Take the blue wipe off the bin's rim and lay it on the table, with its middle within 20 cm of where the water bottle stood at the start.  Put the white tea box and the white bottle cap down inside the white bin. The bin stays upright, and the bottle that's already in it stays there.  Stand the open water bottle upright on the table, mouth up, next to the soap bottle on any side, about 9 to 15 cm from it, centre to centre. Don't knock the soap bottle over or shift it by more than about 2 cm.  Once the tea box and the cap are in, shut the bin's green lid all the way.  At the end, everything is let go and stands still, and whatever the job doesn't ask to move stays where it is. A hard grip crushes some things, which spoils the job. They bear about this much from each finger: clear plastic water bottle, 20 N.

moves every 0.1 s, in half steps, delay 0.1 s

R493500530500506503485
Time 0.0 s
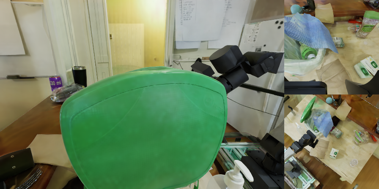C521 R539563353423564502500498600069

R486500559500514503485
R482502572500516503494
R478504577500514503507
R472508574500512503500
R468512578500512503500
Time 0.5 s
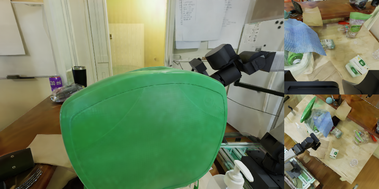C521 R538561367422561512513497599058

R467516582499512501500
R467514582499512501500
R467510582500512503500
R467510582500512503500
R467512582499512504500
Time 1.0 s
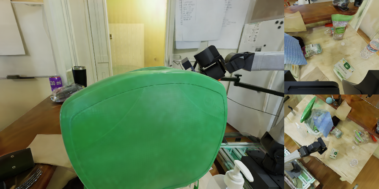C521 R533562385423559523527497596058

R467514585499514504500
R467514585500514503500
R465514586500514503500
R465512586500514503500
R468514589500516503500
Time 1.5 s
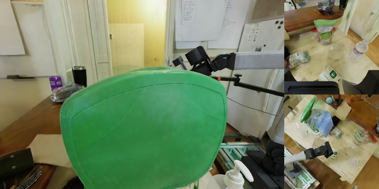C521 R529562403424556534539498592058

R469516591499516504500
R471518589499518504500
R471520592497518503500
R471520592497520503500
R472522594497522503500
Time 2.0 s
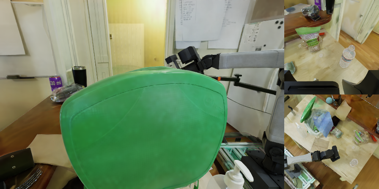C521 R523561421426552543549498587058

R477524592499522501500
R479526586499522501500
R482526578497520500500
R488528567497518500500
R490528552496516499500
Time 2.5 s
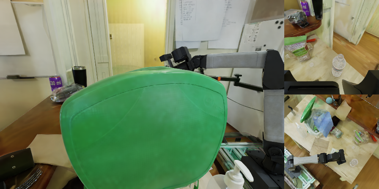C521 R519560435429548551558499582058

R495530545496514496500
R493532541496514496500
R496534538496512496500
R500540534494512494500
R500540534494512494500
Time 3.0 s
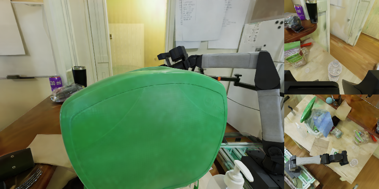C521 R517559440430547554561499579058

R499538535494512494500
R499536535494510494500
R502538530494510494500
R503540523493508493500
R504544516493508493500
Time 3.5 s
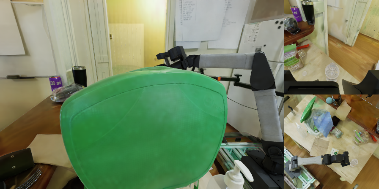C521 R517559444431546557563499578058

R503544514493506493500
R503544514493506493500
R503544514493506493500
R503540511493506493500
R503528508496504496500
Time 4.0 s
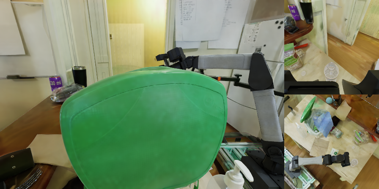C521 R517563445433548557564499576058

R504512501
R504500499
hold
hold
hold
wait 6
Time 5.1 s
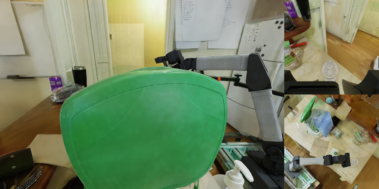C521 R517565446434549557565499576058

hold
R501496499
R501496499
R485504510
R468510524
R456516533
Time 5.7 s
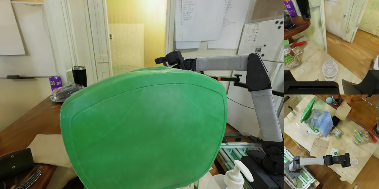C521 R517565446434549557565499576058

R447528540
R461534529
R465534524
R468526521499498499500
R468516521
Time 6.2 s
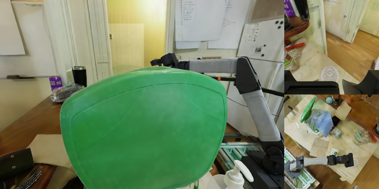C521 R511569451434549557565499576058

R470518519
R475524514
R475530514
R480532511496498496500
R482532510496498496500
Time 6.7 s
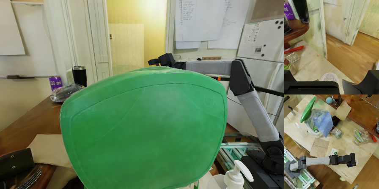C521 R507569454433547558565499576058

R482532510496498496500
R483528509
R483528509496498496500
R484530507496498496500
R486528506496498496495
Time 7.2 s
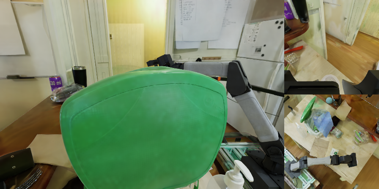C521 R505570456433547558565499576058

R489528503496498496495
R489526503496498496493
R489524503496498496493
R489524503496498496493
R493524501496498496493
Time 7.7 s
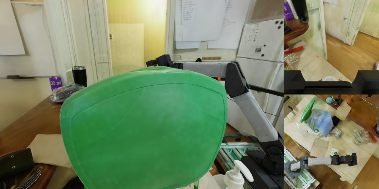C521 R504571456434547558565499576043

R497520497497498497493
R500508497499498499493
R500506497499498499493
R500506497499498499493
R499504499500498500493
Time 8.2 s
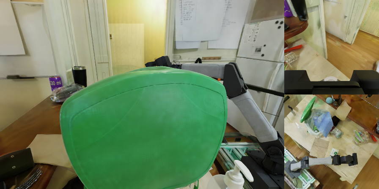C521 R504572456434549557565499576030

R499504499500498500495
R499504499500498500495
R499504499500500500507
R499504499
R499504499
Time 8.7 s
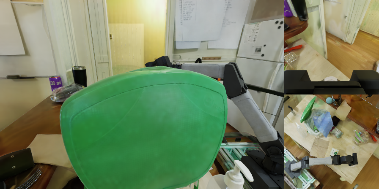C521 R504572456434549557565499576029

R499504499
hold
R499504499
R499504499
R500504497
R501504499
R503504497
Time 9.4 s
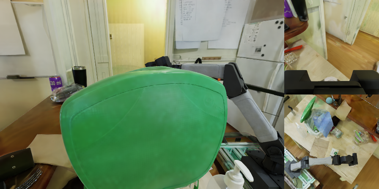C521 R504572457434548557565499576029

R504504499
R506504497
R506504497
R504504496
R506504497
R506504497
R506504497
R506504497
R506504497
R504504496
R503504497
R503504497
R504504499
R503504497
R503502497
R503488497
R503472497
R503454497
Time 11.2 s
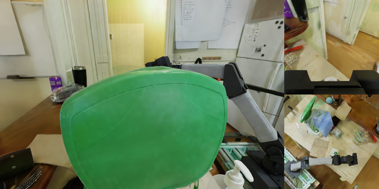C521 R505572456435550557565499576029

R496438501
R489402494506494508500
R487374482510492513500
R495360456510484513500
R502358432510478513500
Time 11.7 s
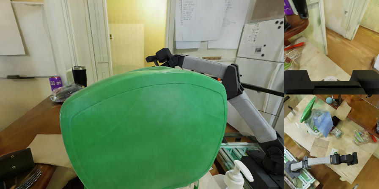C521 R509560452437555555565499576029

R506374408509470511500
R508386392507466510500
R516376381509464511500
R508372415514472520500
R512360414517470523500
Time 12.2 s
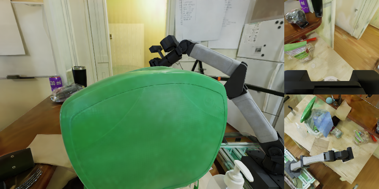C521 R513549434432560541552501585029

R511374418519472524500
R514390412517472523500
R511394409516472524500
R507392414519472530500
R504398419519474532500
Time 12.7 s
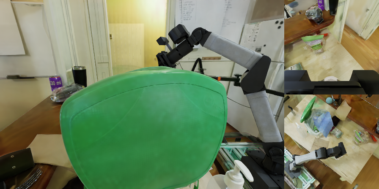C521 R520541417428562531541502591029

R505408418517474531500
R486406449520480534500
R481406451520480537500
R484412445520478537500
R495420428519476535500
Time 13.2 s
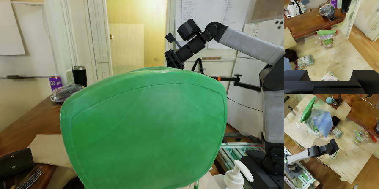C521 R526541402427564522531503595029

R486412446520480537500
R487414445517480537500
R488422444517480537500
R495434431516478535500
R497434421516474535500
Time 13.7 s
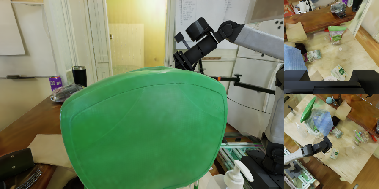C521 R532542388425565514521504598029

R494428424516474538500
R492430425516476541500
R484430451514482540500
R483436452512482540500
R481440451512484540500
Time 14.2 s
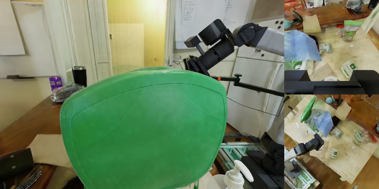C521 R538544373423564505508503600029

R488452432510480538500
R483442446510484538500
R481438453509486540500
R480442452507488541500
R487456436506486540500
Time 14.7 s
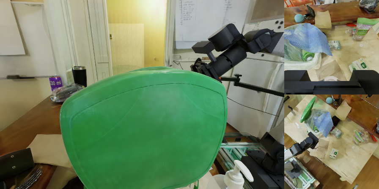C521 R543550360423564494495503600029

R481448451504490538500
R479448456503492540500
R474450455503494542500
R483462441503490540500
R477452452500494540500
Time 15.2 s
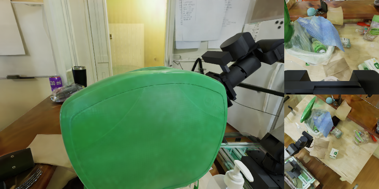C521 R549557346425564485483502598029

R470452456497496540500
R467460454496496541500
R471474441495492540500
R469462452495496540500
R459464465493500541500
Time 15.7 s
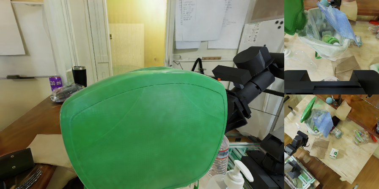C521 R554567336427565479473501596029

R450466473492502542500
R450474473490502541500
R450468473492502540500
R446448478490502541500
R455458483490504535500
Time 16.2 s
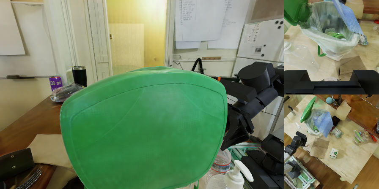C521 R553573332424561478472499596029

R459466488490504530500
R465474490492504526500
R470478490493502521500
R474484492494502517500
R479490493496502516500
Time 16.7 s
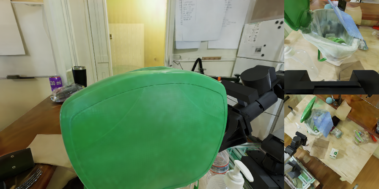C521 R550573332419555477472499596029

R480496494496502513500
R484498496497502511500
R487498496497502509500
R490498496497502506500
R491498497
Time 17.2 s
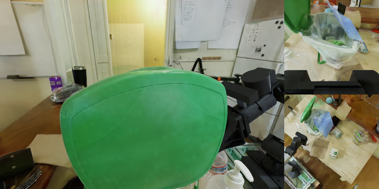C521 R548573331417551477473499596029

R493498499
R493498499
R493498499
R494498497
R494498497
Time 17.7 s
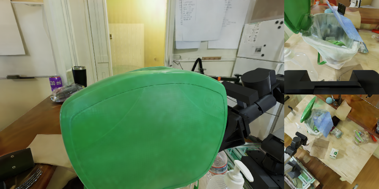C521 R548573331417550477473499596029

R496498499
R496498499
R497498497
R497498497
hold
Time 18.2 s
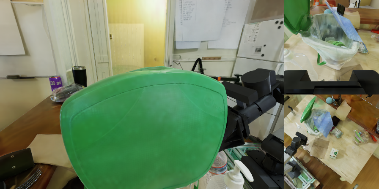C521 R548573331416550477474499596029

hold
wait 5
R499490501500500500516
R497482506500502500516
R497482506501502501526
R492466503500500508513
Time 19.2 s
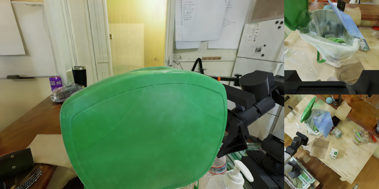C521 R549577331419555478474500597052

R486456503497500514508
R483452500497500517500
R482450502497500517500
R482450499497500517500
R483450500497500517500
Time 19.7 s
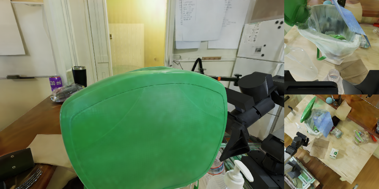C521 R550577332420556478474500597059

R504428504497500517500
R528410511499498513500
R523402517501494513500
R509410523507490510500
R476446524514484506500
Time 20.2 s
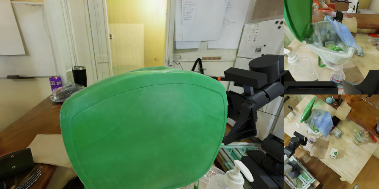C521 R550558334413545478474498597059

R453474516518478501500
R436490510520474500500
R428496505520472503500
R431492502517472508500
R434484499514472514500
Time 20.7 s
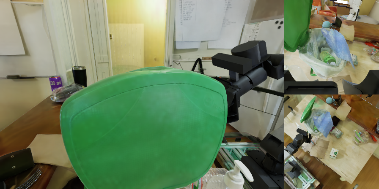C521 R538555338416548475466489593059

R438478498511476517500
R450478496509480517500
R458480495507484516500
R462484496506486514500
R462488499506488511500
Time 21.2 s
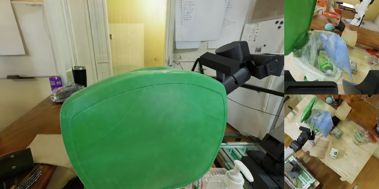C521 R530554338416545470458482589059

R465490499506488511500
R467490499504490510500
R469490497504490510500
R467488499504490510500
R472490500504492510500
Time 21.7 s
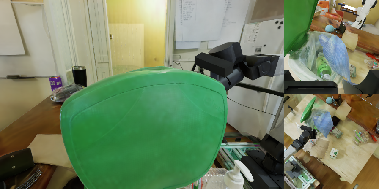C521 R525554338416544468456479587059

R479490499501492510500
R484490499501494510500
R487490499501494507500
R489494500500496506500
R490496499501496504500
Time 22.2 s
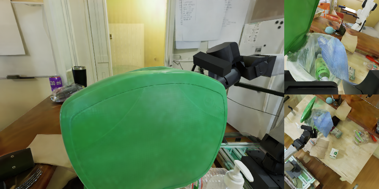C521 R524554338416543467455477586059

R490496499501496504500
R493498499
R496498499
hold
hold
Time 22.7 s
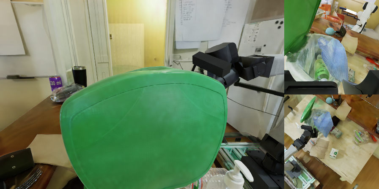C521 R523553338416541466454476585059

hold
hold
R530500504497508492515
R561500510494514483515
R564502510494514483507
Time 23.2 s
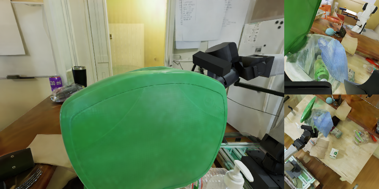C521 R524554338416542466454477586076

R579516511493520479500
R588534511494526475500
R586552512494528472500
R588584508494530466500
R583604507494532463500
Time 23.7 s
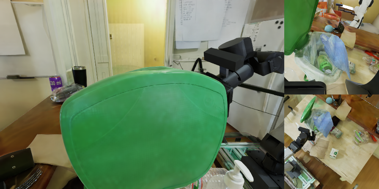C521 R535553339416546472461483590075

R581608507496534465500
R579606508497536466500
R575602509497536469500
R571596511498536473500
R568600511497536475500
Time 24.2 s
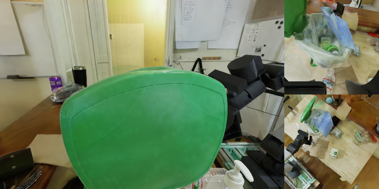C521 R546570337421558482472492596075

R568600511497536475500
R564594510497536477500
R558588510497536480500
R552578510497534483500
R545568511497532486500
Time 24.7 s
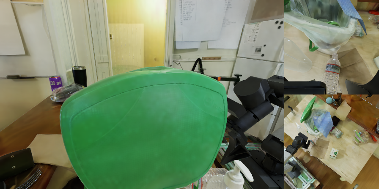C521 R555587336428569491485497599075

R540556511499528490500
R533544510500524494500
R527538510499520496500
R524532510500518497500
R521530510500516497500
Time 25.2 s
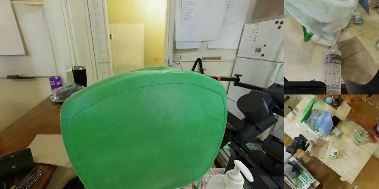C521 R560594336432573497495499600075

R523528508501514499500
R521528510501514499500
R521528510501514499500
R521528510501512499500
R518522510501510499500
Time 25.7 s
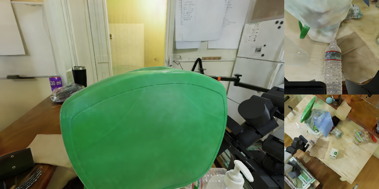C521 R562597336433574499499500600075

R516518510501510499500
R513512510503508500500
R513512510503508500500
R513512510503508500500
R513512510503506500500
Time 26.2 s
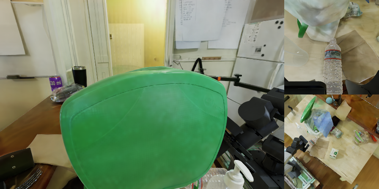C521 R562598336433574500500501600075

R511512508503506500500
R509508506
R504504504
hold
hold
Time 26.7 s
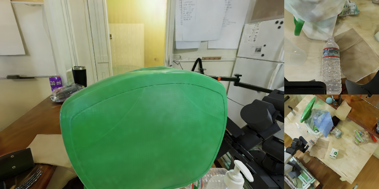C521 R563599337433574502503499600075

hold
hold
R492512503
R484524504
R477532503
R472538503
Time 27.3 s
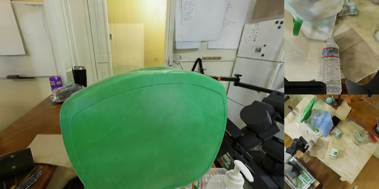C521 R563601337433574503504499600075

R467538499
R466534495
R465532490499494501500
R465532490497494503500
R467530490497494503500
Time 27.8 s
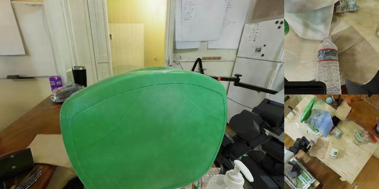C521 R558609339433574506507498600075

R469528492497492500500
R472522492497492500500
R473520490497492500500
R479514490496492501500
R483514492497492500500
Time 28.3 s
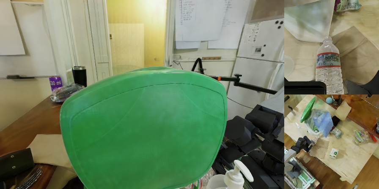C521 R554612339433574506507498600075

R490512493497492500500
R493512493497492497500
R497512492499492496495
R499510493499492496495
R499510493499492496493
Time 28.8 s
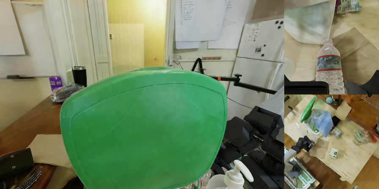C521 R553613339432573506507499600067

R499510493499492496493
R497508494499494496495
R499508496499496496493
R501506496499496496495
R503506497499498496495
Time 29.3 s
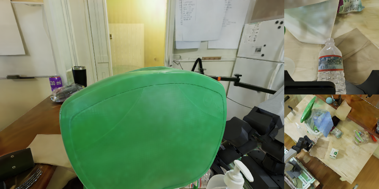C521 R552613338432573504504499600062

R507500496499498496506
R508494494
R511482494
R517470494
R516472496
R511472497
R503476494
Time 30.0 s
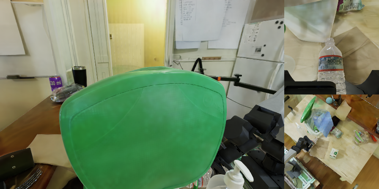C521 R554613338433574504504499600062

R500476494
R497474494
R497474494
R497478494
R497486494
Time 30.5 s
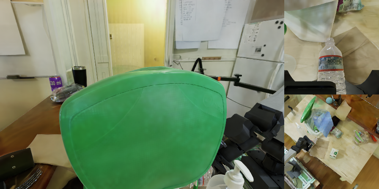C521 R554610338433574504504499600062

R501496496
R503502497
hold
hold
hold
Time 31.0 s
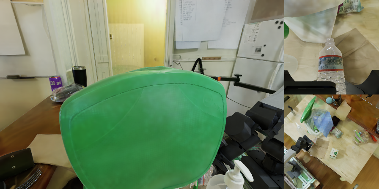C521 R554610338433574503504499600062

R499500504500510500500
R499500507500522500500
R499500513500532500500
R499502521503542500500
R499506530506548500500
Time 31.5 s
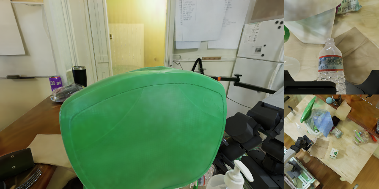C521 R554608337433574507513503599062

R502510533506550497500
R502510535507552496500
R503508537507552496500
R502506535508552497500
R504506535508552497500
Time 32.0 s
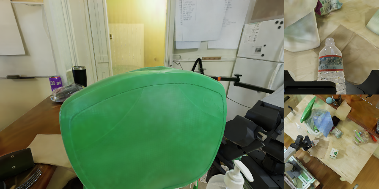C521 R554608339438575523539504592062

R506504537508550497500
R507504535508550497500
R507504535508550497500
R507504535510550496500
R507508538510550496500
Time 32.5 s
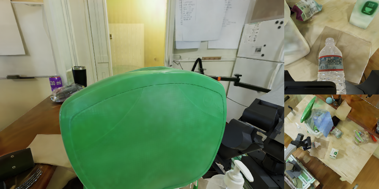C521 R553607342447576539563504578062

R507508538510550496500
R510512538510550496500
R509516537510550496500
R509522537510548496500
R509526534510544496500
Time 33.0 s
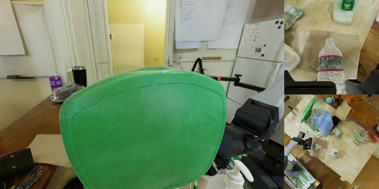C521 R553608344461577551582503558062

R509524531510536499500
R506522531510530499500
R503522528510526499500
R499524527510524499500
R499522527510520499500
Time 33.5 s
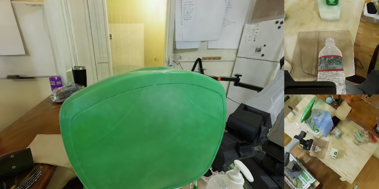C521 R554611345471577557590502544062

R500516525510514499500
R502514524510510499500
R504514524508508497500
R504512524510506496500
R504512524510504496500
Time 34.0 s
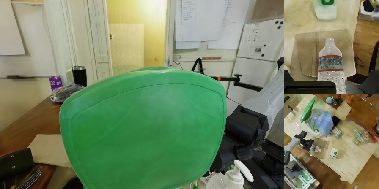C521 R554612345472577558592504539062

R504512524510504496500
R506512520508504494500
R506510514507502496500
R506506506
R504506504
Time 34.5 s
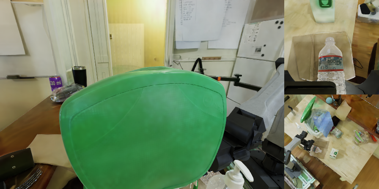C521 R554613348474574561593501538062

R506504503
R506504503
R506504503
R504504501
R504504501
R504504501
R504504501
R504504501
R504504501
R504504501
R504504501
R504504501
R504502501
R504502501
R504498501499500499514
R503492500499500499508
R501492499499500499509
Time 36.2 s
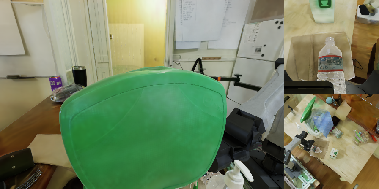C521 R556614349477574563593498537074

R491486492
R484484487496498507506
R482484487494498509500
R482484487494498509500
R480484486494498509500
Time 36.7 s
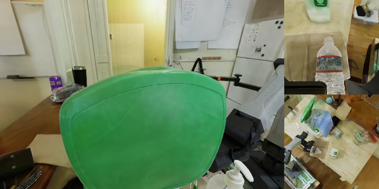C521 R557614350478574564593495537074

R482484487494498509500
R480486489486498506500
R477486492479496502500
R476488493472496500500
R474486492469494500500
R473484487466492500500
R470484485466492500500
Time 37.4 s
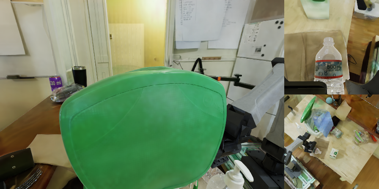C521 R557615352484582555593493537074

R470484485465492502500
R473484485463492500500
R477486486463494500500
R477486486465494499500
R480488486465494499500
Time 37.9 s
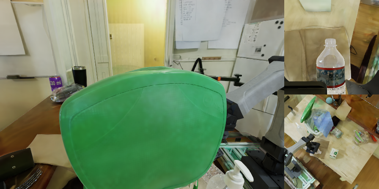C521 R555614352489592539593496537074

R483490486465492496500
R487494487466492492500
R491498489466492489500
R497500489466494486500
R501500490466494486500
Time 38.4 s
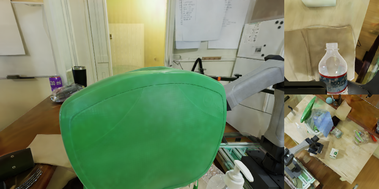C521 R552613353492597521592500538074

R501500490466494486500
R500498489466494486500
R501500490466494486500
R503498489466494486500
R504498490467494487500
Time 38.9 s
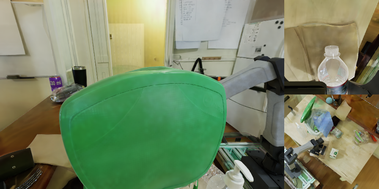C521 R552613354500600503592499538074

R503498489467494487500
R501498490467494487500
R501498490467494487500
R501498490474496492500
R503496489483496494500
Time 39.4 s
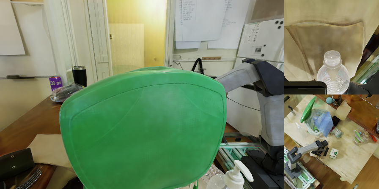C521 R551614354507599486592499539074

R504494487489496497500
R500494492493498499500
R499498493494498500495
R497498494497498500495
R497498497497498500493
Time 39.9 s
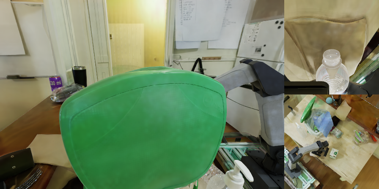C521 R552613353508598482592500540066

R497500497497500500493
R499500499499500499493
R500502500500500500493
R500502500500500500495
R500502500500500500495
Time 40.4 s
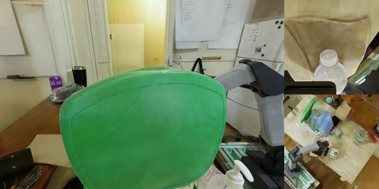C521 R551613353508598481591500541061

R501490496500500500506
R503480491
R504462487
R503444483
R503450486
R501460487
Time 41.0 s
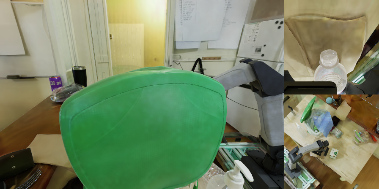C521 R552610352510598481591498541061

R504470490
R500474492503502506500
R497474494501502507500
R494474494503502508500
R496478496501502507500
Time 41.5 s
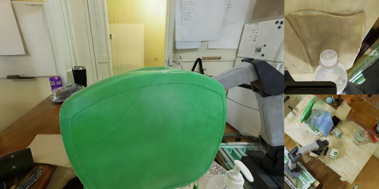C521 R553608351511598481591498541061

R496486496
R499496499
hold
hold
hold
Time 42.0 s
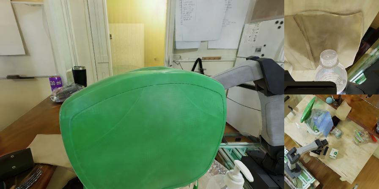C521 R552605351508598481591500541061

R504464493
R508428486501498501500
R510400482503490511500
R513392482503482523500
R518414487504474527500
R517438491506468528500
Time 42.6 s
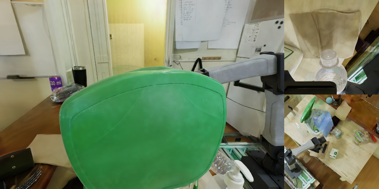C521 R552589348498599483589510545061

R513458493507464530500
R506466494507462532500
R500472494509462537500
R497478494510462538500
R496486490512460540500
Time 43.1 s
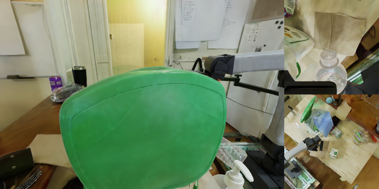C521 R555578346480597485574525562061

R491490489512460540500
R489490489513462541500
R486490489512462542500
R484492487513462544500
R482494487516464544500
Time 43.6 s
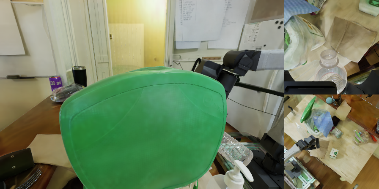C521 R556574343460590485552536578061

R479498487516464544500
R476498487517464545500
R474500489517466545500
R473498487519466547500
R473500487519468547500
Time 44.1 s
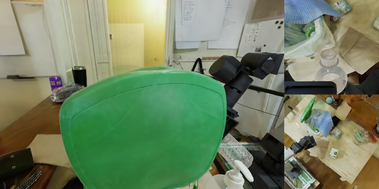C521 R556572339441579481525540588061

R470502487520468548500
R470506487520470548500
R469506486520470548500
R466508486520472551500
R465506485522472552500
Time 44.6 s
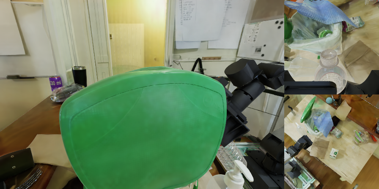C521 R554572336426563476499534594061

R465512485522474552500
R465514485520474554500
R465522485520476556500
R465526485520478556500
R466526483520478556500
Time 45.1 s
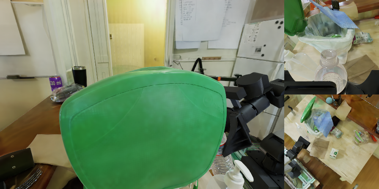C521 R552579332416544469477521595061

R465522485519480555500
R467524487514484548500
R472522492512488540500
R477510494509492531500
R480514497507496521500
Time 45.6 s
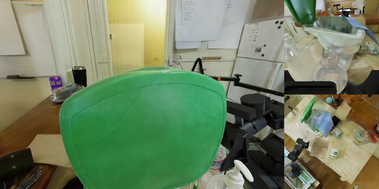C521 R549586330411529464465509593061

R484520499507498516500
R489532500506498508500
R494536503506500506500
R496534504506500506500
R496532504506500506500
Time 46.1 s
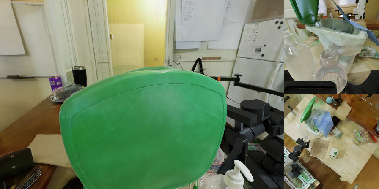C521 R548589329410524463463507593061

R496532504506500503500
R496534504
R497528506
R499526504
R499522504
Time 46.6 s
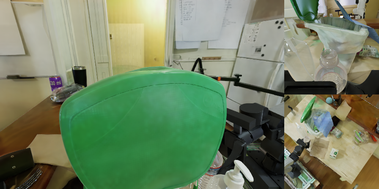C521 R547591329410523463463506593061

R500520506
R501524504
R501524504
R501522504
R501510504
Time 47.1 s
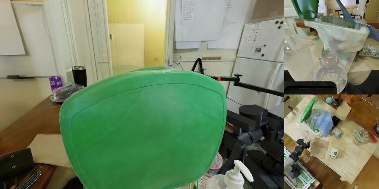C521 R547593329410523463463505593061

R500506503
R500506503
R500506503
R501506501
R503506503
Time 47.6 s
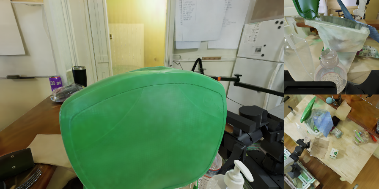C521 R547593329410523463463504593061

R503506503
R503506503
R501506501
R501506501
R501506501
R501504501
R501504501
R503504500
R501504501
R503504500
R503504500
R501504501
R501504501
R501504501499500499514
R503504500499500499514
R503504500500500500510
R497492497
R493484499
R492482500499500507500
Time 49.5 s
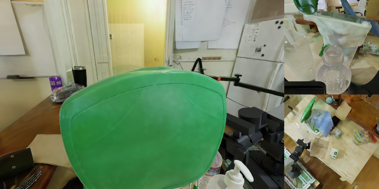C521 R548596330411526463463504593075

R501474504497500506500
R510466510
R520456511
R526456511500500503500
R531460508
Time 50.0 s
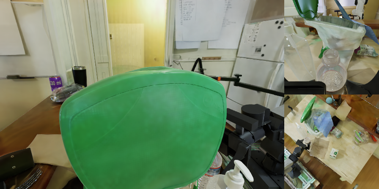C521 R551591332409522465465504593075

R531458508
R533444513504496496500
R534436514506492494500
R526408511510488493500
R517392506514486491500
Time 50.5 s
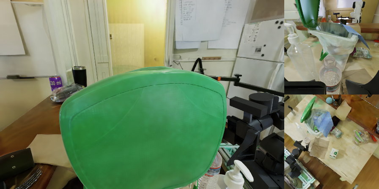C521 R555579336409523466465502594075

R487386499521482490500
R462394499525482489500
R441436503525486486495
R436462507523488486495
R438472509523490489493
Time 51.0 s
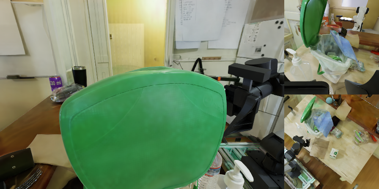C521 R545558336412531463459493591067

R458472506516492496493
R452466503517492503495
R449470503517492503500
R439472502517492503500
R445474502516494501500
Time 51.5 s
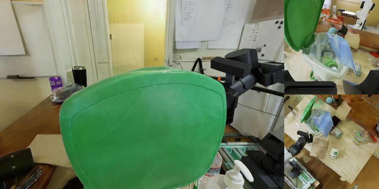C521 R534555337415538464456486589061

R460478503514496503500
R468480504511498503500
R472484503510498504500
R472488503510498504500
R475488503509498503500
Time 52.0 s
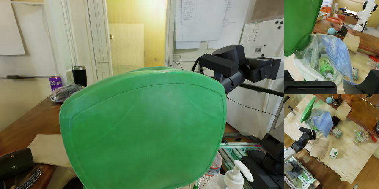C521 R528555338416540464454482587061

R475486503510498504500
R475482503509500506500
R475482503509500506500
R476484502507500504500
R480482500507500504500
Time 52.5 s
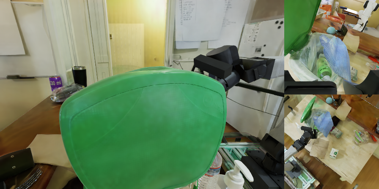C521 R524555338416542464453479586061

R487482499506500506500
R493482499504500504500
R493484499
R493482501
R493482501
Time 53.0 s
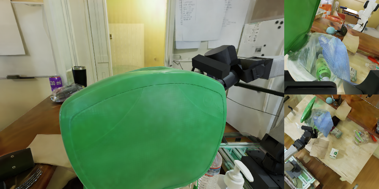C521 R523555338416542465453478586061

R494486500
R496494499
hold
R500504500
hold
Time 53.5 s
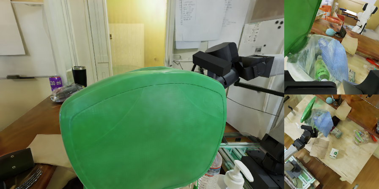C521 R523553338416541465453477585061

hold
hold
R480506500499498501500
R462512499499496501500
R449518489
R446516481499494504500
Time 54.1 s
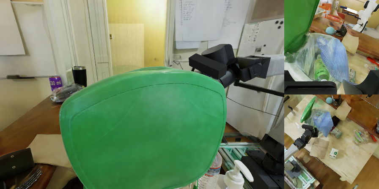C521 R519557338417544465453478585061

R460498483499496510500
R462486482497496514500
R462480482497498514500
R463482486497498514500
R466488486497498511500
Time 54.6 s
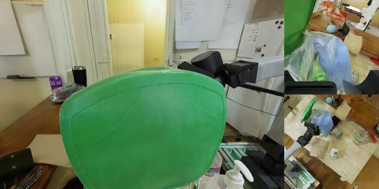C521 R514560335418544463451478584061

R472492489497500509500
R470490490497500509500
R474488492497500509500
R474488492496502510500
R474488492496502510500
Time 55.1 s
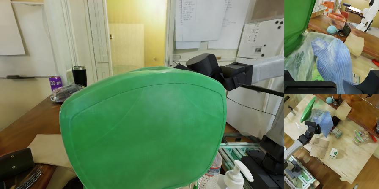C521 R511561334418544463450478584061

R477488492497502509500
R479490493497502509500
R479488493497502509500
R480486494497502509492
R483486494496500507492
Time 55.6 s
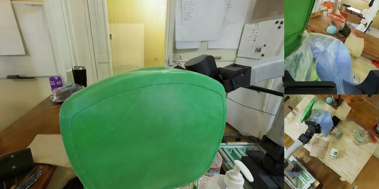C521 R509562333418544464450477584057

R486486497496500507483
R487486496496500507483
R489486497496500507483
R489486497496500507484
R489488497496500507483
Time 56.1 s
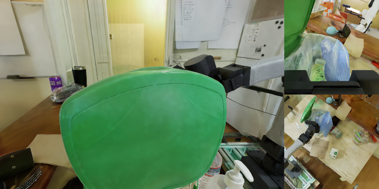C521 R508561333417543464451476584019

R491492497496502504488
R496496499497502503492
R500500500499500501495
R500502500500500500493
R503504500500500497495
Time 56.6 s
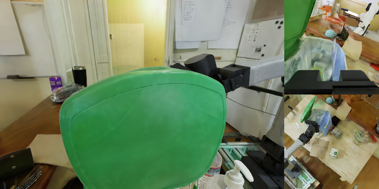C521 R507560333416540463452476584008

R503506500500500497495
R503506500
R503506500
R503506500
R503506500
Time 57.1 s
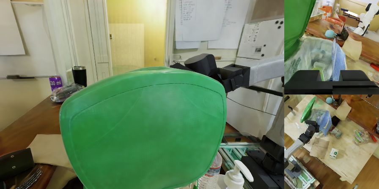C521 R507560333416540463452476584008

R503506500
R503506500
R503506500
R503506500
R503506500
R501504501
R503504500
R503504500
R501504501
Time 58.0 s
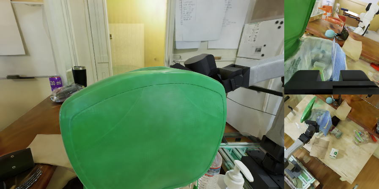C521 R507560333416540463452476584008

hold
hold
hold
hold
hold
R494464523496504499493
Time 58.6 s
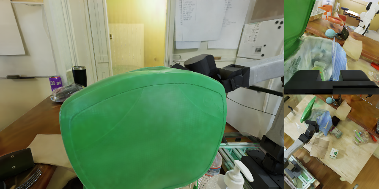C521 R507560333416541463452476584008

R488428544490508496493
R481410560483518492493
R481408571477528489493
R489438565473532482493
R492468559472536475493
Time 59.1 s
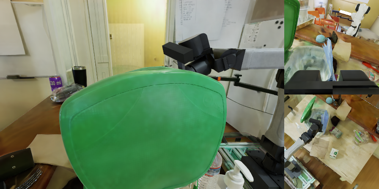C521 R502543344412538471463484591008

R493486564469540472493
R493486569469544475493
R496484581470546479493
R496478586469548483493
R496480592469548489493
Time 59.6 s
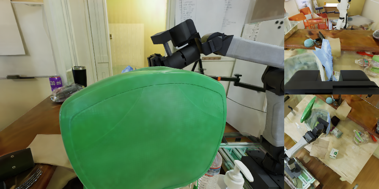C521 R498539357412545484485506599008

R496486595467550493493
R498494596469548497493
R496496598469546500493
R496492572477536503493
R495488574477534509493
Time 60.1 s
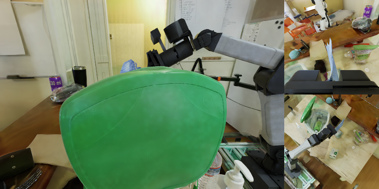C521 R498539375412547501514524596008

R492484576477534511493
R491482567482530513493
R486482582482534516493
R484482588482536518493
R482484575485530518493
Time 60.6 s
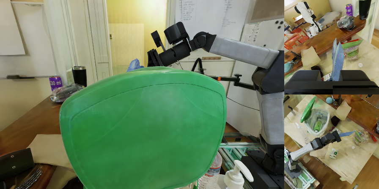C521 R499538387412546511530537588008

R482486584485532518493
R482488589482534518493
R482492578483530517493
R484490585483532517493
R485482592483536523493
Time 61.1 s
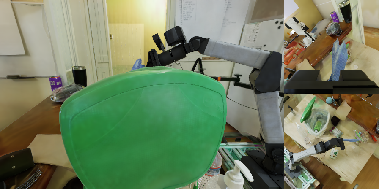C521 R498539402413543522543549576008

R485474578487530521494
R486468588489534526494
R486466593487534527494
R486464582490530527493
R486466591489532528494
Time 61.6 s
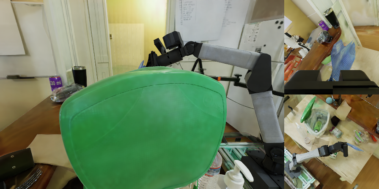C521 R497541416415541533552560560008

R488470595487534527493
R486468585490532527494
R489484588489532526493
R491498589487530524494
R489506591487530524494
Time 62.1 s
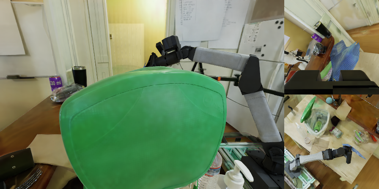C521 R496542430418537544556571544008

R491528583487526518494
R491544572489522514494
R490556561489518511494
R492546545493512510494
R493556541493510507494
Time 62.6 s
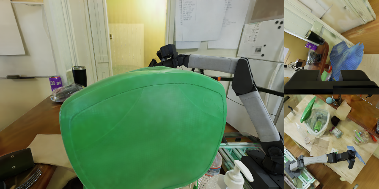C521 R495552441422539549557577530008

R495564540494508506494
R493572541493508504494
R493558535496506504494
R495564528497504503494
R497568523500504503494
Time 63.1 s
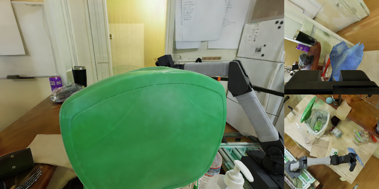C521 R495568446425544550560577522008

R497576520500504503494
R497556520
R507556518501502504494
R517558517503502506494
R523564514501502504494
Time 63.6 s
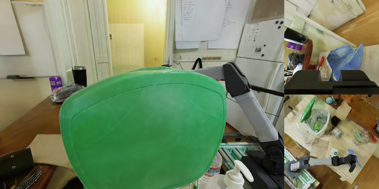C521 R496582447427547549562576520008

R533562507
R535546504504500507494
R533530501507498510494
R538510501509496511494
R542492503514496514494
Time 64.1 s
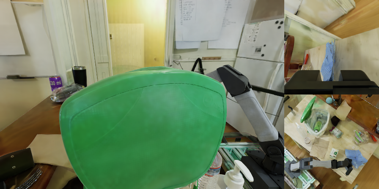C521 R505604445432556547568572513008

R537474503514496514494
R538462501516494515494
R531450503517494517494
R530448501518494515494
R524450504517494514494
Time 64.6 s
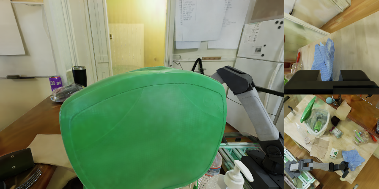C521 R515612444433557547569572511007

R520454503517494514494
R517454503516494513494
R514454503516494513494
R513452504516494513494
R510450504516494513494
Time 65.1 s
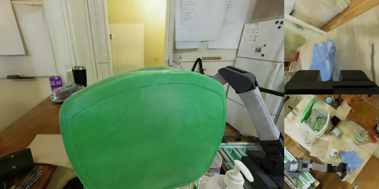C521 R520614443432556547568573511007

R511452503514494511494
R510452504516494510494
R510452504516494510494
R506450506516496510494
R500448506514496511494
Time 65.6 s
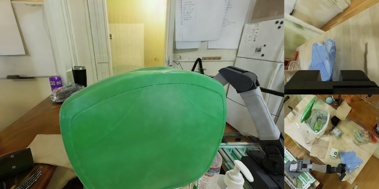C521 R522615443432556547568572512007

R500446506513496510494
R500446506513496510494
R500448506513496510494
R497452506513496510494
R497470506509498506494
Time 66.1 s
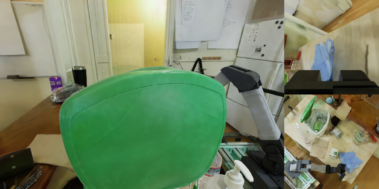C521 R522610443429552548565574516007

R499490501
R501506499
R501510499
R501508499
R501508499
R501508499
R500508497
R501508499
R501508499
R500508497
R501506499
R501506499
R501506499
R501506499
R501506499
R501506499
R501506499
R501506499
R501506499
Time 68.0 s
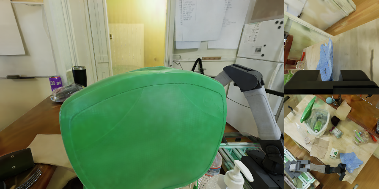C521 R522608444428550549564575518007

R500504500
hold
R500504500500500500532
R500502500500500500532
R500502500500500500527
R500502500500500500506
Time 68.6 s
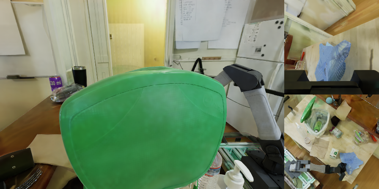C521 R522608444429550549564574518041

hold
hold
hold
hold
R521488484
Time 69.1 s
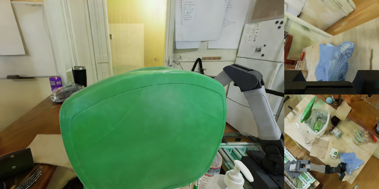C521 R522608444429550549564574518039

R544474470
R541466473
R527428476509494503500
R511406477517488503500
R490412470520478494500
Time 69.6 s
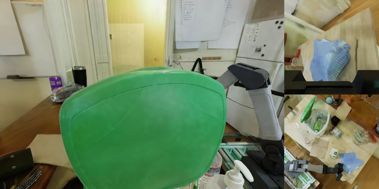C521 R529608438431554548567572516039

R472430466521472484500
R449450472521466476514
R431452471525460472514
R422460476528460472507
R429488481528460469500
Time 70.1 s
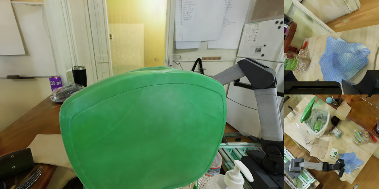C521 R519595434427554541568562539052

R436514479525462466500
R440522481525464463500
R439516482528464466500
R435508483532462470500
R436506485534462474500
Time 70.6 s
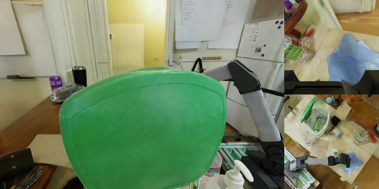C521 R504597430427561531564543564052

R438510486534462477500
R441518489535462479500
R441522489535460481500
R443524489538460484500
R448522490537462488500
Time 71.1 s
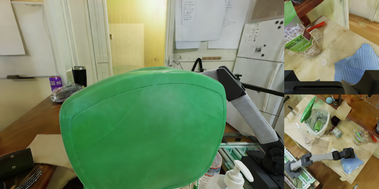C521 R490601427426564524546521586052

R462514493528470491500
R466510497527474496500
R469506500524476498500
R467506499521478501500
R465504496520478503500
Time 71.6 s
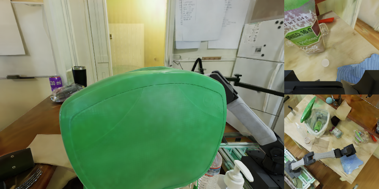C521 R487605426427565521535509593052

R466498492517482506500
R463492492517482508500
R460488495516482513500
R459492496516482513500
R460498495514482511500
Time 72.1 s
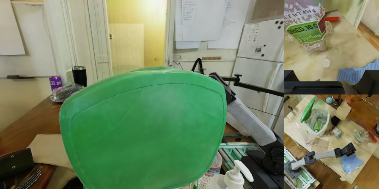C521 R485607426425563520528503596052

R466500495511486508500
R470496493509488508500
R470488493507490510500
R472482495507492510500
R472484495507492510500
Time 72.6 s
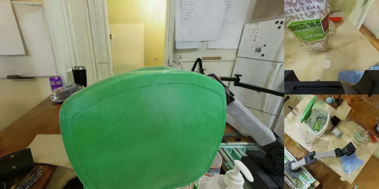C521 R484609426425563518524501597052

R475484495506494508500
R476484496506494508500
R483486497503496506500
R490490501
R497494503
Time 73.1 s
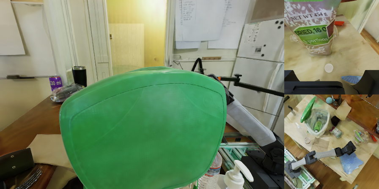C521 R480607425422560517521499598052

hold
R504504501
R504504501
R504504501
R504504501
R504504501
R504504501
R504504501
R503504500
R503504500
R503504500
R503504500
R501504499
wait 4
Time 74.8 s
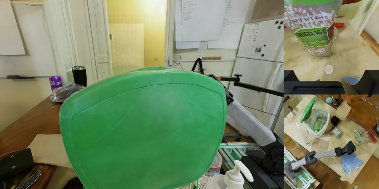C521 R480607425422560517521499598052

hold
R486508500
R466516500
R458524500
R460532495
R469536489
R473534490
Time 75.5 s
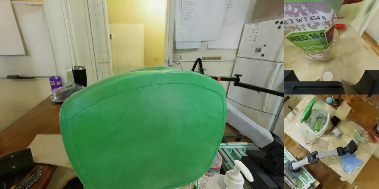C521 R473612426421559517519499598052

R480532494
R487532499
R492528500
R492524500
R492516500
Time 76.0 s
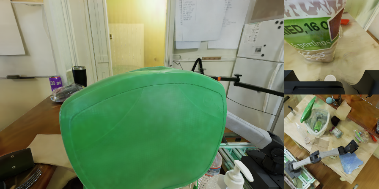C521 R470618426422560515519499598052

R492516500
R493516499501506501495
R493516499501506501495
R494516497500506500492
R496518499500504500492
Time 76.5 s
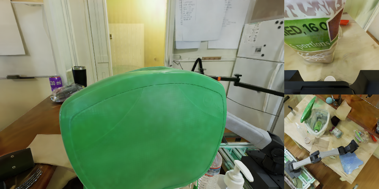C521 R470618426421560516519499598046

R496516499500504500492
R497516497500504500492
R499516496501502499492
R501516496500502497492
R503516497500502497492
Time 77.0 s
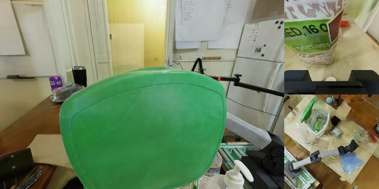C521 R469618426421558517520499598027

R504516499500502497495
R506516497499502496492
R508516497497502494495
R511516497497500494495
R514504497497500494506
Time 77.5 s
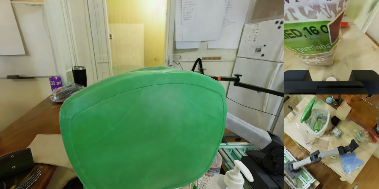C521 R468618426420557518521499598026

R516494496497500494500
R524474498499500493500
R531454500497502492500
R531454500497502492500
R528456500497502492500
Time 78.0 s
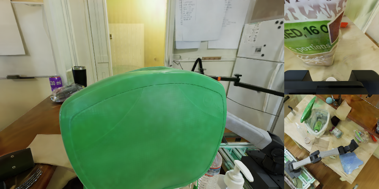C521 R469618426420557518521499598026

R524456501
R523456503
R523456503
R523456503
R516456501
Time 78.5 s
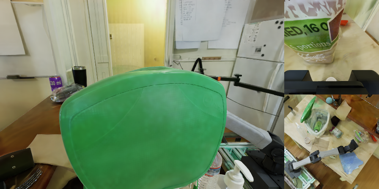C521 R471618425423561517521499598026

R506458503
R496458504503498508500
R489460509506498511500
R486464509506498511500
R485472510506498511500
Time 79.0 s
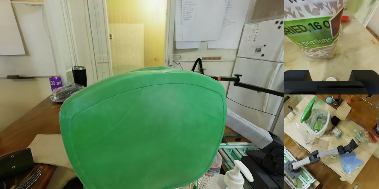C521 R473615424424563517522500598026

R485482510504500510500
R487486510504500507500
R490488507504500507500
R492492506
R494494506
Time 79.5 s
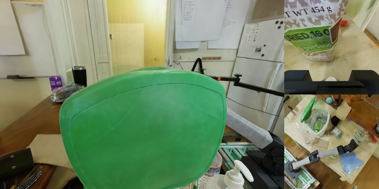C521 R472613425422560518522499598026

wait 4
R501502499
R503504497
R501504499
hold
R504478462497494494500
R505452426497490492500
R509426394494488489500
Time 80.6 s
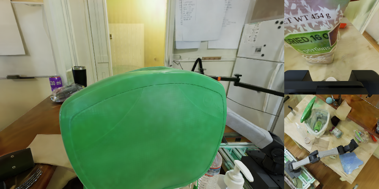C521 R472609423422560517521499598026

R512408368494484486500
R515408354493484484500
R522422356490486482500
R530434367490490482500
R536434378489494483500
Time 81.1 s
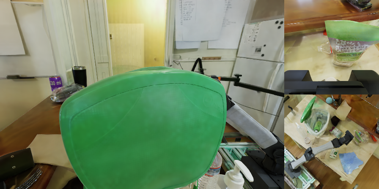C521 R471590399422562507508499600026

R540430380489494486500
R539422378490494490500
R537418374491494494500
R536416372491494497500
R536420370490494499500
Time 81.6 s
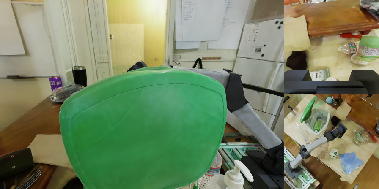C521 R476573376423563499501502600026

R537428371489492497500
R535446385489494497500
R532460399490494496500
R532472411491496494500
R525488438493498493500
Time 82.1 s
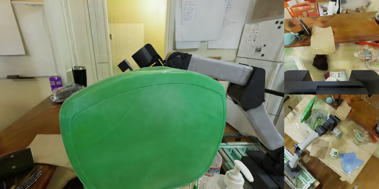C521 R480559354420559490492506599026

R525496435493496490500
R526500425493494490500
R528498409493490490500
R525494421493492493500
R525496418494490494500
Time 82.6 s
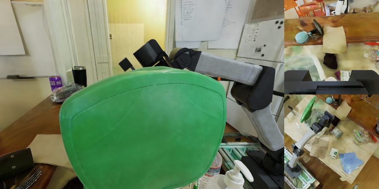C521 R483558340422561483485508598026

R524500419494488494500
R523506411494484492500
R521514425496486490500
R515536428496482487500
R508556429497478486500
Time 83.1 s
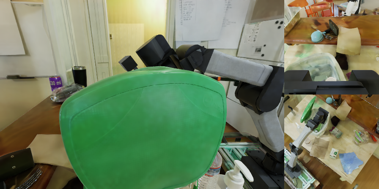C521 R486556327424560476476509597026

R504576422497474483500
R498602422498470482500
R491628424500468480500
R484650434500470480500
R480648444500474486500
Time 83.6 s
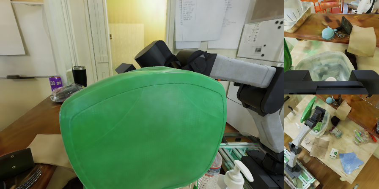C521 R487563318430562466464510593026

R478634451499478490500
R477610452496482496500
R478588453494484500500
R481572459496486499500
R486568463497488497500
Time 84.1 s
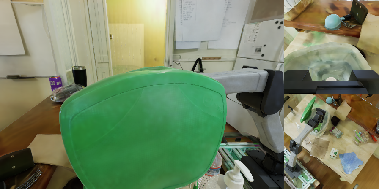C521 R485578314433564461458511590026

R487564465496488496500
R491572466497488494500
R497580466497490492500
R498582467497490492500
R498578467497490492500
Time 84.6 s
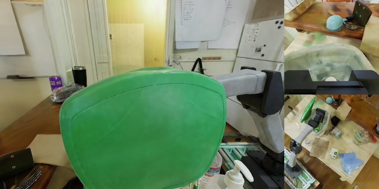C521 R483581313432561460456510589026

R497570466497490492500
R497560469496490493500
R498560470497490492500
R503562472497492489500
R504562473499492487500
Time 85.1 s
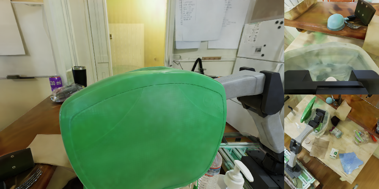C521 R482582312432560458455510589026

R505564475499492487500
R505564475499492487500
R506560477499494487500
R506548486500496489500
R503524494
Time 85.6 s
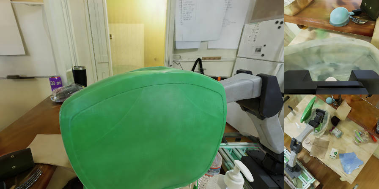C521 R483590308437563455452513587026

hold
R500490503
R500490503
R500490503
R500490503
R500490503
R500490503
R500490503
R500490503
R500490503
R500490503
R499490501
R499490501
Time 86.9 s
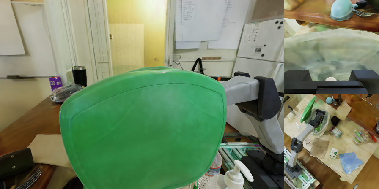C521 R483591308438564455452514587026

R497490500
R499492501
R500494500
R500496500
R500496500
R499496501500500503514
R499496501500500503513
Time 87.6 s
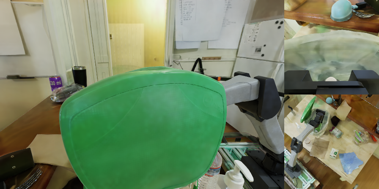C521 R483590308437564455452514587029

R500496500500500503509
hold
hold
hold
hold
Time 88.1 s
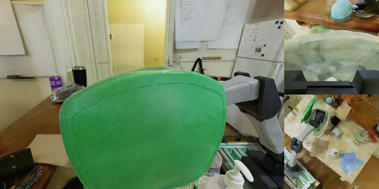C521 R483590308437564455452514587038

R507462513499498501500
R516428521494496500500
R530388527494492500500
R538356532493490499500
R548344542494490500500
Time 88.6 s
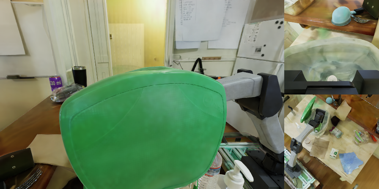C521 R485578311437561453451515586038

R563354545497490497500
R578392563503492494500
R585424581511496491500
R577470593517500486537
R561494594523502486537
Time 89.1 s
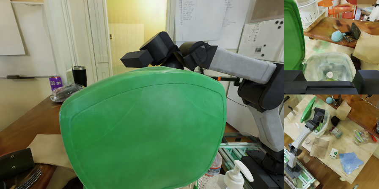C521 R494550324432557454450510586051

R549510590524504487524
R537520565521502487500
R536522569524504487500
R537528579528504486500
R539534595531506483500
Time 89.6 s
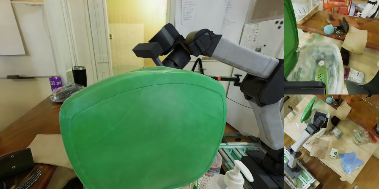C521 R499549337433563461451502587075

R534532582527506484500
R536536583527506481500
R540536582527506479500
R544540592528506477500
R539534578523504480500
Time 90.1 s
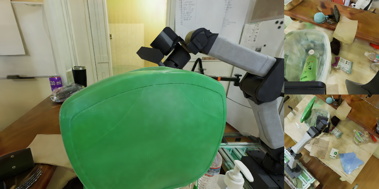C521 R504553352436572474455493589075

R539534580524504479500
R543540579524502476500
R547544586524502473500
R539538572520502477500
R540544576520504474500
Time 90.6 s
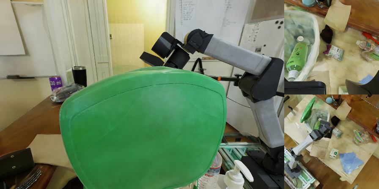C521 R510557367441580485457486589075

R541550575518502473500
R547558583520502469500
R540556570515502470500
R544560569514502472500
R544568569511502474500
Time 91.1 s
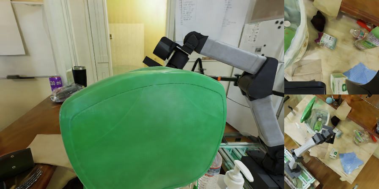C521 R515560380448585494458481589075

R549576576513502476500
R534548568513502487500
R526528568516500498500
R519520564516498504500
R522524564514500503500
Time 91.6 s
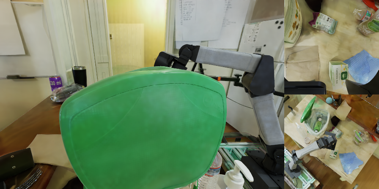C521 R525572390458591497458484589075

R516528564513500501500
R506524551511500500500
R504522541510498501500
R506516534510498501500
R507516532508500500500
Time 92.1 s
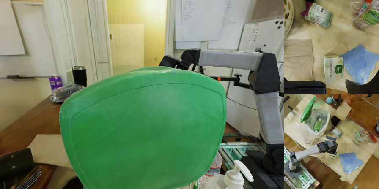C521 R529577398458591501459480589075

R507512532508500500500
R506512531507500499500
R509514528507500499500
R507514527507500499500
R509514525506500497500
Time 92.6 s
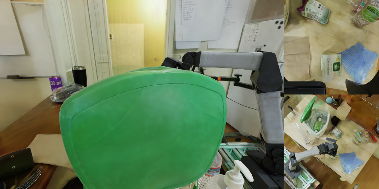C521 R530578401457590502459478589075

R504510521
R503506517
R503508514
R504508513
R504508513
R504508513
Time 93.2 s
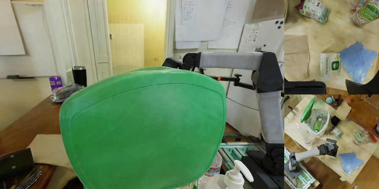C521 R530579402457590503459477588075

R503508511
R503506508
R501506504
R499506501
R500508500
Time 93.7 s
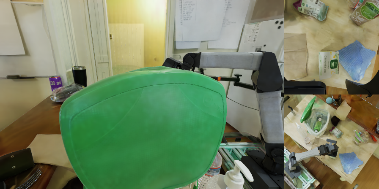C521 R531579404457590505459476588075

R500506500
R499506499
R499506499
R499506499
R499506499
R499506499
R499506499
R499506499
R499504499
R499504499
R499504499
R499504499
R500504500
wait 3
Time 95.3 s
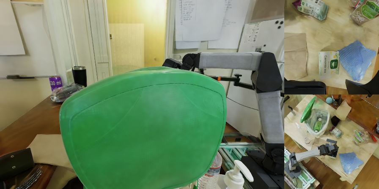C521 R531579404458591505459476588075

R482516493500496500500
R465530487500492500500
R456542490500492500500
R453542490500494503500
R458536492501496504500
R462530496
R463530497500498503500
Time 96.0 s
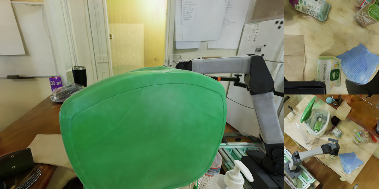C521 R524588403459591503456477587075

R465534499496500501500
R473530499491500497500
R479516499487502499500
R486494497487502501500
R496484490483502500500
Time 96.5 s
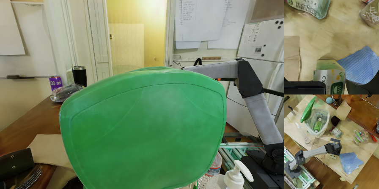C521 R520597404462593501455481587075

R501484484480500497500
R506488486477500494500
R510500484477500492500
R511506480476500490500
R510510479479500493500
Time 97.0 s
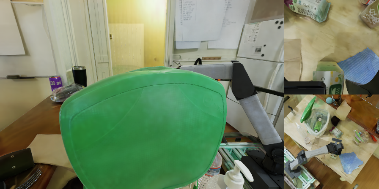C521 R519596404464593494454489588075

R508512477480500494500
R508508480484500496500
R506504483486502497500
R506500486487502499500
R506498489490502499500
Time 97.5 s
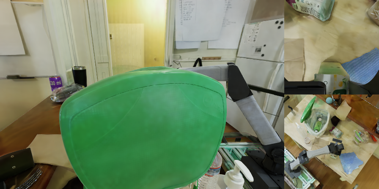C521 R519600402467594489454494588075

R506494489492502500494
R506494489492502500494
R507494490492502500488
R506494489492502500488
R506494491493502499488
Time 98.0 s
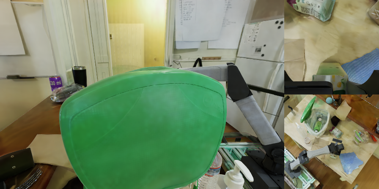C521 R519600402467594488454495589064

R506494491493502499488
R506494491493502499488
R504496493496500499494
R500496497499500499494
R501490499501500501494
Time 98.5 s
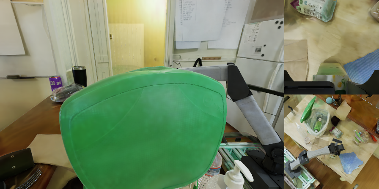C521 R521599400468593484455500589063

R501486501503500503504
R503476500
R507464499
R506466500
R500466503506498506500
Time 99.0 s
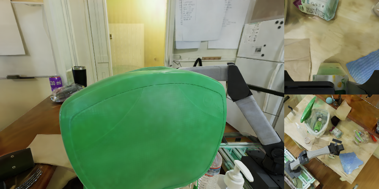C521 R522599399470594483455502589064

R497466506507498507500
R494466506507498507500
R493470507507498510500
R492472509507498510500
R493476507507498510500
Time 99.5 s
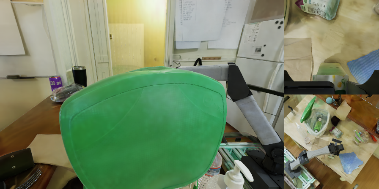C521 R523598399471594482455503589064

R493476507506498508500
R493478507507498507500
R493488507506500506500
R493496507
R494500506
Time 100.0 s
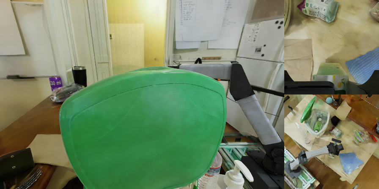C521 R522594399468593484455500589064

R497502506
R500502503
hold
R501504501
R503504500
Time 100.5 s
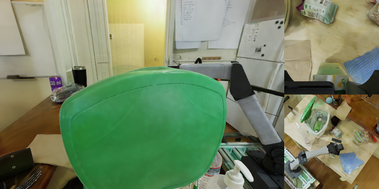C521 R522594400466593485455499589064

R503504500
R503504500
R504504499
R503504497
R503502497
hold
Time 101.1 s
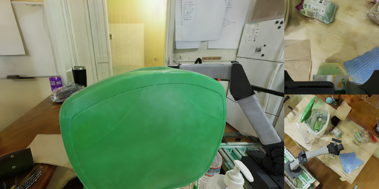C521 R522595400467593485455498589064

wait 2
R501470476494502506500
R500438455492506511500
R502406435486510517500
R502386418480514520500
R505382401475514520500
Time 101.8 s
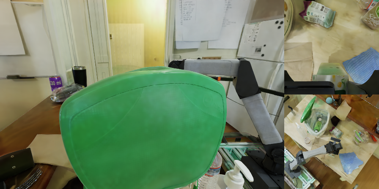C521 R522583396458590487458494591064

R508386398470514519500
R508388398469514517500
R509386400469514517500
R512386397468512516500
R513386392466512514500
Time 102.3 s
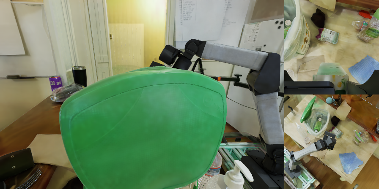C521 R522561381444581482466497594064

R512392388466510514500
R511398384465508513500
R502412376466506512500
R495422371466504512500
R488446381470504507500
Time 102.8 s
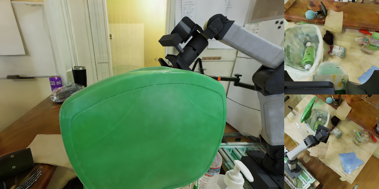C521 R521540360433570474468504595064

R481464403476504507500
R476472428482506507500
R473476448486506509500
R476480465490506507500
R476484470492506509500
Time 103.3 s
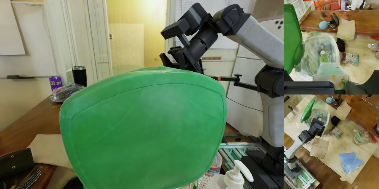C521 R519536345431565467467512594064

R476488473493506507500
R477490475493504507500
R479494476493502504500
R481498479494502503500
R483500477494502503500
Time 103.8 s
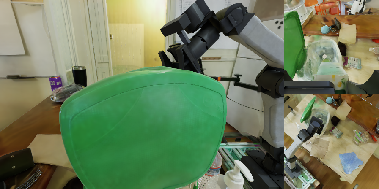C521 R517534342429562467467513594064

R481502476494502503500
R483502480
R487498487
R489498492
R490498493
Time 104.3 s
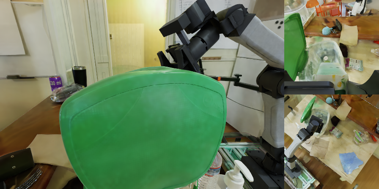C521 R516535339428561466467513593064

R491500492
R491500492
R493500493
R494502494
R496502499
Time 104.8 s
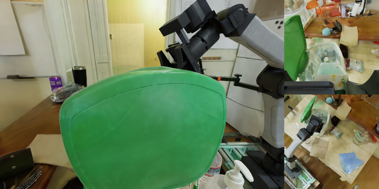C521 R515534339427560466468514594064

R496504499
R497504500
R497504500
R497504500
R497504500
R497504500
R497504500
R497504500
R497504500
R497504500
R497504500
R497504500
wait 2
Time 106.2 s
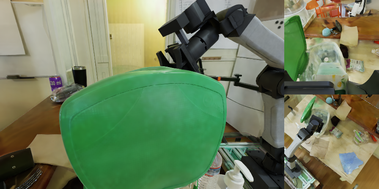C521 R515535338428560466468515594064

hold
hold
R483512480500498506500
R464526462501498510500
R464530462501498510500
R462530462500500514500
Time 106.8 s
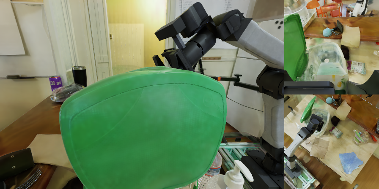C521 R511541333429561464465514593064

R455518469502502521500
R453516473502502524500
R453516471502502524500
R449520472502502527500
R452522478503502525500
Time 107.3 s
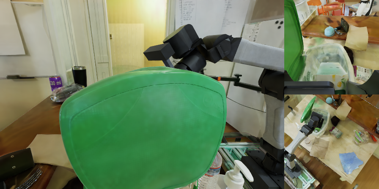C521 R501552326426557464463509592064

R453532479504502524500
R455532480503502523500
R462530485503502520500
R469532489504502516500
R476534493504502513500
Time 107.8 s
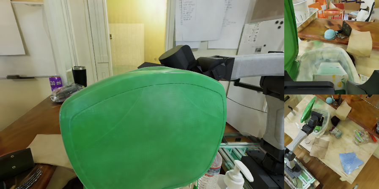C521 R495559321421550465462504592064

R482538496506502508500
R487542496506502506500
R492532500
R493532501
R496534504
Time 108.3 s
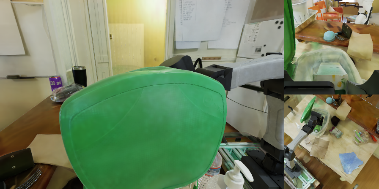C521 R492562320418546467463501593064

R499540504
R501546504
R501544504
R501540504
R501532504
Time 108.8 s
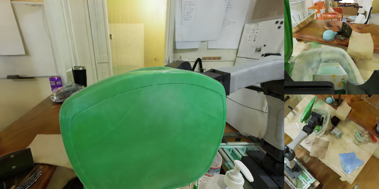C521 R491566320417546467463501593064

R504528504
R504528504
R504528504504500496500
R506528506504500496500
R504528504504500496500
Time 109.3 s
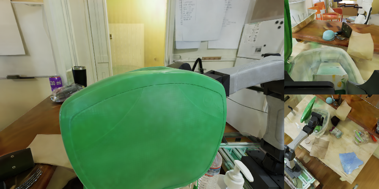C521 R491566320417545467463501593064

R506524503
R503514503
R501506501
hold
hold
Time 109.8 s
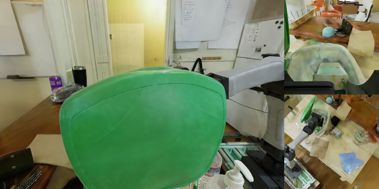C521 R492569320418547468463500593064

hold
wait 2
R500498500500500500514
R500498500500500500512
R500498500500500500509
hold
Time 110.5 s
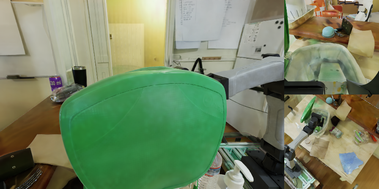C521 R492569320418547468463500593075

hold
hold
R524482513
R545466525
R575446541497500500500
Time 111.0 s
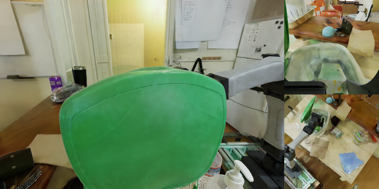C521 R493571321419549468463500593075

R596414550
R606384557492496509500
R611378553489492509500
R616390539487486507500
R620408523487482501500
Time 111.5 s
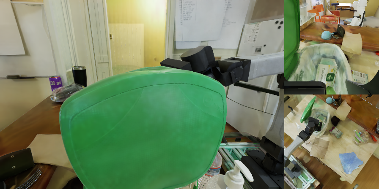C521 R508551331414541468465499594075

R627422502491480497500
R631426486493480496500
R633424465496482496500
R630414454499484499500
R617406430499490501500
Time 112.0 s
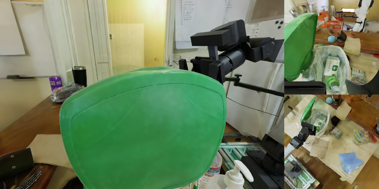C521 R528537330417538460457501590075

R604408420500496503500
R583428436
R563448459501512496500
R541474493500518492500
R524490513500518492500
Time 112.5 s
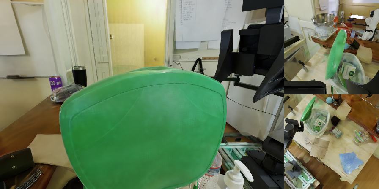C521 R541521312418534454450497587075

R513504521500514492500
R511508517500510492500
R513504513499506493500
R513502510499504493500
R511500508497502494500
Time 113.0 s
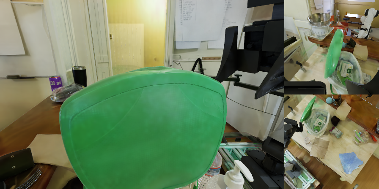C521 R542523314417537459455498589075

R509494506
R506492503
R504492499
R503492500
R501494499
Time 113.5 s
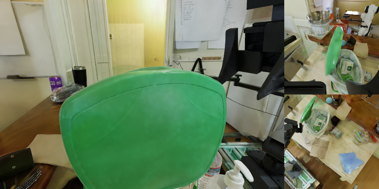C521 R543523314417538459456499590075

R501494499
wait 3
R472502492
R443508483
R436512482
R429520481496500499500
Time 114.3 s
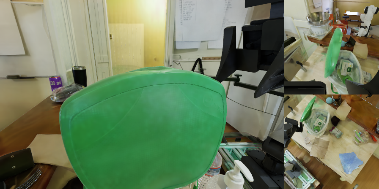C521 R539523314417538460457500590075

R433518482492498500500
R452510497480500497500
R470508513472502495500
R478512526465502490500
R476526530462500485500
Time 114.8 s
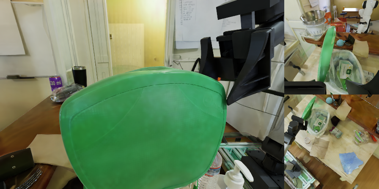C521 R530527317417539461461510592075

R479532530462500482500
R482532527462498482500
R482536521462498482500
R480542520460498480500
R479550519462498479500
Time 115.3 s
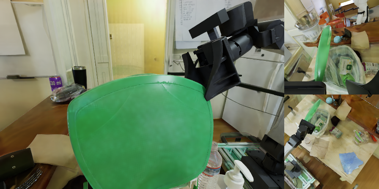C521 R527532327419540457470535589075

R475556517460498478500
R473562516460498478500
R473566513462500476500
R477568511462500476500
R479566510462500476500
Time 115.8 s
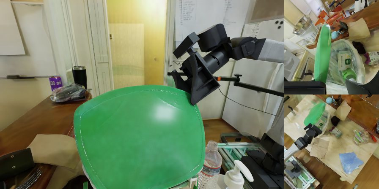C521 R524542333423542452481557580075

R477568509462502476500
R475570506464502476500
R477568500466502478500
R483562497467502479500
R514542508476500487500
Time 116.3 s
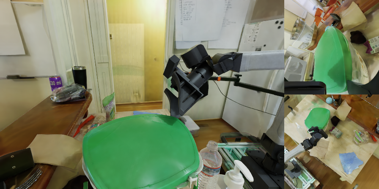C521 R522554336427544447496574567075

R544524521483496494500
R543512517490496499500
R558476521499492507500
R572452521504488510500
R572440521514482514500
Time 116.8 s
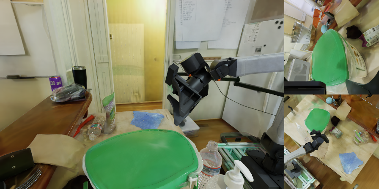C521 R528555342428543446499578563075

R558428521523480520500
R542428508526476522500
R537438500527476521500
R530468498518482513500
R523494497510486504500
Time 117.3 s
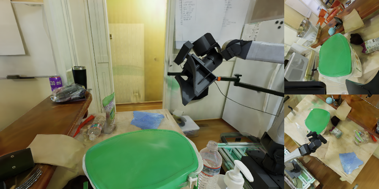C521 R534539346426540446483566573075

R516512496504490499500
R511512497501494499500
R506508497
R504506499
R504506499
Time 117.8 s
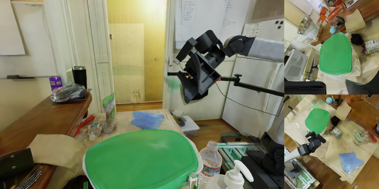C521 R536540346428541444481565573075

R504506499
R503506500
R501506499
R501506499
R501506499
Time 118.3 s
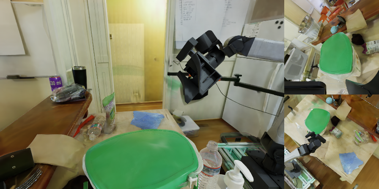C521 R536541346428541444480565573075

hold
hold
hold
hold
hold
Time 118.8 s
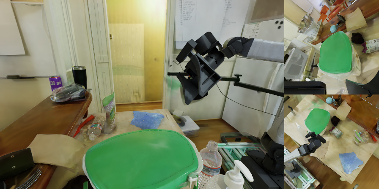C521 R536541346429542443480566573075

hold
hold
hold
hold
hold
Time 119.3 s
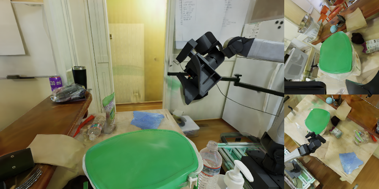C521 R536541346429541443480565573075

hold
hold
hold
hold
hold
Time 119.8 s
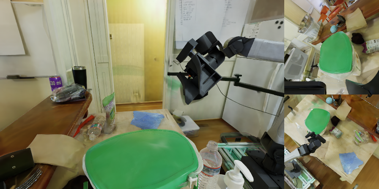C521 R536541346429541443480565573075

done
